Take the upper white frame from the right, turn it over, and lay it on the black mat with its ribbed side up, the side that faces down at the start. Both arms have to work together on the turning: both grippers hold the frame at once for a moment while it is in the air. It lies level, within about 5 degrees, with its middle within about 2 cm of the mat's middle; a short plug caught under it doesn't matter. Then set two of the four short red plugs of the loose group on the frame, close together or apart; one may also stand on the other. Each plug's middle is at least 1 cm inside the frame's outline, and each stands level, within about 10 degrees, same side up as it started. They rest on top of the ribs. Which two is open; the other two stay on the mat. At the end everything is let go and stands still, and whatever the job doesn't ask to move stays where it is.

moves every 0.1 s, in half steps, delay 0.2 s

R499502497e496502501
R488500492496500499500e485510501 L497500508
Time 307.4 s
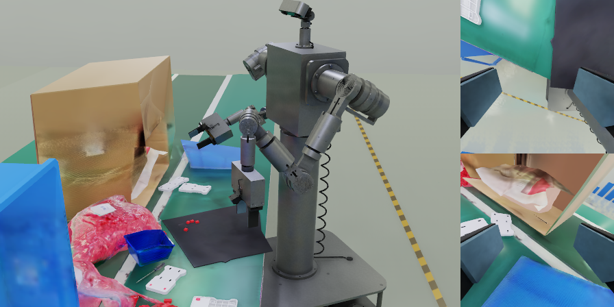C520 R460686786414541469456472585083e579658838 L513683590500600502466498594083e553657599

R479504482491498495500e470518502 L497500508
R473508473489498494500e454526505 L497500503
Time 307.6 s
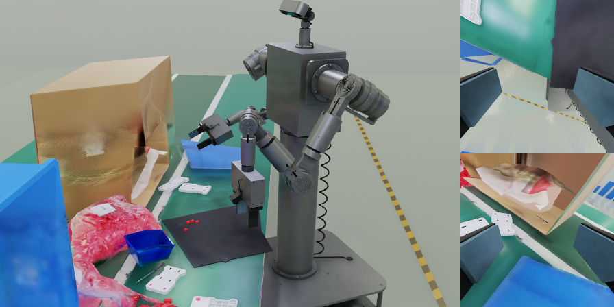C520 R460687785415541469456473586083e578659838 L513683589500600502466498594083e553657599

R468512465488496492500e441528504 L497500503
R465516456486494486500e428532504 L498500506
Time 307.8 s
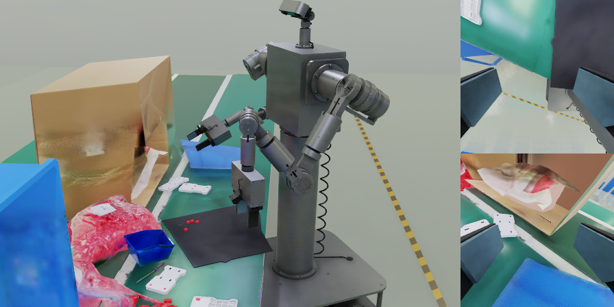C520 R458689783416543467454478586083e574661839 L513683589500600502466498594083e553657599

R463518449486492485500e416532504
R463520442489490483500e407528505
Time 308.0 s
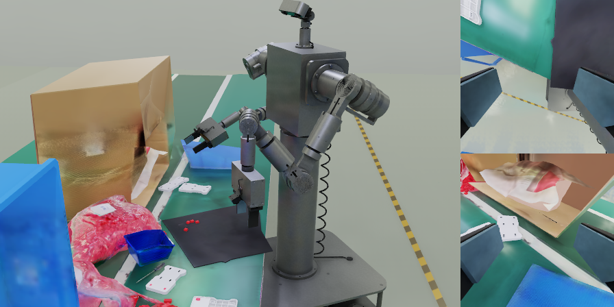C520 R455691779419546463452485586083e568664839 L513683589500600502466498594083e553657599

R466520441492488480500e399524504
R472520443495486477500e395516503
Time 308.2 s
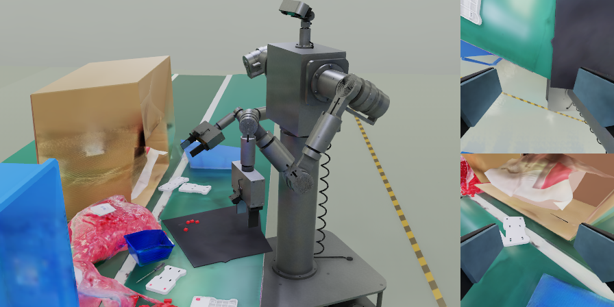C520 R452695773424550458448493585083e558667840 L513683589500600502466498594083e553657599

R476518449500484477500e392508504
R480516455504482478500e392498504
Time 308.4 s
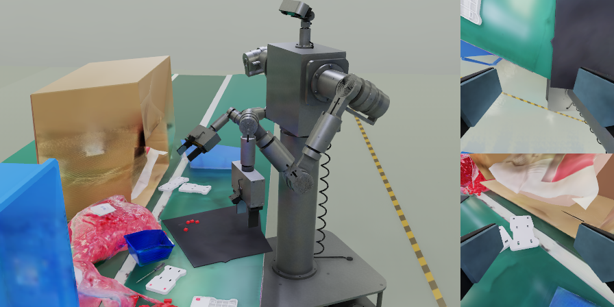C520 R450698766432556453444501583083e547669840 L513683589500600502466498594083e553657599

R486514463506484479500e395490503
R490512475510484478500e401484503
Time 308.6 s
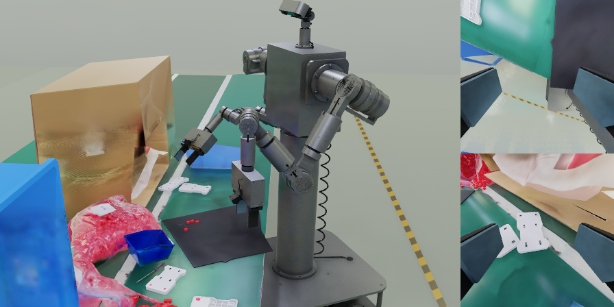C520 R449702760441563449439507579083e536670840 L513683590500600502466498594083e553657599

R492510487512484479500e406478502
R492504497513486481500e414472503
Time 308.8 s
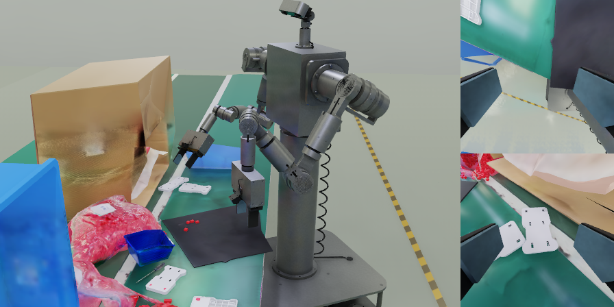C520 R448704757451570448435511575083e525669841 L513683590500600502466498594083e553657599

R495500507515488482500e424470505
R497498509512490483500e435470504
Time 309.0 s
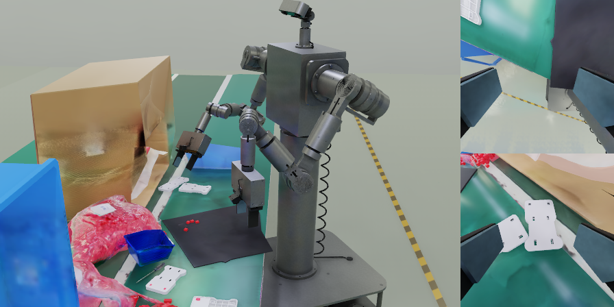C520 R449706756461577449432513572083e515666841 L513683590500600502466498594083e553657599

R496494511511492487500e447470504
R495492513510494491500e458474504
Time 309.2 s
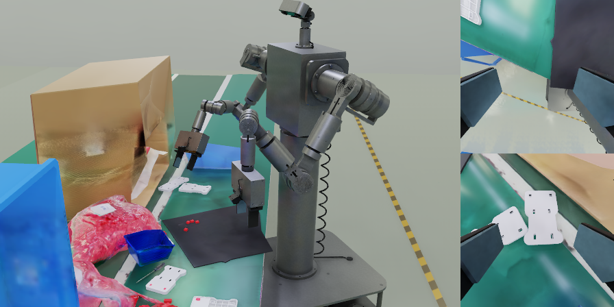C520 R450707757470583453430515570083e507663841 L513683590500600502466498594083e553657599

R494490511506496494500e471482503
R495492507e484490503
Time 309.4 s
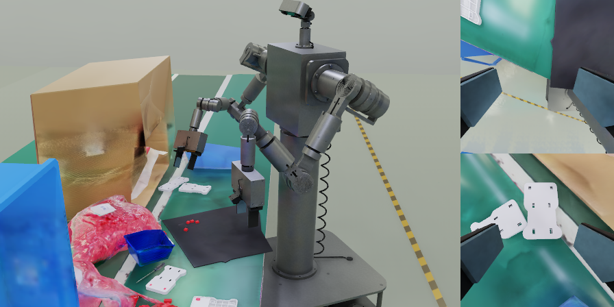C520 R450708759476586456429515569083e502660842 L513683590500600502466498594083e553657599

R494494500e495496502
R494494498
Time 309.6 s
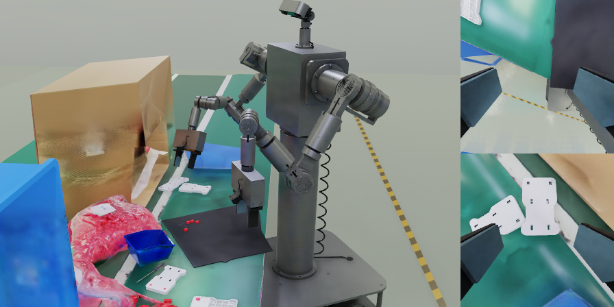C520 R450707760479588458429515568083e499658842 L513683590500600502466498594083e553657599

R495494496
R495494496
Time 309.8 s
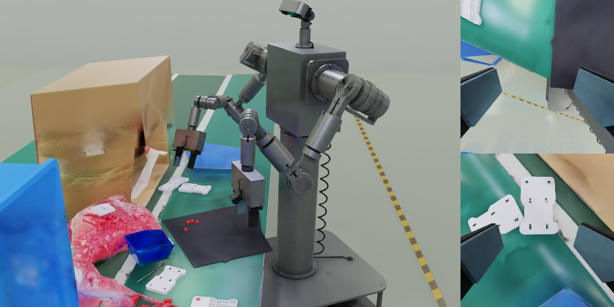C520 R450707761479588458429515568083e499658842 L513683590500600502466498594083e553657599

R496494499
R498496499
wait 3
R497510497500498500500
R494518492
R493520489498498499500e484484509
R495522490e482478515
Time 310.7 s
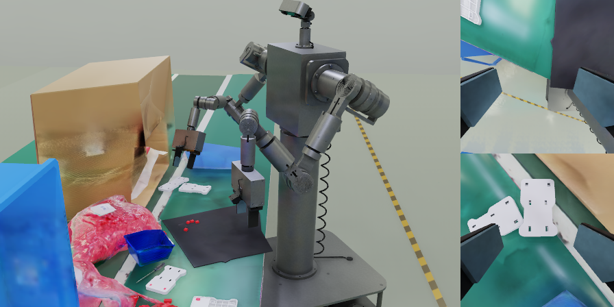C520 R449708760479588458428515568083e499658842 L513683590500600502466498594083e553657599

R492522497
R494522492498500499500
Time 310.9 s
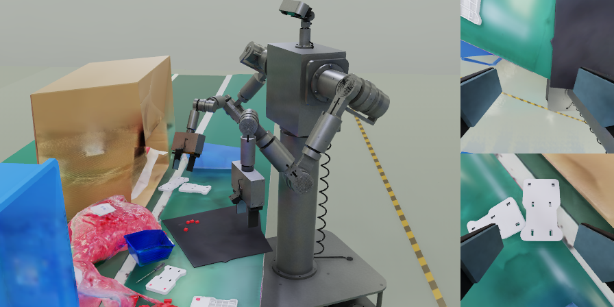C520 R449710758479587456427516567083e497657843 L513683590500600502466498594083e553657599

R493520489e486488503
R495520490e480482503
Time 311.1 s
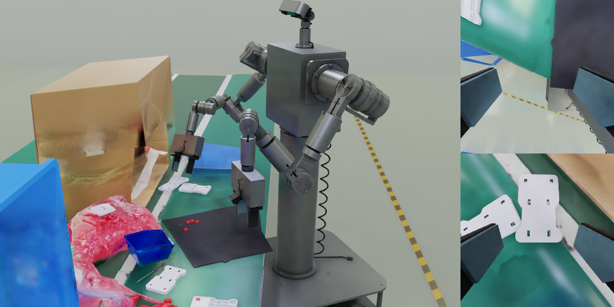C520 R448713758479587456427516567083e496656843 L513683590500600502466498594083e553657599

R494520494
R494520492
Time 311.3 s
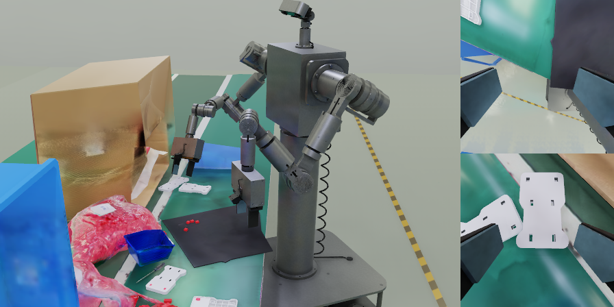C520 R448715756480587455427517567083e495655843 L513683590500600502466498594083e553657599

R496514492
R498510493e482484502
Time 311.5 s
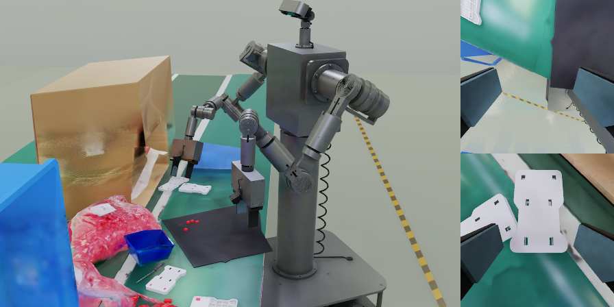C520 R447718756479587456428517567083e494654842 L513683590500600502466498594083e553657599

R499506496500498500475e483482507
R497502503502498501475
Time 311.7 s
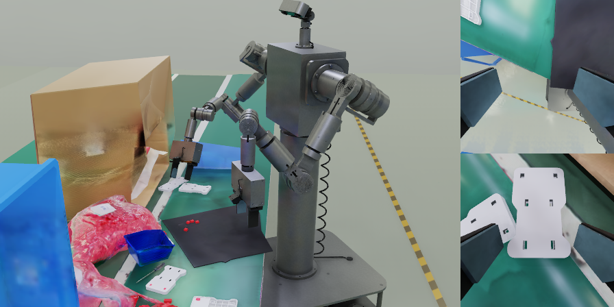C520 R447719754480587456428517567083e494654841 L513683590500600502466498594083e553657599

R499500502500500500489
R500500500500500500489
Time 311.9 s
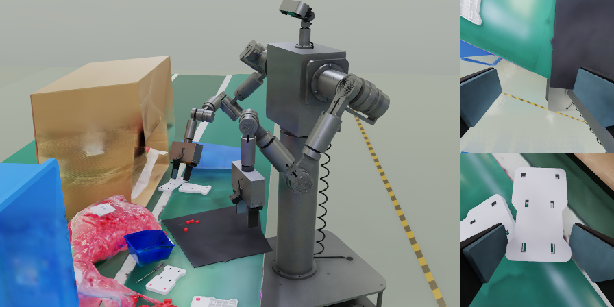C520 R446719754480587455427517566070e492653842 L513683590500600502466498594083e553657599

R500500500500500500489
R501480498
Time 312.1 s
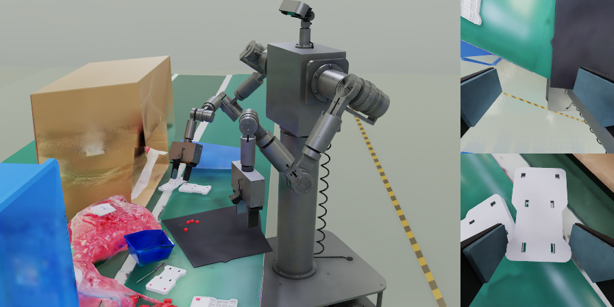C520 R446719754480587456427517566070e492653842 L513683590500600502466498594083e553657599

R503464499
R510446495
R518436492
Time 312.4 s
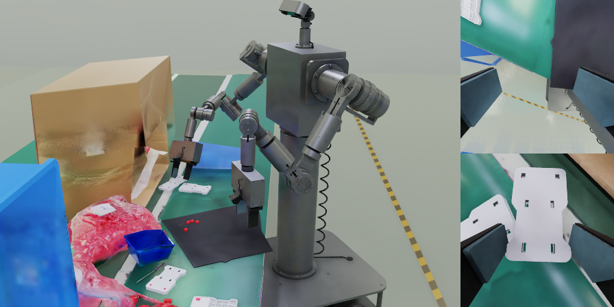C520 R447717754480587456427517566070e491652842 L513683590500600502466498594083e553657599

R521430488e481478506
R521428488e478478503
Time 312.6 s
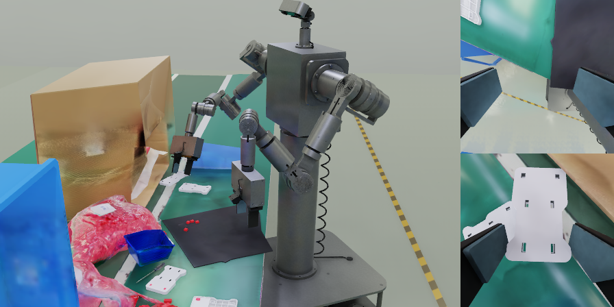C520 R448711754480588456427517567070e490651843 L513683590500600502466498594083e553657599

R515446493
R511462493
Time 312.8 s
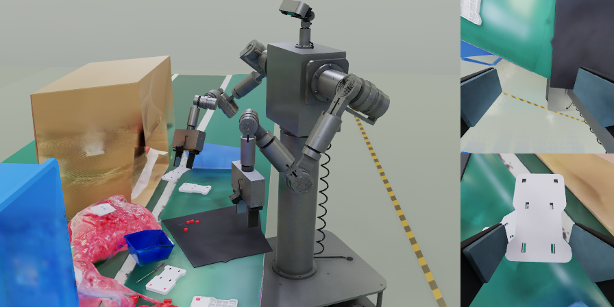C520 R451703752480587456427517566069e488649843 L513683590500600502466498594083e553657599

R506482496
R501496498
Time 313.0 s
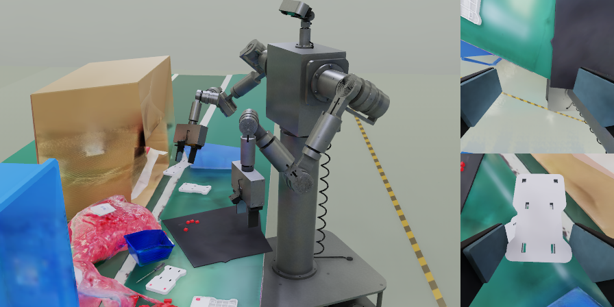C520 R452698752480587456427517566069e486647843 L513683590500600502466498594083e553657599

hold
hold
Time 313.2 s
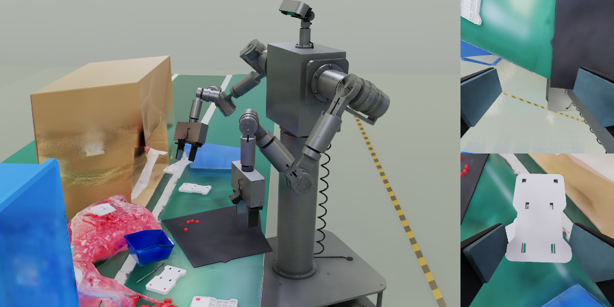C520 R453696751480587456427517566069e486647842 L513683590500600502466498594083e553657599

R506502489496500499490e503506497
R519508464489498494490e507516488
R540516431481494487490e513530475
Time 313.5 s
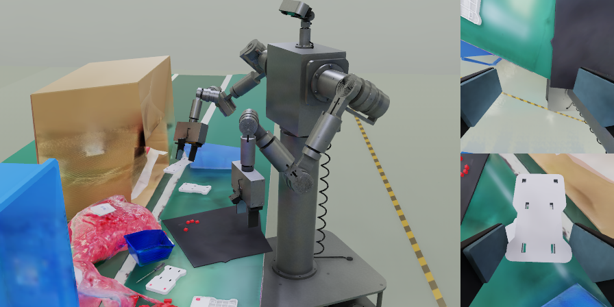C520 R453696751480587455427517566069e486647842 L513683590500600502466498594083e553657599

R559518402471494481490e522542463
R575516380462494476490e533552455
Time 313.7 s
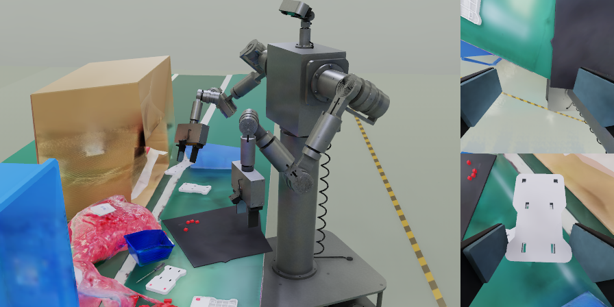C520 R456697746483585450427523564069e487649840 L513683590500600502466498594083e553657599

R584510367457496472490e545560446
R589498360454502469490e556564437
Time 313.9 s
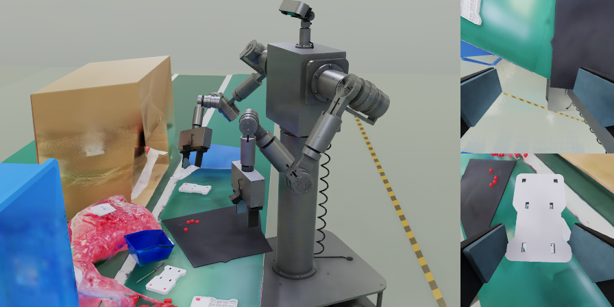C520 R463699733491579439428537558069e490654836 L513683590500600502466498594083e553657599

R591486360451506465490e570562434
R585478365449510465490e581558434
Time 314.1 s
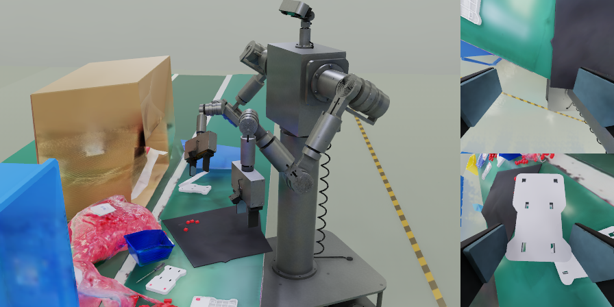C520 R472699718499567426432554550069e495661830 L513683590500600502466498594083e553657599

R572470375450518463490e588550432
R560466392452524462490e596542433
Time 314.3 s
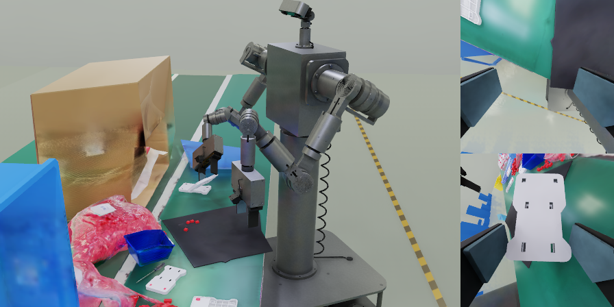C520 R481697703505551414442571539069e503668822 L513683590500600502466498594083e553657599

R545470410458526464490e598532435
R531476426465530466490e594520438
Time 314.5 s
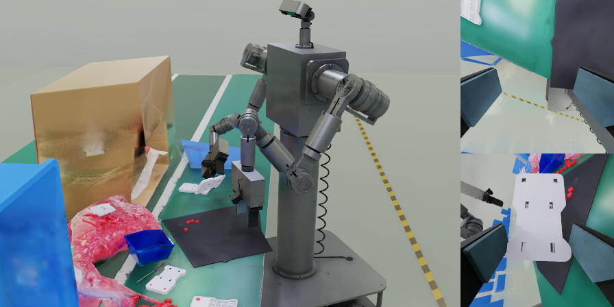C520 R488693689503533406456585528069e513673815 L513683590500600502466498594083e553657599

R521482442471530468490e588512444
R517490459476528472490e576504453
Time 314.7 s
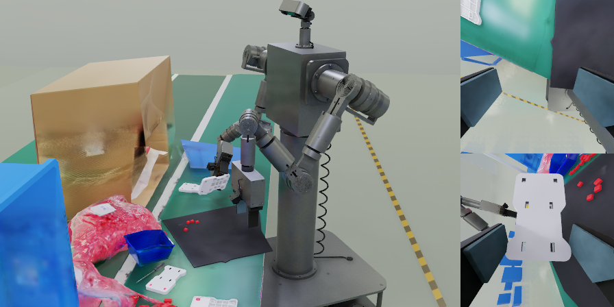C520 R492690680496518402471594518069e523676808 L513683590500600502466498594083e553657599

R508496471483524477490e564500464
R507500481490518481490e546498472
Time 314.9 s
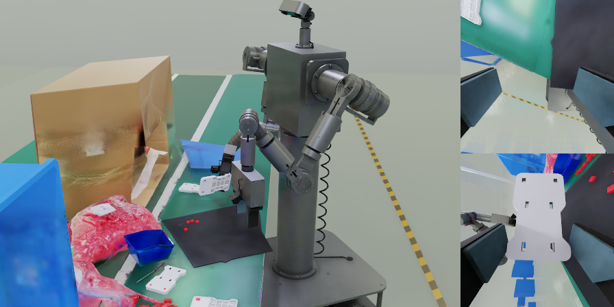C520 R494688674486508401483598511069e532677802 L513683590500600502466498594083e553657599

R503500491495510490490e527498484
R506502496e508500494
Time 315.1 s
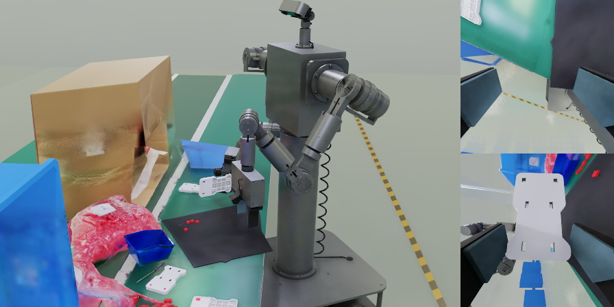C520 R494688672478504403492599506069e539677799 L513683590500600502466498594083e553657599

hold
hold
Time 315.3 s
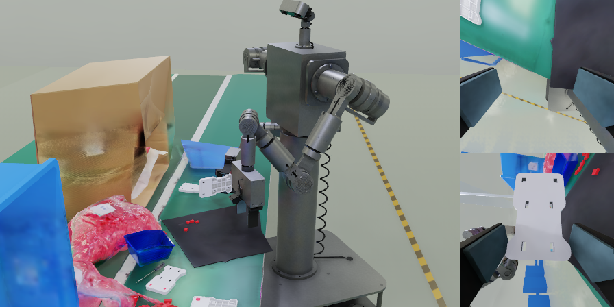C520 R495688671476504403495600505069e541676797 L513683590500600502466498594083e553657599

hold
hold
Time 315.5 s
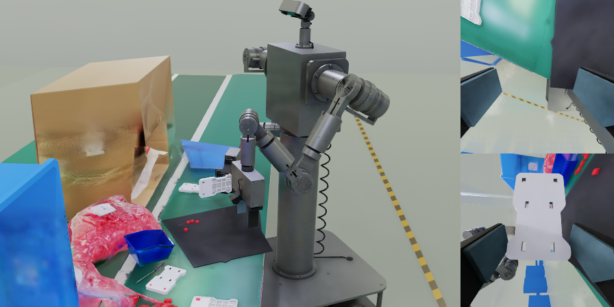C520 R495688671475504403495600505069e541676797 L513683590500600502466498594083e553657599

hold
L497506508504502501500e501502503
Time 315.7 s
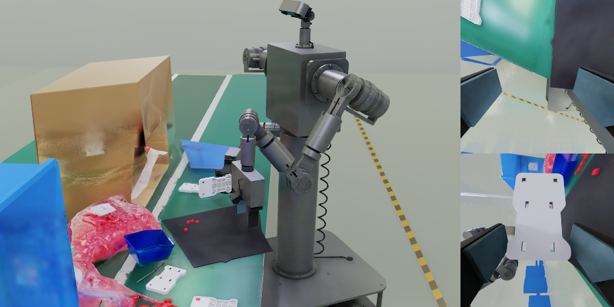C520 R495688671475504403495600505069e541676797 L513683590500600502466498594083e553657599

L490524533514508503500e507510511
L483544566530516504500e513520522
L477556598544520507500e520528533
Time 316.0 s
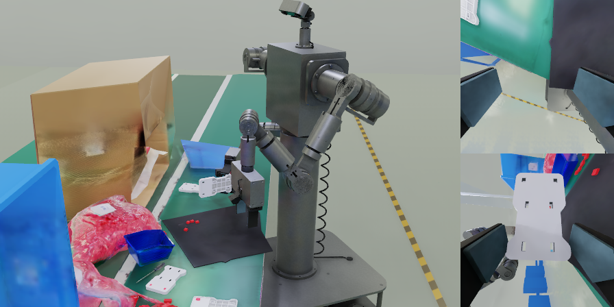C520 R495688671475504403495600505069e541676797 L512684591499600505467495594083e554658600

L474558627555520513500e527534544
L472550649565518519500e535536551
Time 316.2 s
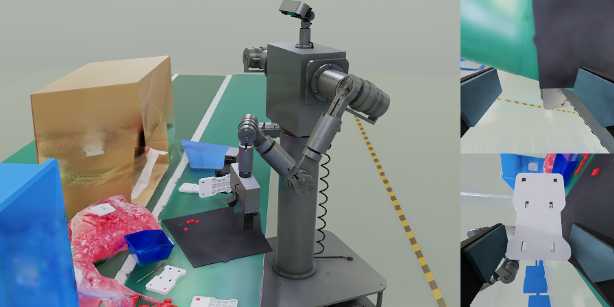C520 R495688671475504403495600505069e541676797 L509689600497598519475481595083e555660603

L472534660575510523500e539536557
L469512657578498526500e543536562
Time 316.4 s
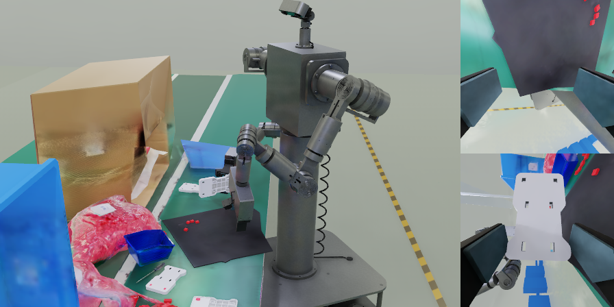C520 R495688671475504403495600505069e541676797 L505695616492591542485458589083e559664608

L463490644578488526500e547532566
L460472617576478525500e545526563
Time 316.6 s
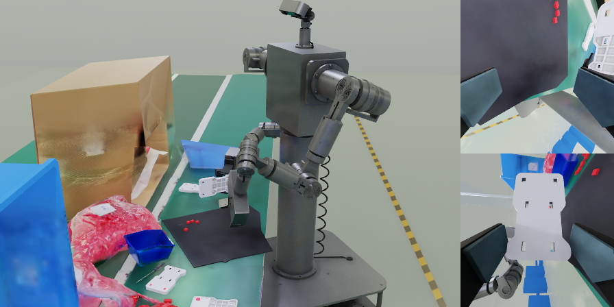C520 R495688671475504403495600505069e541676797 L501698634485573566493432573083e563668614

L458464583571466521500e547522564
L457468548562460516500e542516560
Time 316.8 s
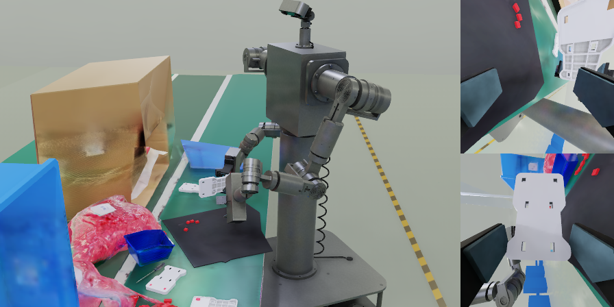C520 R495688671475504403495600505069e541676797 L497696649474548584498413549083e568671621

L461474520554460511500e537510551
L468484499542464507500e530506541
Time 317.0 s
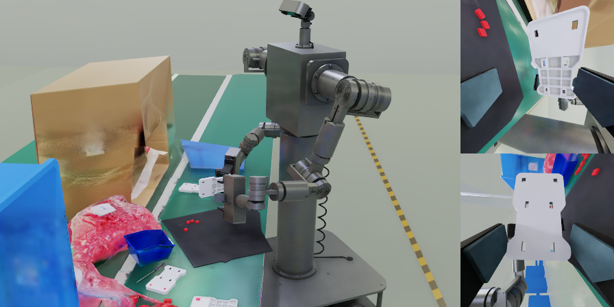C520 R495688671475504403495600505069e541676797 L491691656459522588500403525083e573673628

L478494490529472502500e521504529
L488498492517484500500e513502517
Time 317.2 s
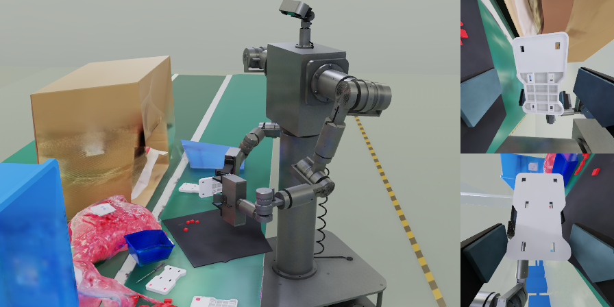C520 R495688671475504403495600505069e541676797 L487689657445504584502400506083e576674633

L497500497506494500500e504500506
hold
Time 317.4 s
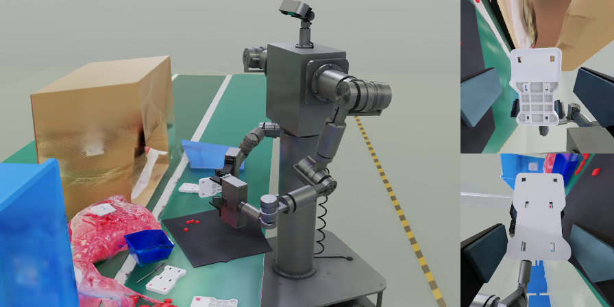C520 R495688671475504403495600505069e541676797 L485688656438496578503400497083e578674636

hold
hold
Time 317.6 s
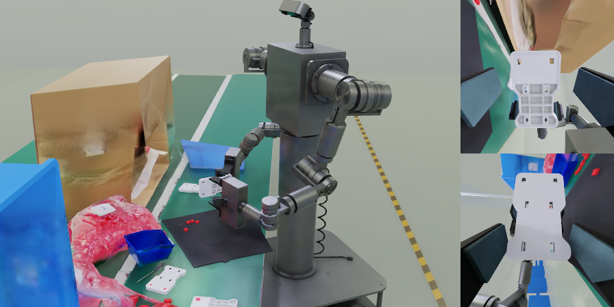C520 R495688671475504403495600505069e541676797 L485688656437495577503400495083e579674636

hold
L496502505502498501500
L494502511
L494500511503498499500
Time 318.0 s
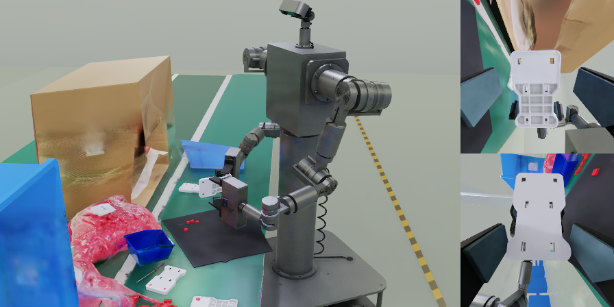C520 R495688671475504403495600505069e541676797 L485688656437494577503400495083e579674637

L495500507e524510485
L495502507500498500500e528512474
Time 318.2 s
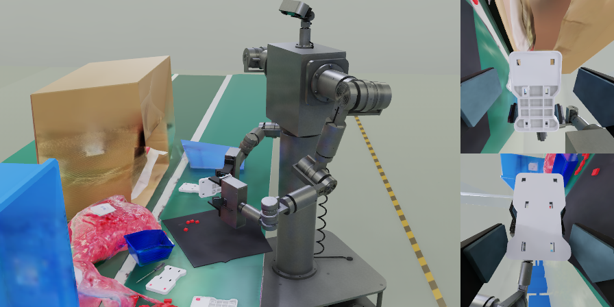C520 R495688671475504403495600505069e541676797 L484688657436493576503400494083e579674637

L499506508
L497502508
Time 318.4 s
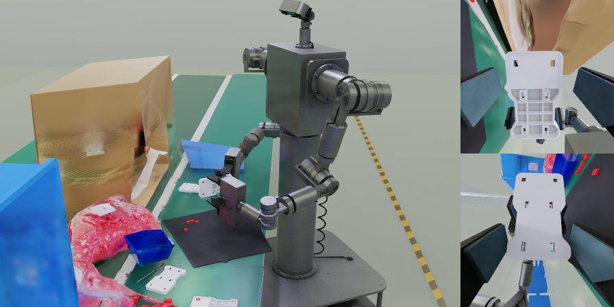C520 R495688671475504403495600505069e541676797 L483688659435493576503400493083e581675636

L496500505
L496498505503498499500e517508476
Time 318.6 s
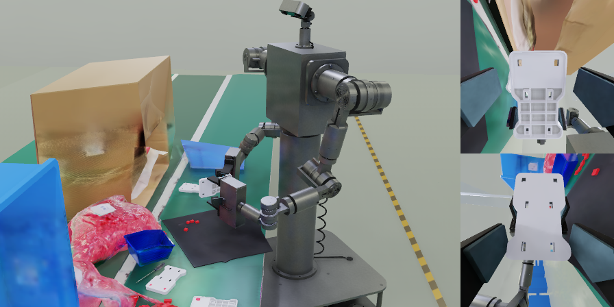C520 R495688671475504403495600505069e541676797 L483689659435493575503400494083e582676635

L497500503e522508470
L502506505
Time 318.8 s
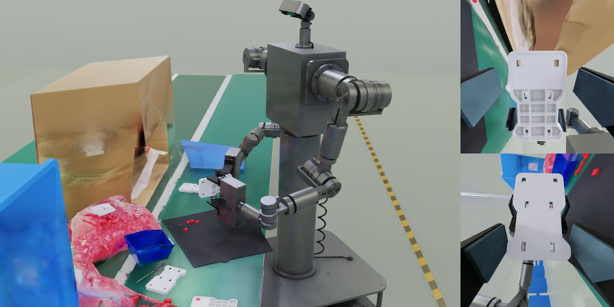C520 R495688671475504403495600505069e541676797 L482688660434493575503400493083e582676634

hold
L499498504
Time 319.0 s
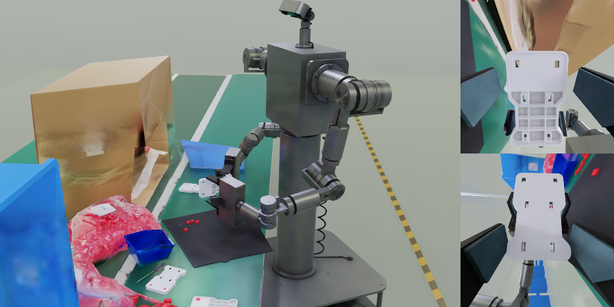C520 R495688671475504403495600505069e541676797 L482689660434493575503400492083e584677632

L497500503e509504476
L497500503e511504468
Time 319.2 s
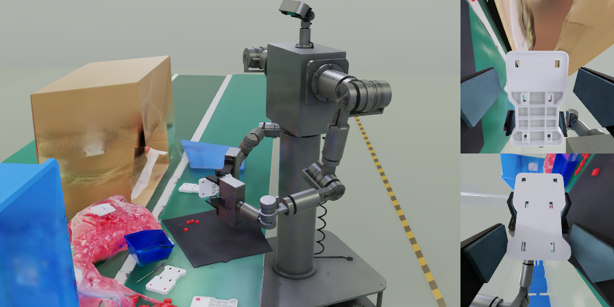C520 R495688671475504403495600505069e541676797 L482689660434493575503400492083e584677631

L501502504
L498500506
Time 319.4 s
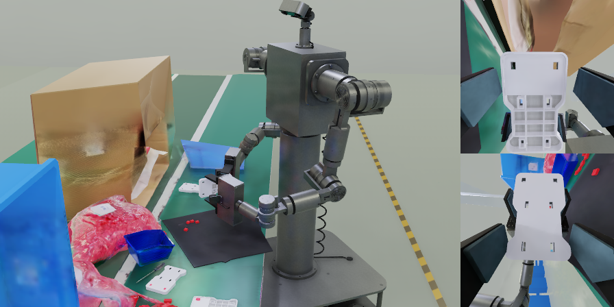C520 R495688671475504403495600505069e541676797 L481688661434492575503400492083e585677629

L499500504
L497500503e505502481
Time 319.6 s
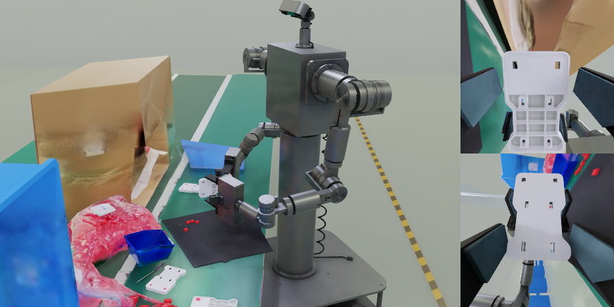C520 R495688671475504403495600505069e541676797 L481688661434492575503400492083e586677628

L497500503e504502476
L501502503
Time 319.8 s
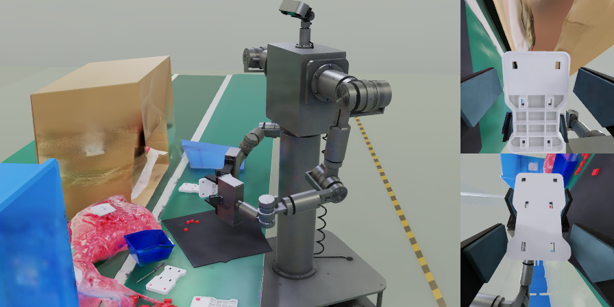C520 R495688671475504403495600505069e541676797 L480688662434492575503400492083e586677628

L499500502500502500475
L500500500500500500475
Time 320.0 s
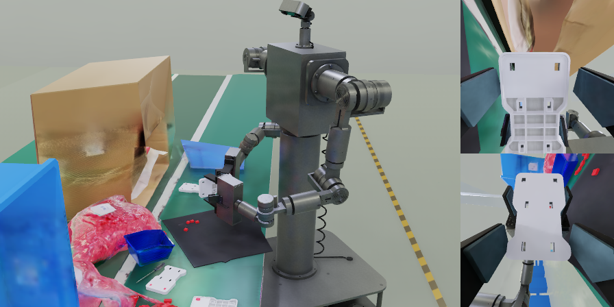C520 R495688671475504403495600505069e541676797 L480688662434492575503400492083e586677626

L500500500500500500488
L499500502500500500489
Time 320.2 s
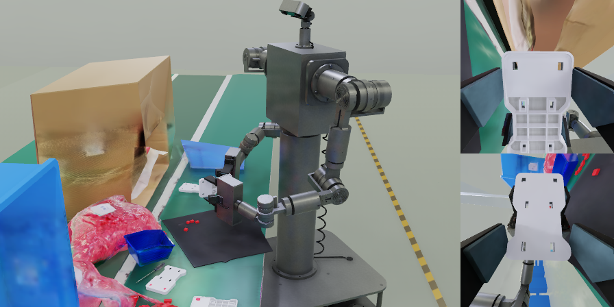C520 R495688671475504403494600505069e541676797 L480688662434493575503400492070e586677625

L500500500500500500489
hold
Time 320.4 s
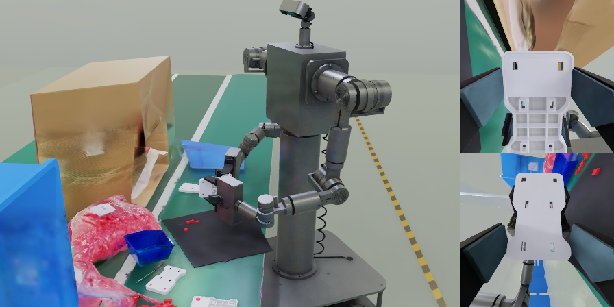C520 R495688671475504403495600505069e541676797 L480688662434493575502400492069e586677625

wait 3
R500500500498502499514
R500500500500500500514
R500500500500498500505
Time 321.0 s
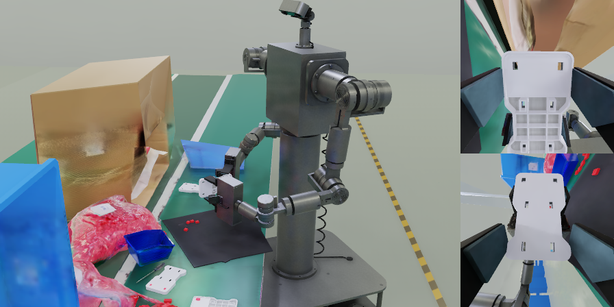C520 R495688671475503403495600505073e541676797 L480688662434493575503400492069e586677625

hold
Re510500497
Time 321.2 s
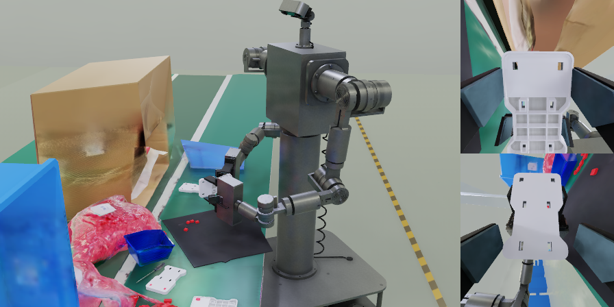C520 R495688671475504403495600505082e541676797 L480688662434493575503400492069e586677625

Re512500496
R497498509 L507504492492500497490
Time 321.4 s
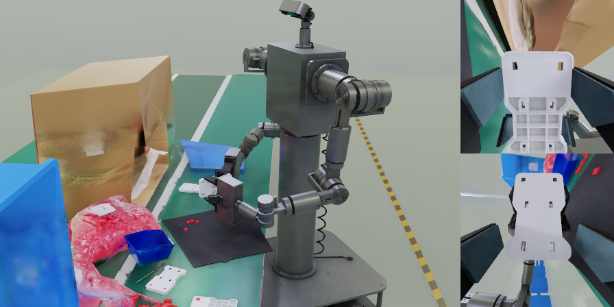C520 R495688671475503403495600505082e540677798 L480688662434493575503400492069e586677625

R496500518 L514510484485500495490
R494500521 L514516484479500493490
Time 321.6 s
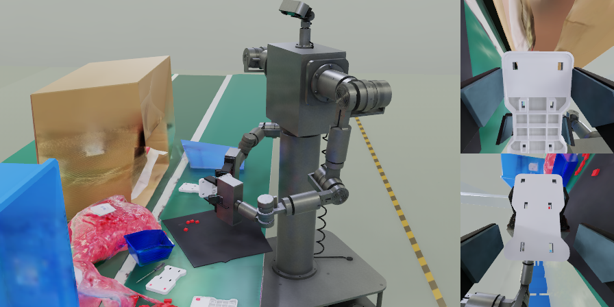C520 R495688671475503403494600505082e541676797 L480688662434494575502400493069e587677625

R494500521 L512518483474502491490
R494500521e488502528 L508520484471502487490e517500466
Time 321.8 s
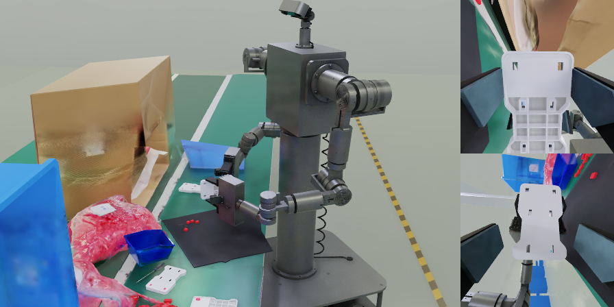C520 R494688673475503403494600504082e541677799 L482690660434500575500400500069e589678623

R494500521e488502528 L503522486467500486490e511500470
R496502522 L504522489464502487490
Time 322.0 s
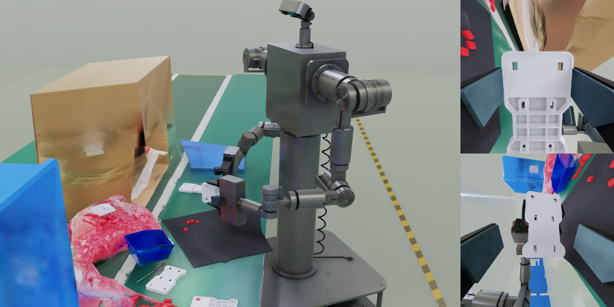C520 R494688675475503403495600504082e540677802 L483692658435511575495401511069e591678621

R494500521 L504520489466502488490
R494502521 L502520488468502489490
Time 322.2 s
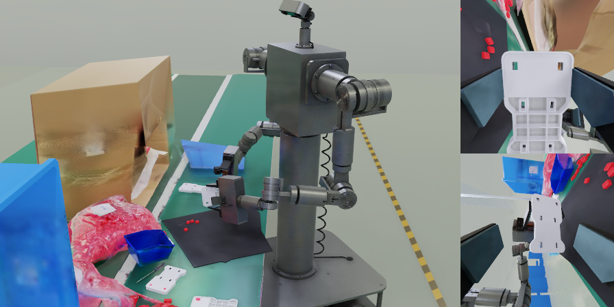C520 R493688678475503403495600504082e539677805 L483695656436525572489404524069e591678618

R494502521 L501520490467502486490
R492500523 L500518489467500486490
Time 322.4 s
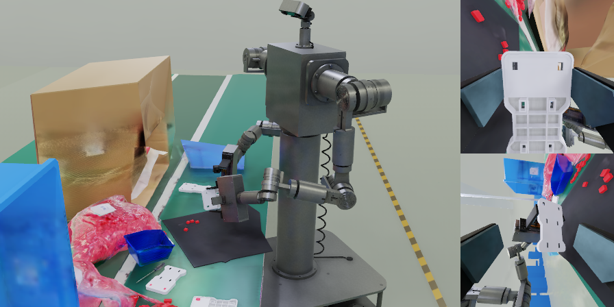C520 R492688680475503403495600504082e538677807 L484697655438538569484408536069e590678617

R492500523 L500518487468500489490
R494502521 L501520490466502488490
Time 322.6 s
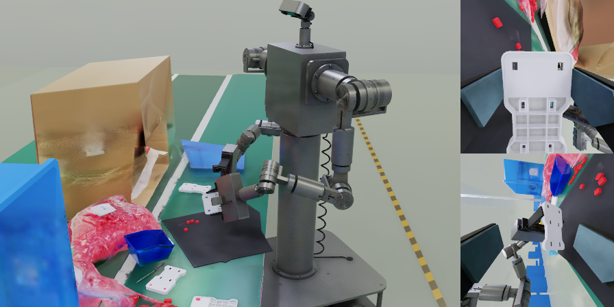C520 R492688682475503403495600504082e537677809 L484700653441551563479415549069e588677617

R494502521 L500518489467502486490
R494500521 L500516489469502487490
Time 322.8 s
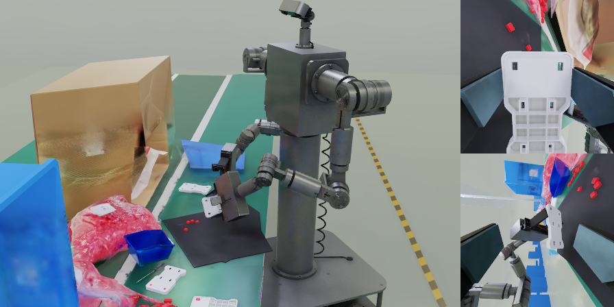C520 R491688685475503403495600504082e536677812 L485703651444562555475424559069e585677618

R494500521 L500518489466502488490
R492502523 L500520487466502488490
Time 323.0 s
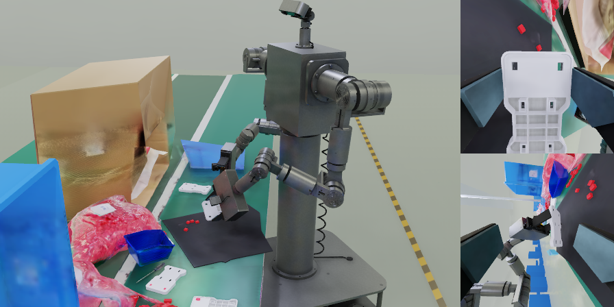C520 R491688687475503403495600504082e535677814 L485705649448571547471434569069e581676619

R492502523 L500518489469502487490
R494500521e501496520 L500518489467500486490
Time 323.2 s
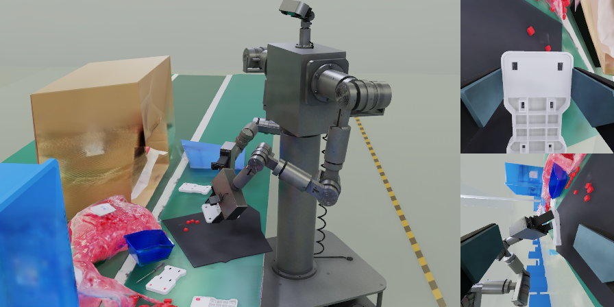C520 R490688689475503403495600504082e534676817 L485707648452579537468445577069e577676620

R493500521e504496518 L500518489466500488490e459486496
R491498520 L500518489466502488490e459482490
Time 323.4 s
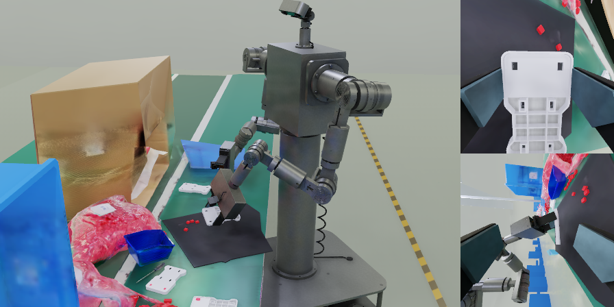C520 R490688692475503403495600505082e532676820 L485709646457586527466457584069e573674621

R493498521 L499518485467502486490
R494498521 L500518487469502487490
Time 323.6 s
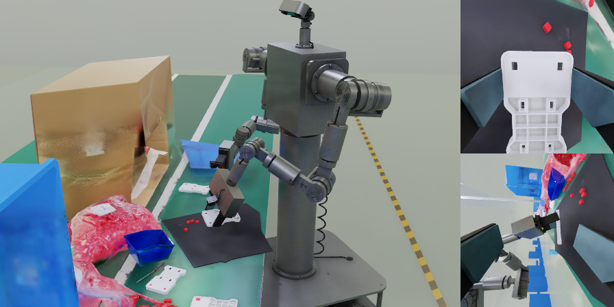C520 R489688694475503403496600505082e532675822 L485711646461591515464470588069e568673621

R494498521e501494520 L500520489468502489490
R494496521e508496518 L500522494477502492490
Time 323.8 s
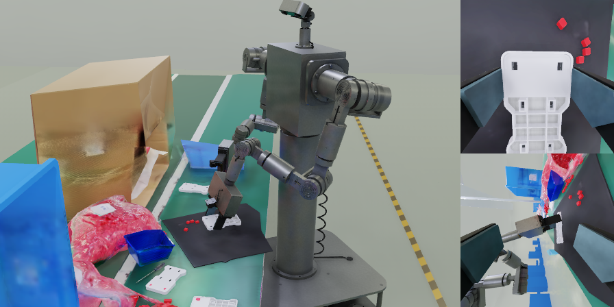C520 R488688696475504403496600505082e530675824 L485714643467594503463484591069e564671622

R493492521e508496518 L499520497488502493490e484490496
R493492521 L501520498494500498490e491494488
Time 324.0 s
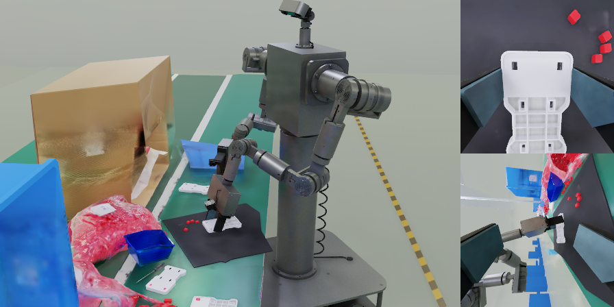C520 R488688698475504403495600505082e529674827 L486716642471595493463495593069e561669623

R495492519 L499518497
R494488521e514496515 L501516498
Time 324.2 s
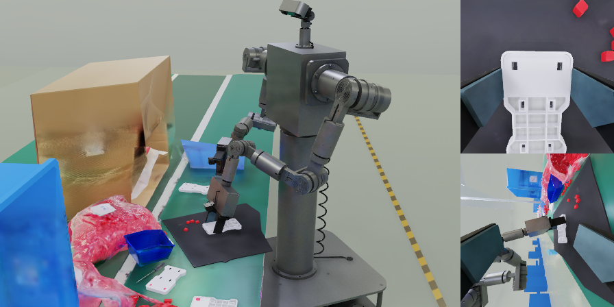C520 R487687701475504403496600505082e528673829 L485718642472596490463499593069e559669623

R492484523e520498516 L500512500
R495490513 L500506500
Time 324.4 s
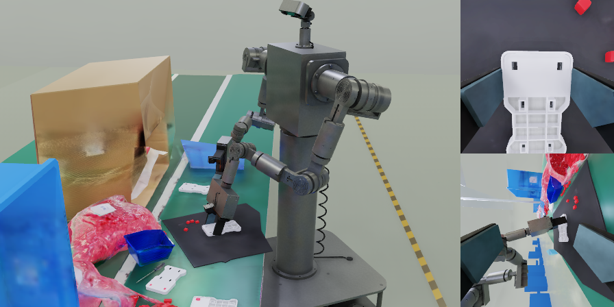C520 R487686703475504403496600505082e528673831 L485720642472595490463499593069e560669623

R499486510 L500502500501500498514
R496480516 L500500500500500500514
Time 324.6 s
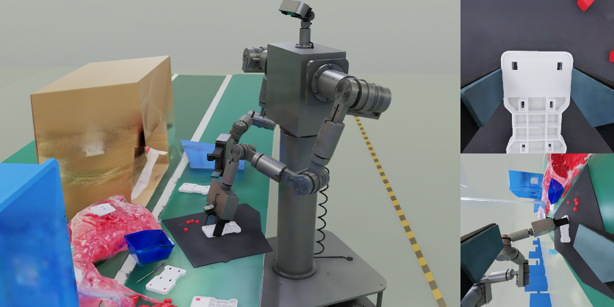C520 R486685705475503403495600505082e529672833 L485721642472595490463499593069e560669623

R494482517 L500500500500500500506
R495480513
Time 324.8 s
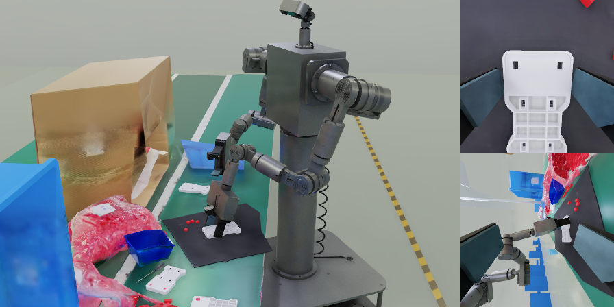C520 R486683706475503403495600504082e530672833 L485721642472596489463500593079e560669623

R496476511e504496512
R498476512e494492517
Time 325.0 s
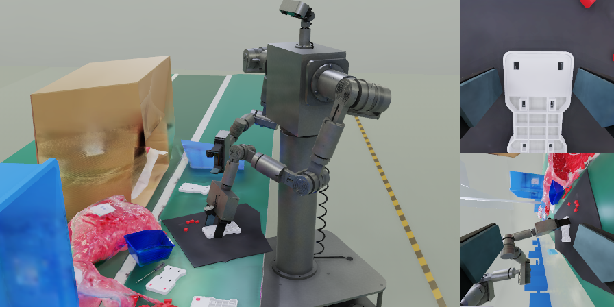C520 R485682708475504403495600505082e533672834 L485721642472596489463500593082e560669623

R499490508
R496484511 L499476504
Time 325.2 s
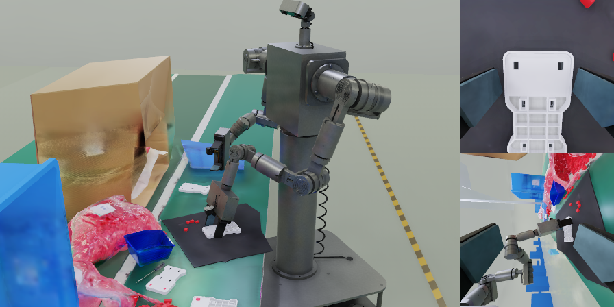C520 R485679709475503403496600504082e533672835 L485721642472596489463500593082e560669623

R495472515 L498454506
R495470515 L488454515
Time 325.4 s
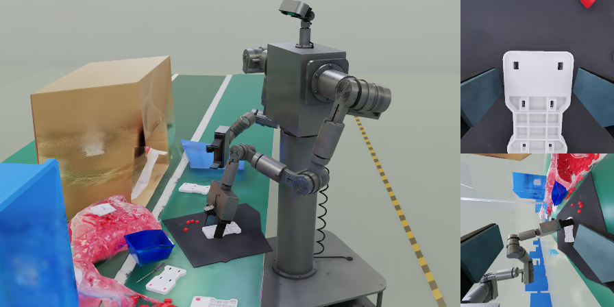C520 R485677710475503403495600504082e534672836 L486721642473596489463500593082e559669623

R495472515 L486462521
R497484509 L491480514
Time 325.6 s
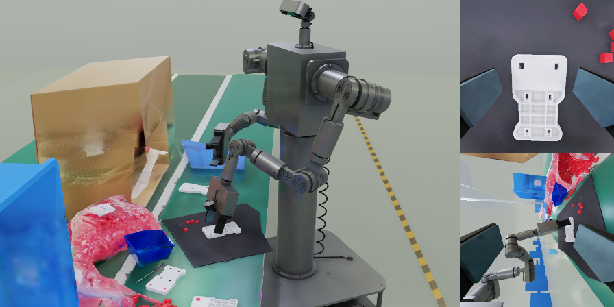C520 R484674712475503403495600505082e536672836 L485716642473596489463500593082e558668623

R499496504 L496496505
R502500501
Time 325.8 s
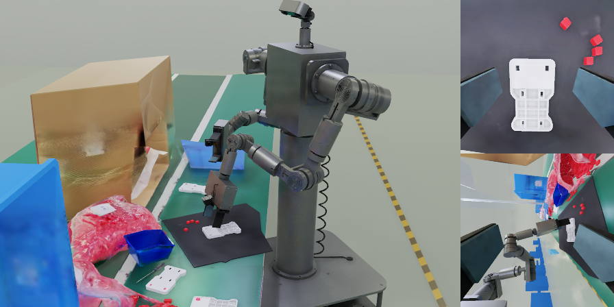C520 R483672713475503403495600505082e537672836 L484712645473596489463500593082e556666625

hold
hold
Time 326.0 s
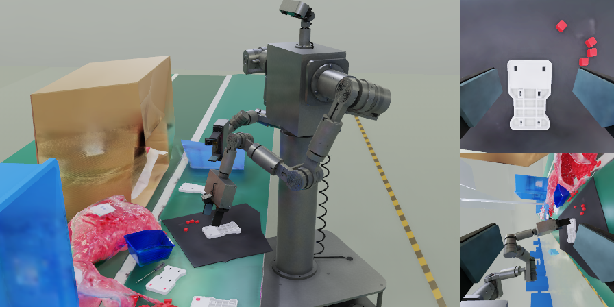C520 R483671713475503403495600504082e538672836 L483712645473596489463500593082e555666625

hold
hold
hold
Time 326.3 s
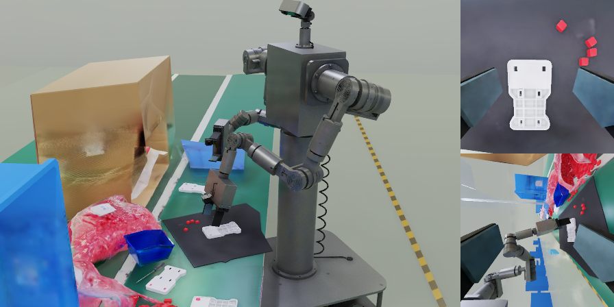C520 R484671713475503403495600504082e538672836 L483712645473596489463500593082e555666625

Re509502493 L495500507e494496500
Re508502494 L485500529503504497500e475482499
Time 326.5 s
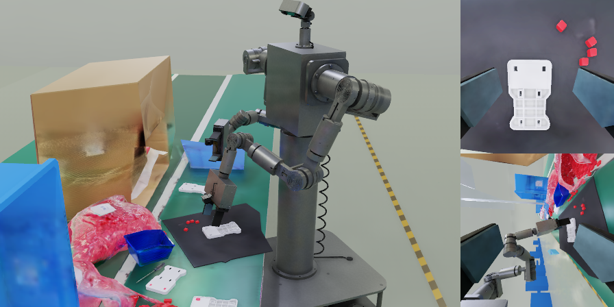C520 R484671713475503403495600504082e538672836 L483712645473596489463500593082e555666625

L475500551505508491500e451464500
L470496559506508489500e434446500
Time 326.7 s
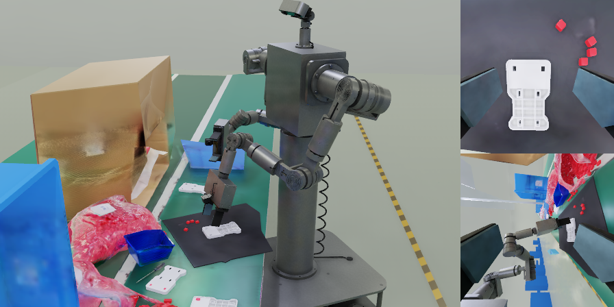C520 R484671713475503403495600504082e539672835 L483712647473596490464500593082e553665625

L470494555507504488500e430434500
L474492542504498484500e428426504
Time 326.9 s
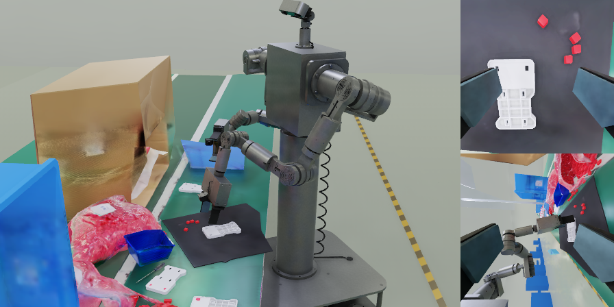C520 R484671713475503403495600504082e539672835 L480713653477597494466498594082e548660625

L477486528501492485500e436422507
L478482513500490489500e447428506
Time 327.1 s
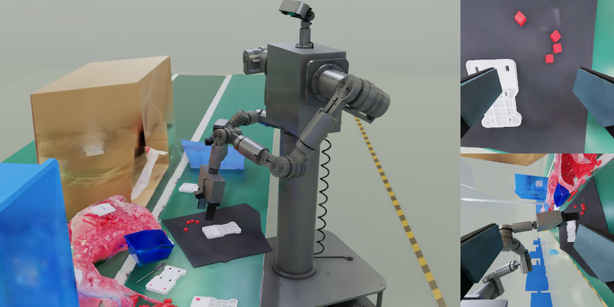C520 R484671713475503403495600504082e539672835 L478712659483599496467498594082e540653625

L482484502499490491500e462442505
L488488498499492496500e477464505
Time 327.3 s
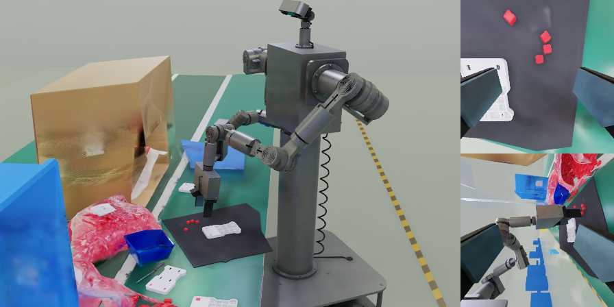C520 R484671713475503403495600504082e539672835 L475711662489599497463499593082e534645626

L494494500e493486502
hold
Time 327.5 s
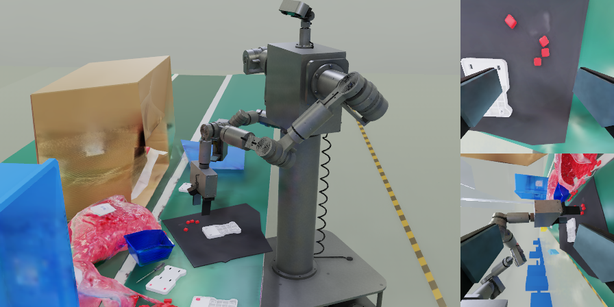C520 R484671713475503403495600504082e539672835 L474710662492600496460500592082e530640626

hold
hold
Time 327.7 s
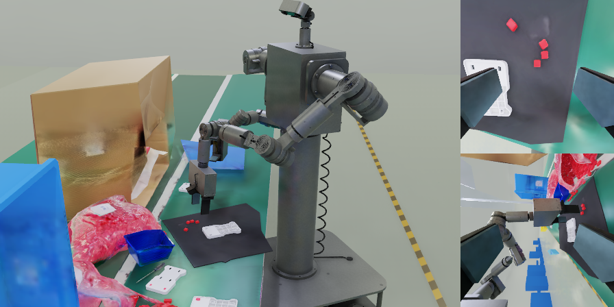C520 R484671713475503403495600504082e539672835 L473709662492600496459500591082e529638626

hold
Re508502494 L500510500500500500460
Re508502494 L500520500500498500460
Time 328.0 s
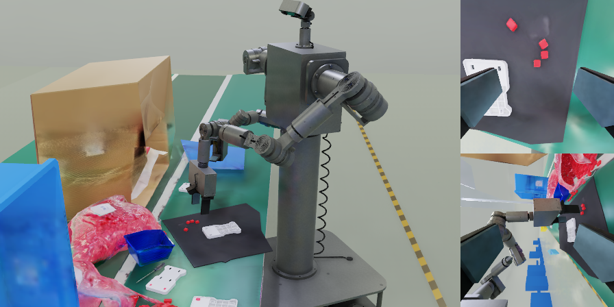C520 R484671713475503403495600504082e539672835 L473709662492600496459500591082e529638627

L501524498500498500461
L500524500498500499479e517524525
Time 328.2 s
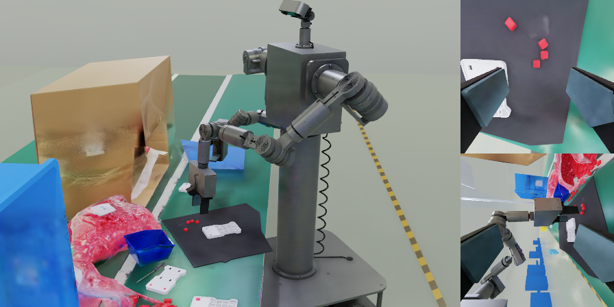C520 R484671713475503403495600505082e540672834 L473711662492600496459500591057e529639627

L500522500498498499491e518528532
L504524506
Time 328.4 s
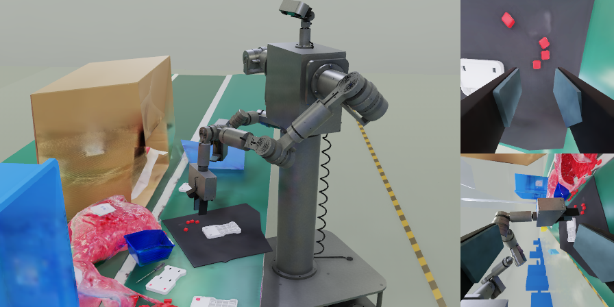C520 R484671713475503403495600504082e540672834 L473713662491600496458500591034e530640628

L502524501
L500524500
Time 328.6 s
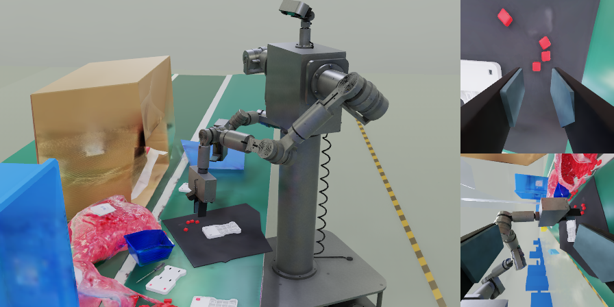C520 R484671713475503403495600504082e540672834 L473716662492600495458501591029e532643631

L500522500
L500520500e511512517
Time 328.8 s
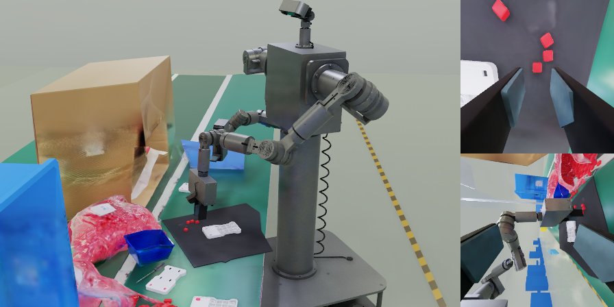C520 R484671713475503403495600504082e540672834 L473718662492600495457501590028e532643632

L500516500e510512519
L505514504
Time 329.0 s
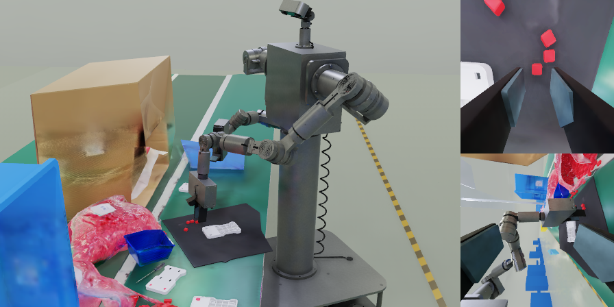C520 R484671713475503403495600504082e540672834 L473721662492600495457501590028e533644633

L502508501500500500479
L500502500500500500479
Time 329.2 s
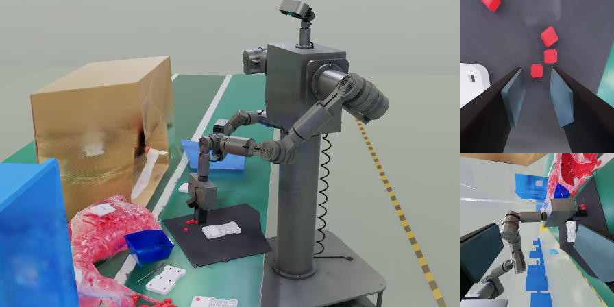C520 R484671713475503403495600504082e540672834 L473722662492600495457501590028e534645635

L500500500500500500493
hold
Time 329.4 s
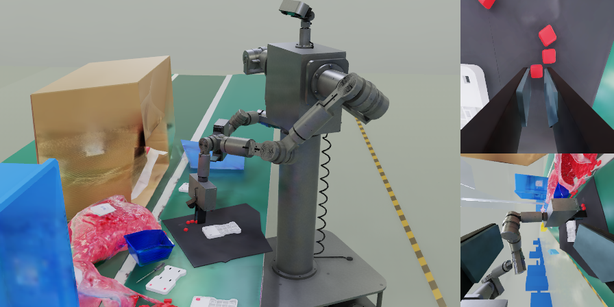C520 R484671713475503403495600504082e540672834 L473723663492600496457500591012e534645635

hold
hold
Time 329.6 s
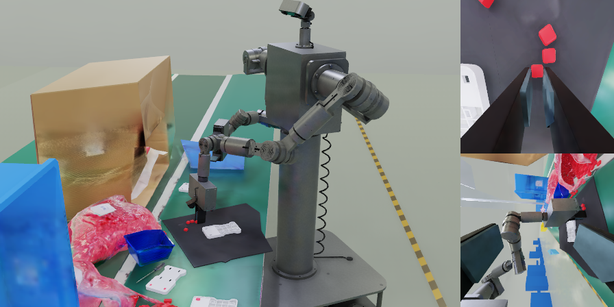C520 R484671713475503403495600504082e540672834 L473723663492600496457500591011e534645635

L505478498500500500504
L510454495
L517456493
L524464492
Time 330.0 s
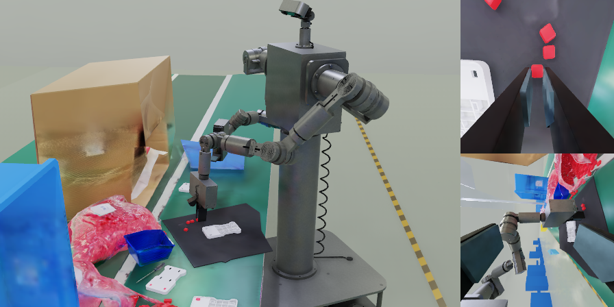C520 R484671713475503403495600504082e540672834 L474719662492600495458501591011e534646634

L513482494
hold
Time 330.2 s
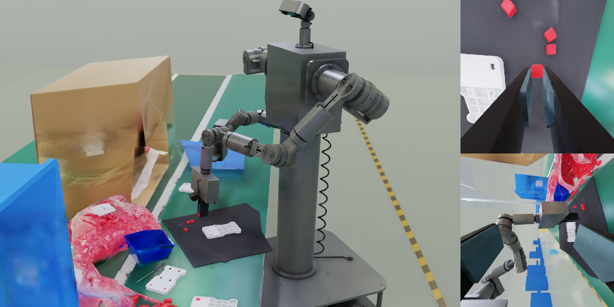C520 R484671713475503403495600504082e540672834 L476714661492600495458501591011e535647631

hold
hold
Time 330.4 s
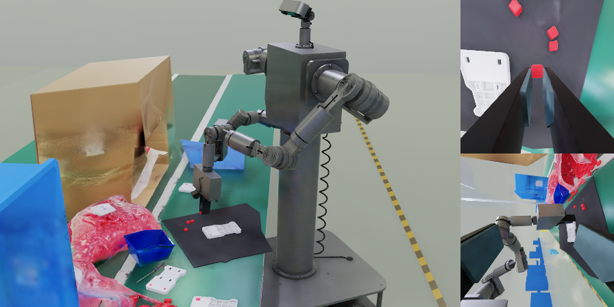C520 R484671713475503403495600504082e540672834 L477713661492600496458501591011e536648630

Re508502494 L506500502500504500500e504506499
Re508502494 L520504503501514498500e517522500
L536506500503524499500e536542500
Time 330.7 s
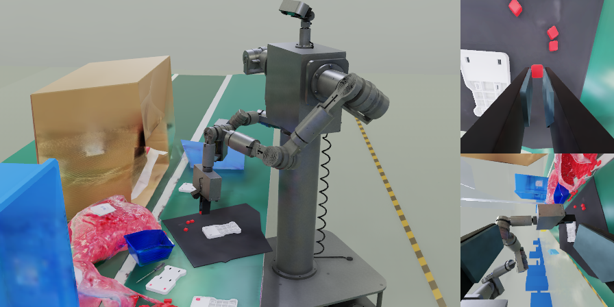C520 R484671713475503403495600504082e540672834 L477713661492600496458501591011e536649630

L551506495502530501500e554556498
L562508486502532501500e565562498
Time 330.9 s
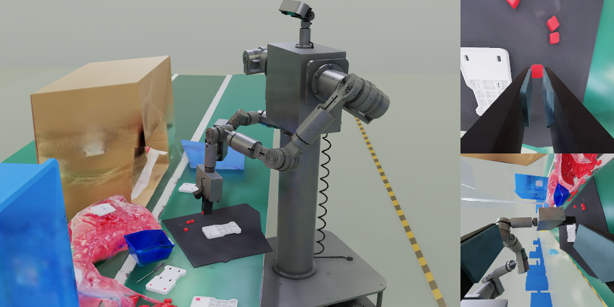C520 R484671713475503403495600504082e541673833 L480713661492600496465501594011e539651630

L568506476502528501500e572562500
L571504468500524500500e575556504
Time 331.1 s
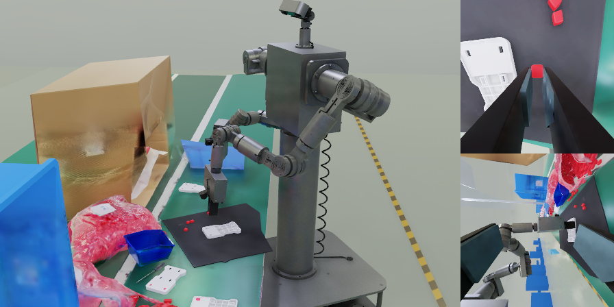C520 R484671713475503403495600504082e541673833 L486714660491600498477500597010e545658630

L568504465500520500500e569546503
L558504470500514500500e556534503
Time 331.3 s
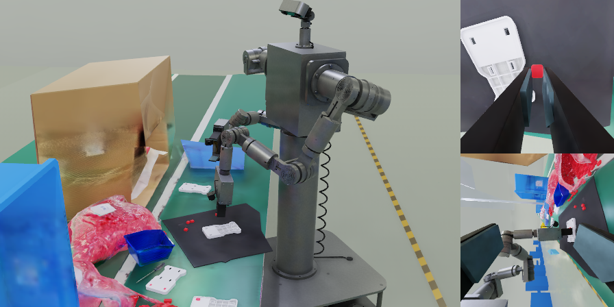C520 R484671713475503403495600504082e541673833 L494714657490600499488500599010e552664630

L536504481499506497500e533518503
L513502494e510506501
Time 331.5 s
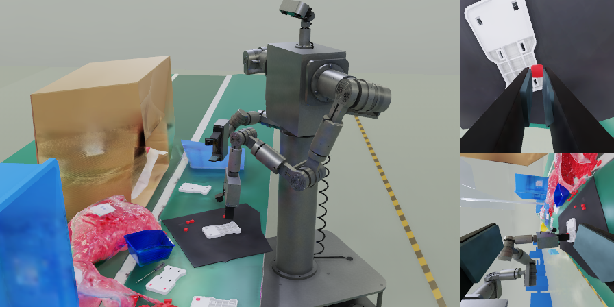C520 R484671713475503403495600504082e541673833 L500714653490600499495501600010e559668631

hold
hold
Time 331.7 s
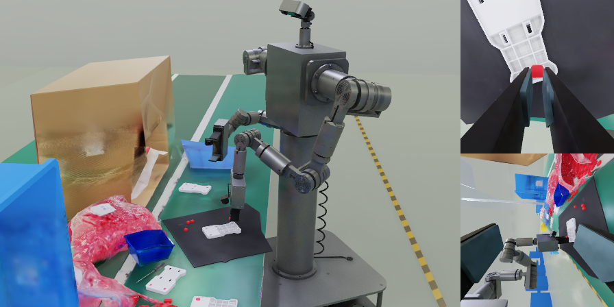C520 R484671713475503403495600504082e541673833 L504715651492600498497501600010e562670631

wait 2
L500510500
L498520499
L499522497
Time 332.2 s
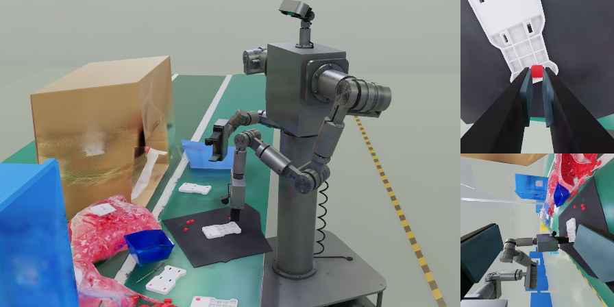C520 R484671713475503403495600504082e541673833 L504715651491600499497501600011e562670631

L498520499e501500475
L500516500e497500471
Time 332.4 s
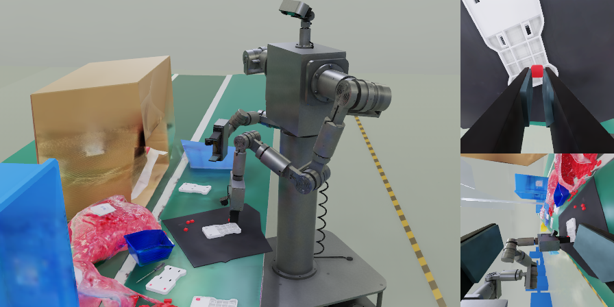C520 R484671713475503403495600504082e541673833 L503717651491600499497501600011e563670630

L499512496
L501506498500500500517
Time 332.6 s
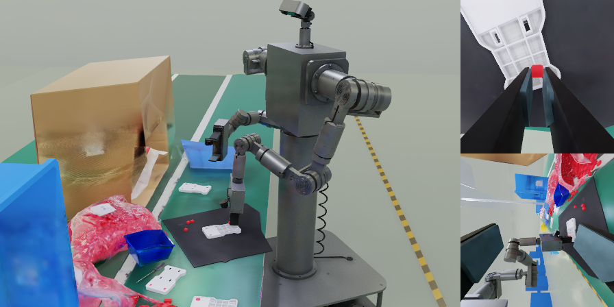C520 R484671713475503403495600504082e541673833 L503719651491600499497501600011e563671628

L500500500500500500517
L500500500500500500507
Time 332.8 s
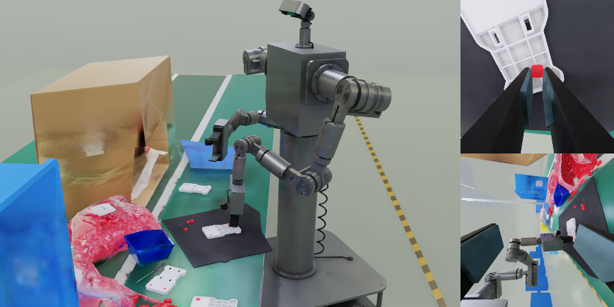C520 R484671713475503403495600504082e541673833 L503720651491600499497501600015e563671627

hold
hold
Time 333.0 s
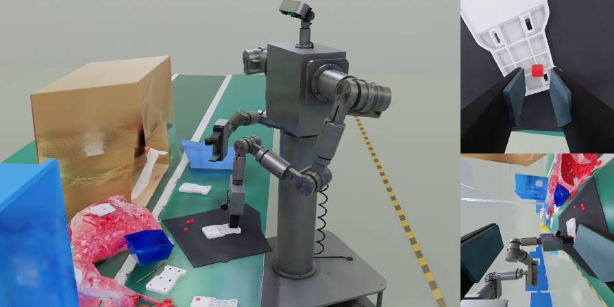C520 R484671713475503403495600504082e541673833 L503720651491600499497501600027e563671627

hold
L496478501
L492456499
L481458500
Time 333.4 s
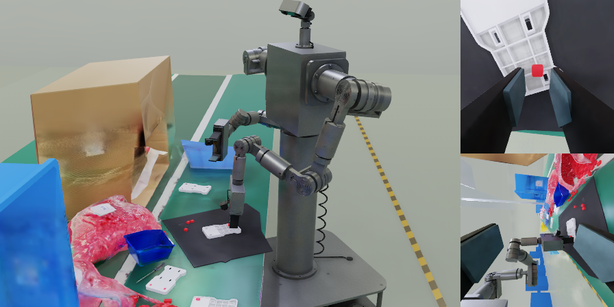C520 R484671713475503403495600504082e541673833 L503720650492600498497502600027e562670627

L475466498
L485480499e479488486
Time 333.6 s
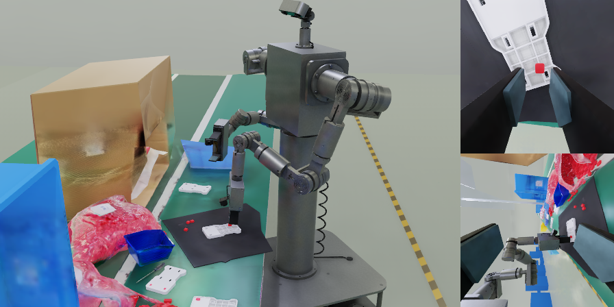C520 R484671713475503403495600504082e541673833 L502715650492600498497502600027e560669627

L496496501e491494484
hold
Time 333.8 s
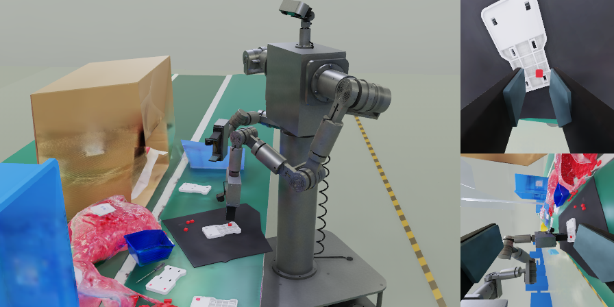C520 R484671713475503403495600504082e541673833 L500712651491600499497501600027e557667627

hold
hold
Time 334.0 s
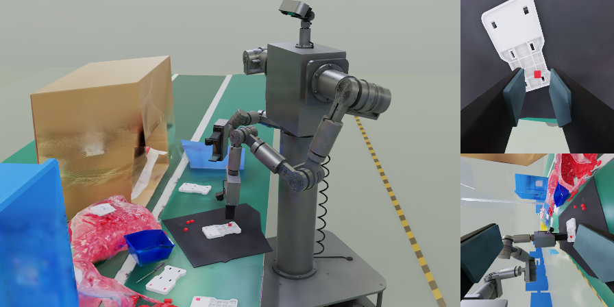C520 R484671713475503403495600504082e541673833 L499711651491600499497501600027e556667626

L490500499501504503500e495496496
L462502499501514504500e478486490
L430504498501526504500e459470485
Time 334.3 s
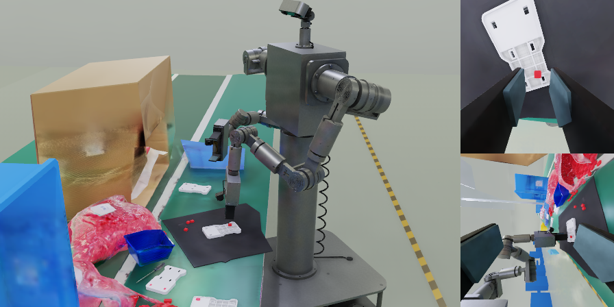C520 R484671713475503403495600504082e541673833 L499711651491600499497501600027e556666626

L407500494502532507500e445456480
L397494486500532511500e442448477
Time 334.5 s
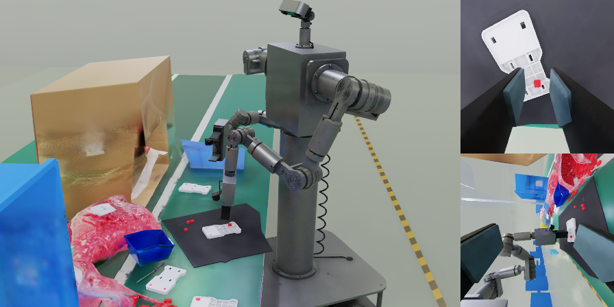C520 R484671713475503403495600504082e541673833 L494712651489599500505500600027e553664624

L396490482502530511500e444446478
L406484479502526511500e452446481
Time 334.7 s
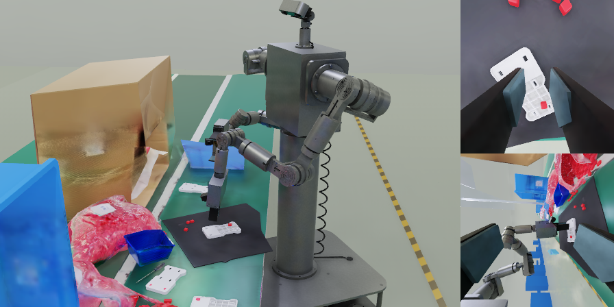C520 R484671713475503403495600504082e541673833 L483712650486599502519500598027e547659622

L425482479500518511500e463456485
L454488486502510507500e478472490
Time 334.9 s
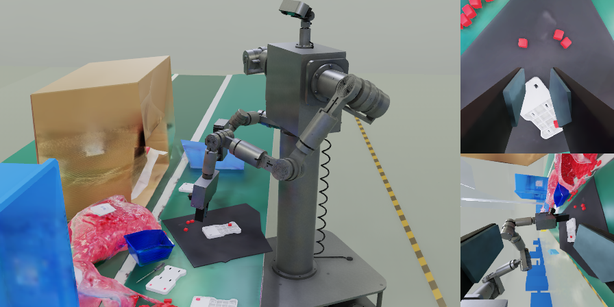C520 R484671713475503403495600504082e541673833 L472711648482598505530500595027e541654619

L486496493e492490497
hold
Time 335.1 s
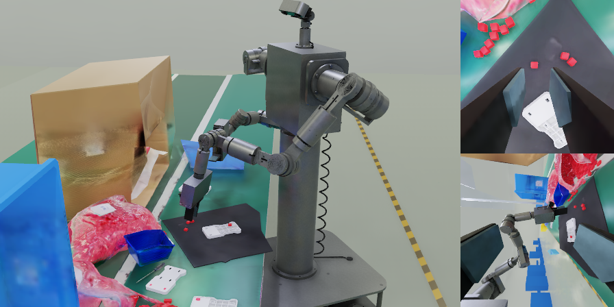C520 R484671713475503403495600504082e541673833 L465709646479598507536501593027e538650618

hold
hold
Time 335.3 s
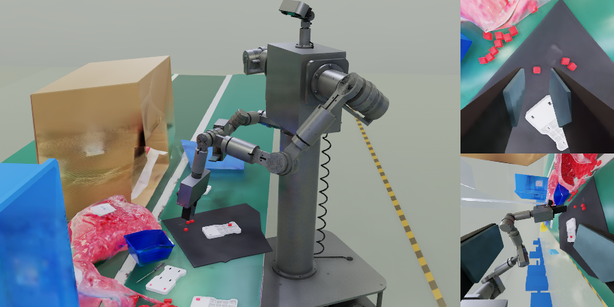C520 R484671713475503403495600504082e541673833 L463709646478597508536500593027e537649618

hold
L496510501
L493520502
L492522504
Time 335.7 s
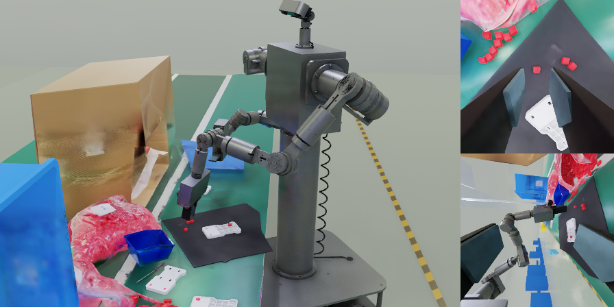C520 R484671713475503403495600504082e541673833 L463710646478597508536500593027e537649618

L492522504e489486496
L493520502e489486494
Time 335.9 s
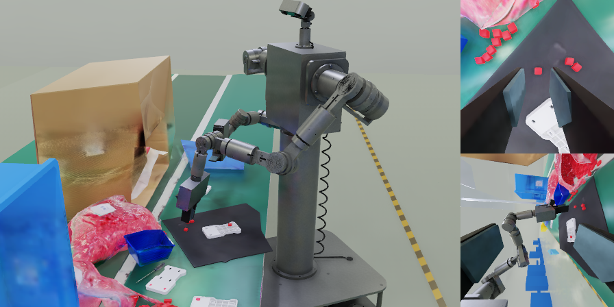C520 R484671713475503403495600504082e541673833 L463712646479597508536500593027e537648618

L492520497
L496522501
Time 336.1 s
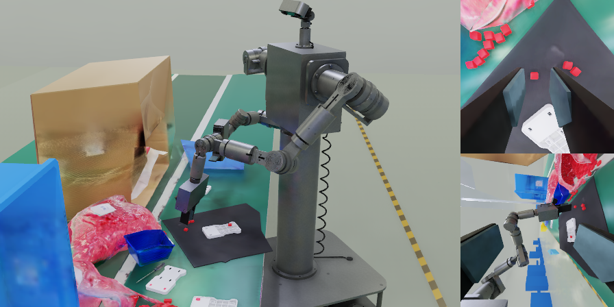C520 R484671713475503403495600504082e541673833 L462714647479597509537500593027e536648618

L497522501499500497500
L499522502
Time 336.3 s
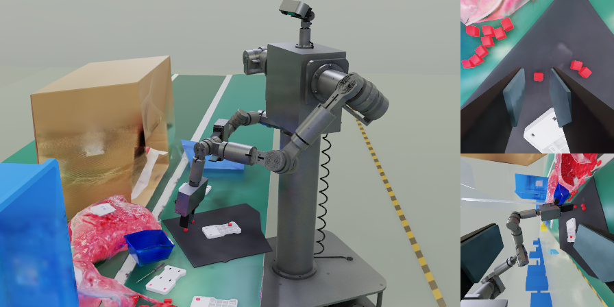C520 R484671713475503403495600504082e541673833 L461717646479597508536500593027e536647618

L500520500
L500518500
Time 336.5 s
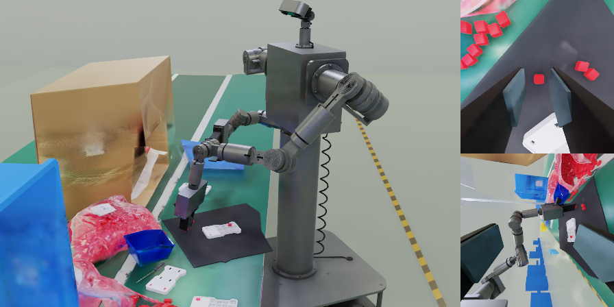C520 R484671713475503403495600504082e541673833 L461719646480598507536500593027e535647619

L500514500
L500506500500500500480
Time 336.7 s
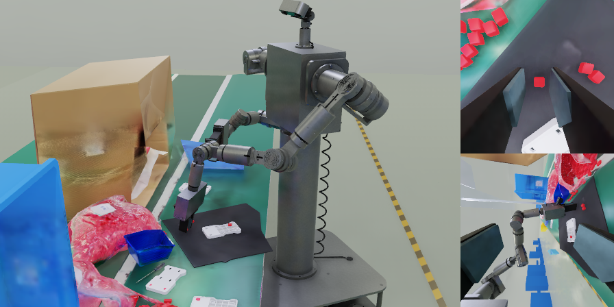C520 R484671713475503403495600504082e541673833 L461721646480598508536500593027e535647620

L500500500500500500480
L500500500500500500494
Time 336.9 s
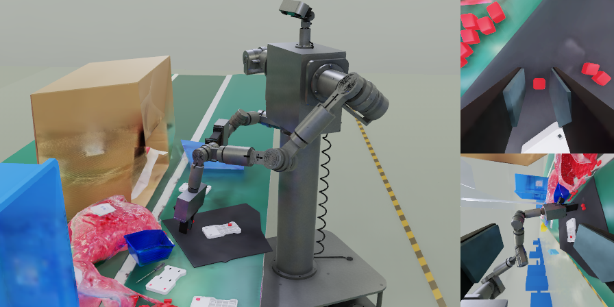C520 R484671713475503403495600504082e541673833 L460722646479598508536500593020e535647620

hold
hold
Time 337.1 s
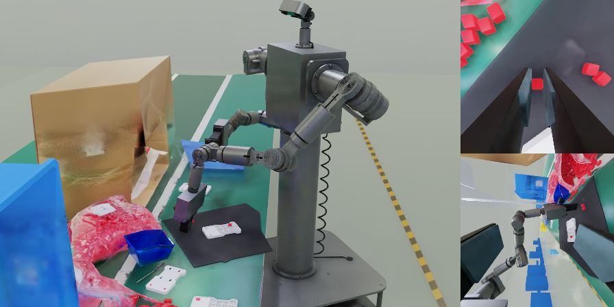C520 R484671713475503403495600504082e541673833 L460722646479598507536501593012e535647621

hold
L506478500
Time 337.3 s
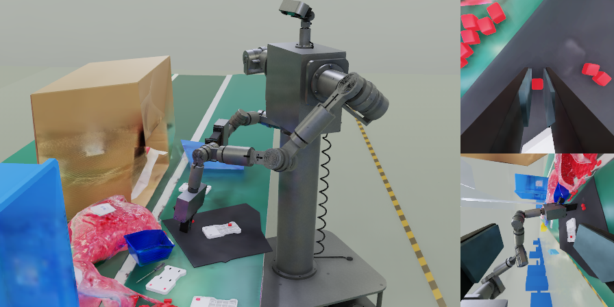C520 R484671713475503403495600504082e541673833 L460722646479598507536501593012e535647620

L511456498
L518456498
L524462498
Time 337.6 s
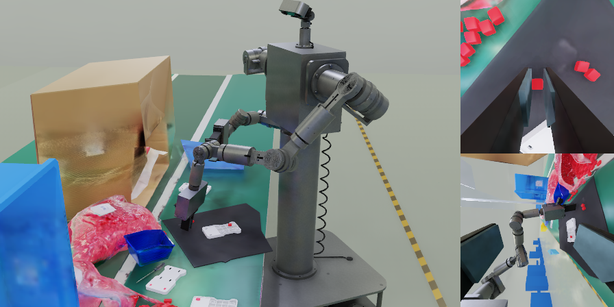C520 R484671713475503403495600504082e541673833 L461719647480598508537500593012e536647620

L515480499
L503496499
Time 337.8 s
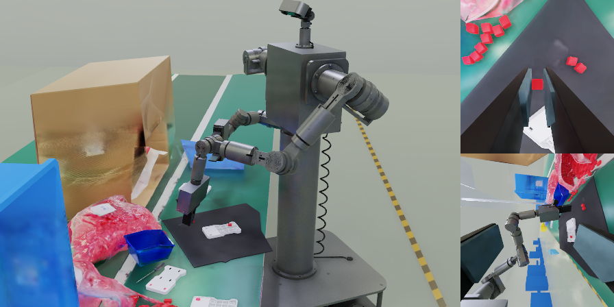C520 R484671713475503403495600504082e541673833 L464714647480598508537500593012e537648617

hold
hold
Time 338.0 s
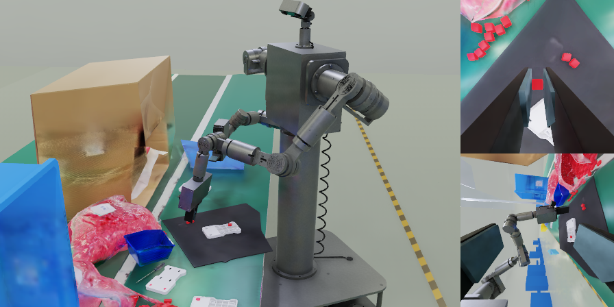C520 R484671713475503403495600504082e541673833 L465712647479598508537500593012e538649616

hold
L503500497e504504495
L513498492499498504490e511510481
L526498486e522516463
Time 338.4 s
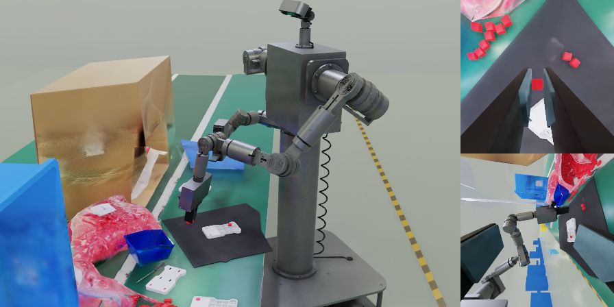C520 R484671713475503403495600504082e541673833 L465713646479598508537500593012e538649616

L544502484497498503504e530518453
L560504486e537520445
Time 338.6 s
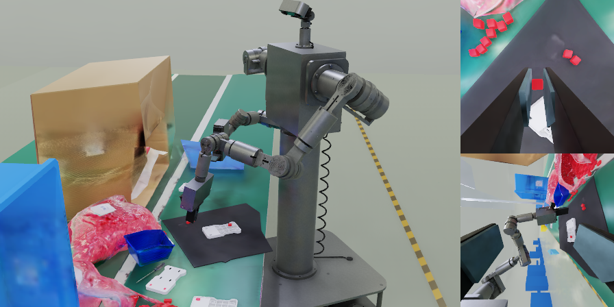C520 R484671713475503403495600504082e541673833 L467712645478597507536501593011e540651613

L576508489500502500490e542520443
L585508494501502498490e543516445
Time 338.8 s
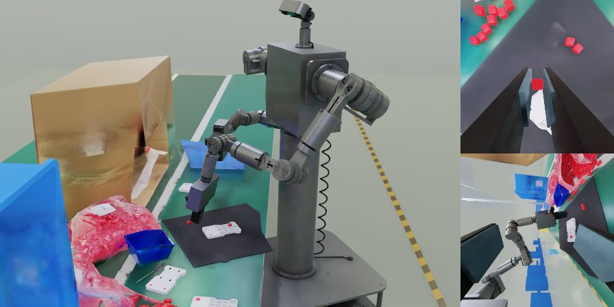C520 R484671713475503403495600504082e541673833 L472712644476597506535503594012e543653608

L585508499501502496504e538512452
L570506500502504494500e530508464
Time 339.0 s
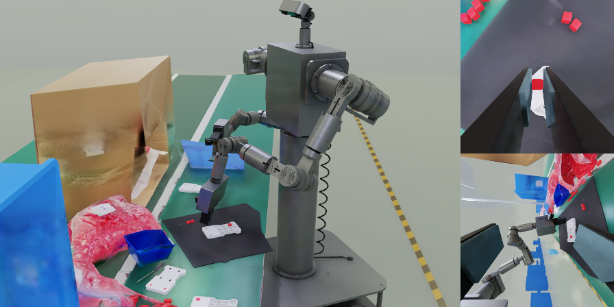C520 R484671713475503403495600504082e541673833 L481713643476597506535502594011e548655601

L543504498501502496490e518504479
L515502499e507502492
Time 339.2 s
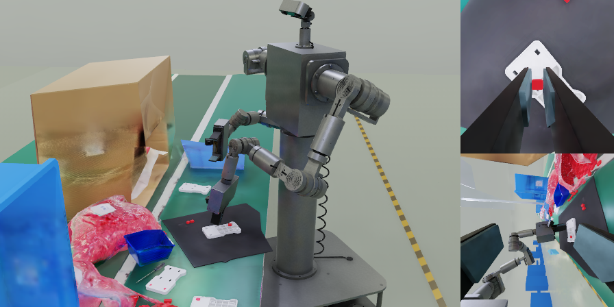C520 R484671713475503403495600504082e541673833 L489713643478597507536501593011e551656597

L504500499500500500504
hold
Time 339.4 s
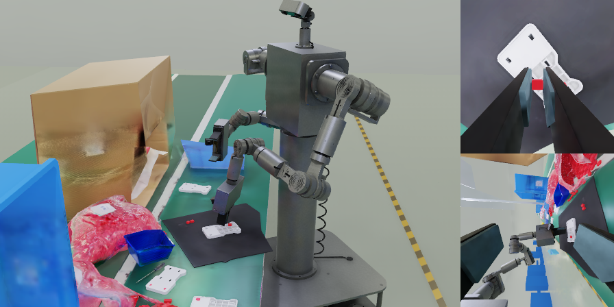C520 R484671713475503403495600504082e541673833 L493714643479597508536500593011e553656595

L500500500500500500490
hold
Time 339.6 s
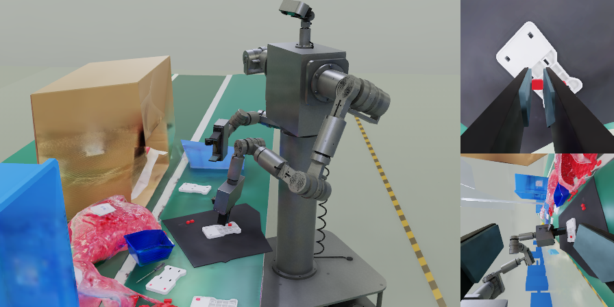C520 R484671713475503403495600504082e541673833 L493714643479598508536500593012e553656595

L500510500500500500504
L502522501
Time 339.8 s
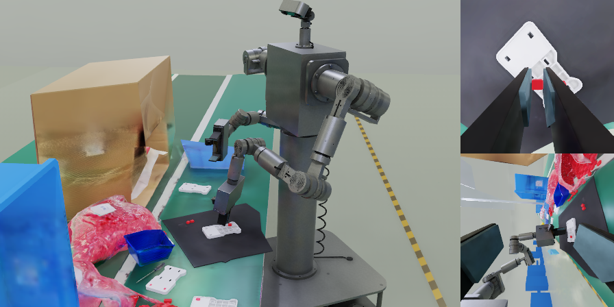C520 R484671713475503403495600504082e541673833 L494714643479597508536500593011e553656595

L502524501500500500490e520530526
L502522501e526536535
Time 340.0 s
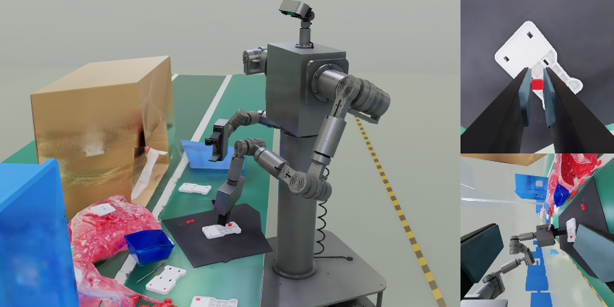C520 R484671713475503403495600504082e541673833 L494715643479597508536500593012e554657595

L502518505501500498504
L501512503
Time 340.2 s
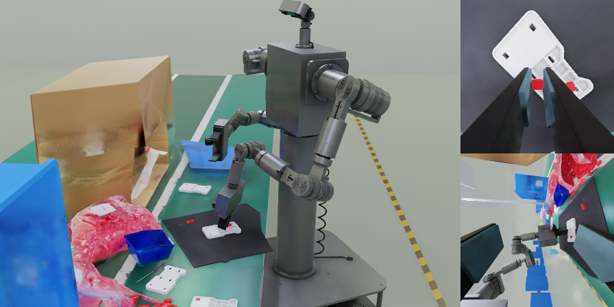C520 R484671713475503403495600504082e541673833 L494718642479598507536501593011e556660597

L499504502500500500516e511514517
L500500500500500500516e511514517
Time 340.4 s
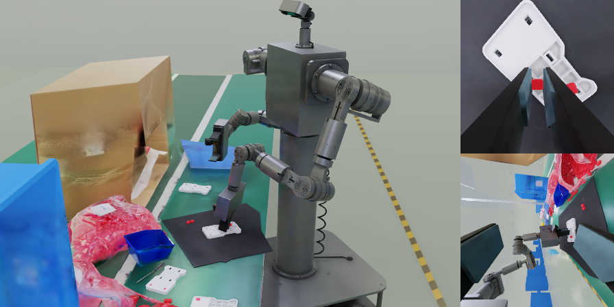C520 R484671713475503403495600504082e541673833 L494720643480598507536501593012e558662599

L501502503502500501506
hold
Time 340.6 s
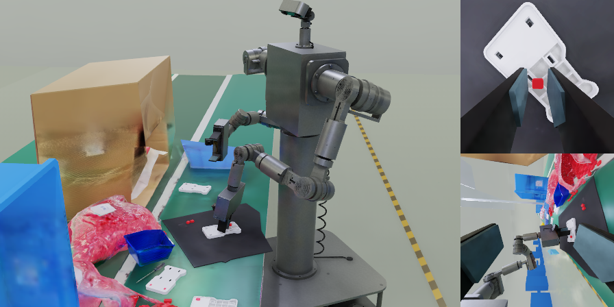C520 R484671713475503403495600504082e541673833 L494720643480598507537501593024e558663601

hold
hold
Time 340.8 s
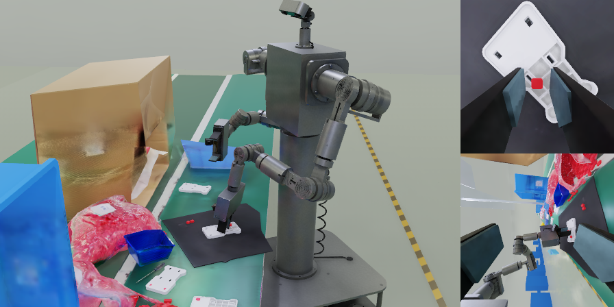C520 R484671713475503403495600504082e541673833 L494720643479598507537501593027e559663601

L500472500
L502442501
L505418498500500500540e486498521
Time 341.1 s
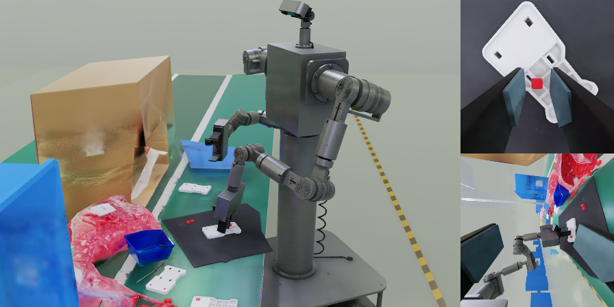C520 R484671713475503403495600504082e541673833 L494719643480598507537501593027e558663601

L508404494499500502540e484500528
L506424502503500503539
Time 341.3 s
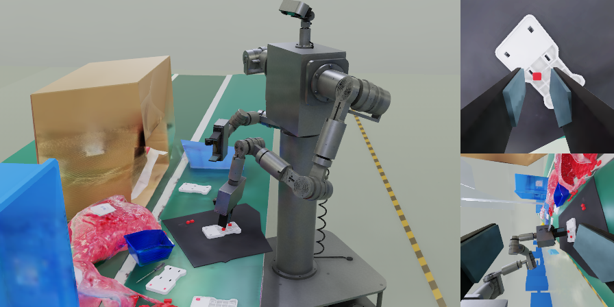C520 R484671713475503403495600504082e541673833 L495712642480598507537501593035e557662602

L504446501501500503520
L503472499
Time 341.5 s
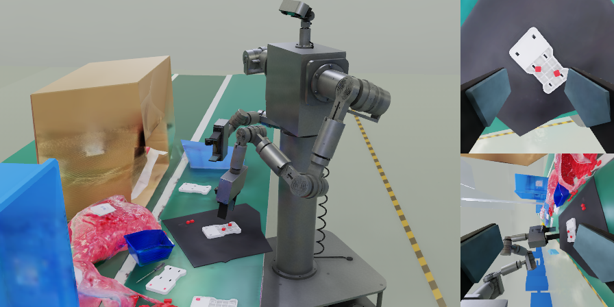C520 R484671713475503403495600504082e541673833 L496702642480598507537501593070e555662604

L498494499e500504511
L500500500e502506511
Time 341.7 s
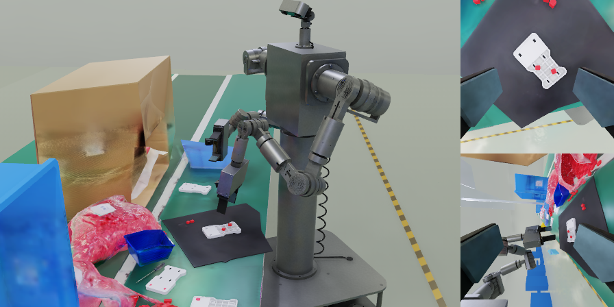C520 R484671713475503403495600504082e541673833 L496697642479598507537502593082e554661605

hold
hold
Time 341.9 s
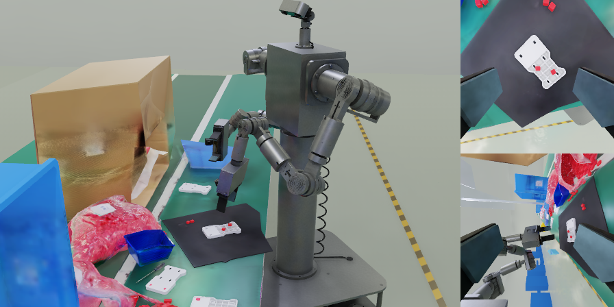C520 R484671713475503403495600504082e541673833 L496697642479597507537501593082e554661605

hold
hold
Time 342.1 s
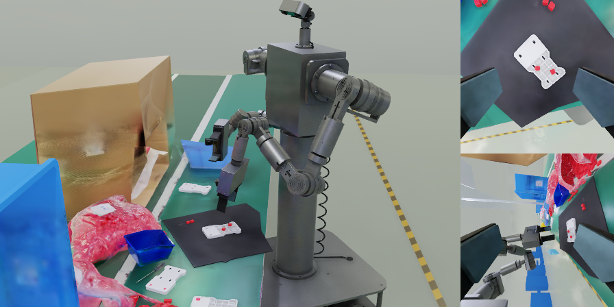C520 R484671713475503403495600504082e541673833 L496697642479597507537501593082e554661606

hold
hold
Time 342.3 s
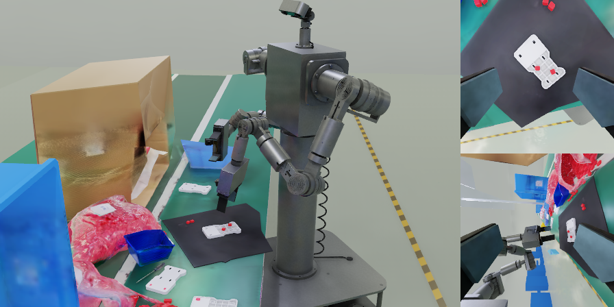C520 R484671713475503403495600504082e541673833 L496697642479597507537501593082e554661606

hold
hold
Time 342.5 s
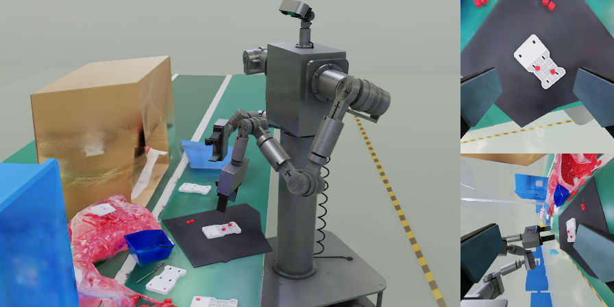C520 R484671713475503403495600504082e541673833 L496697642479597507537501593082e554661606

hold
hold
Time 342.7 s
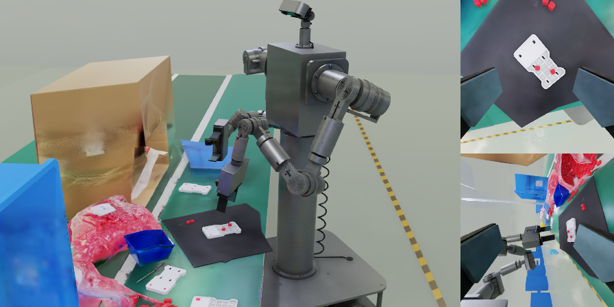C520 R484671713475503403495600504082e541673833 L497697642479597507537501593082e554661606

hold
hold
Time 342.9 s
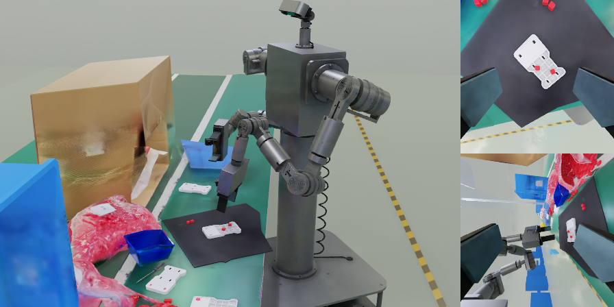C520 R484671713475503403495600504082e541673833 L497697642479597507537501593082e554661606

hold
hold
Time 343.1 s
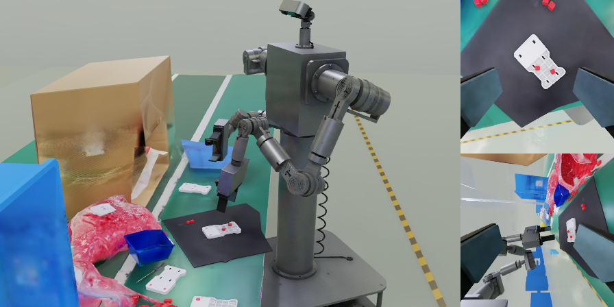C520 R484671713475503403495600504082e541673833 L497697642479597507537501593082e554661606

done
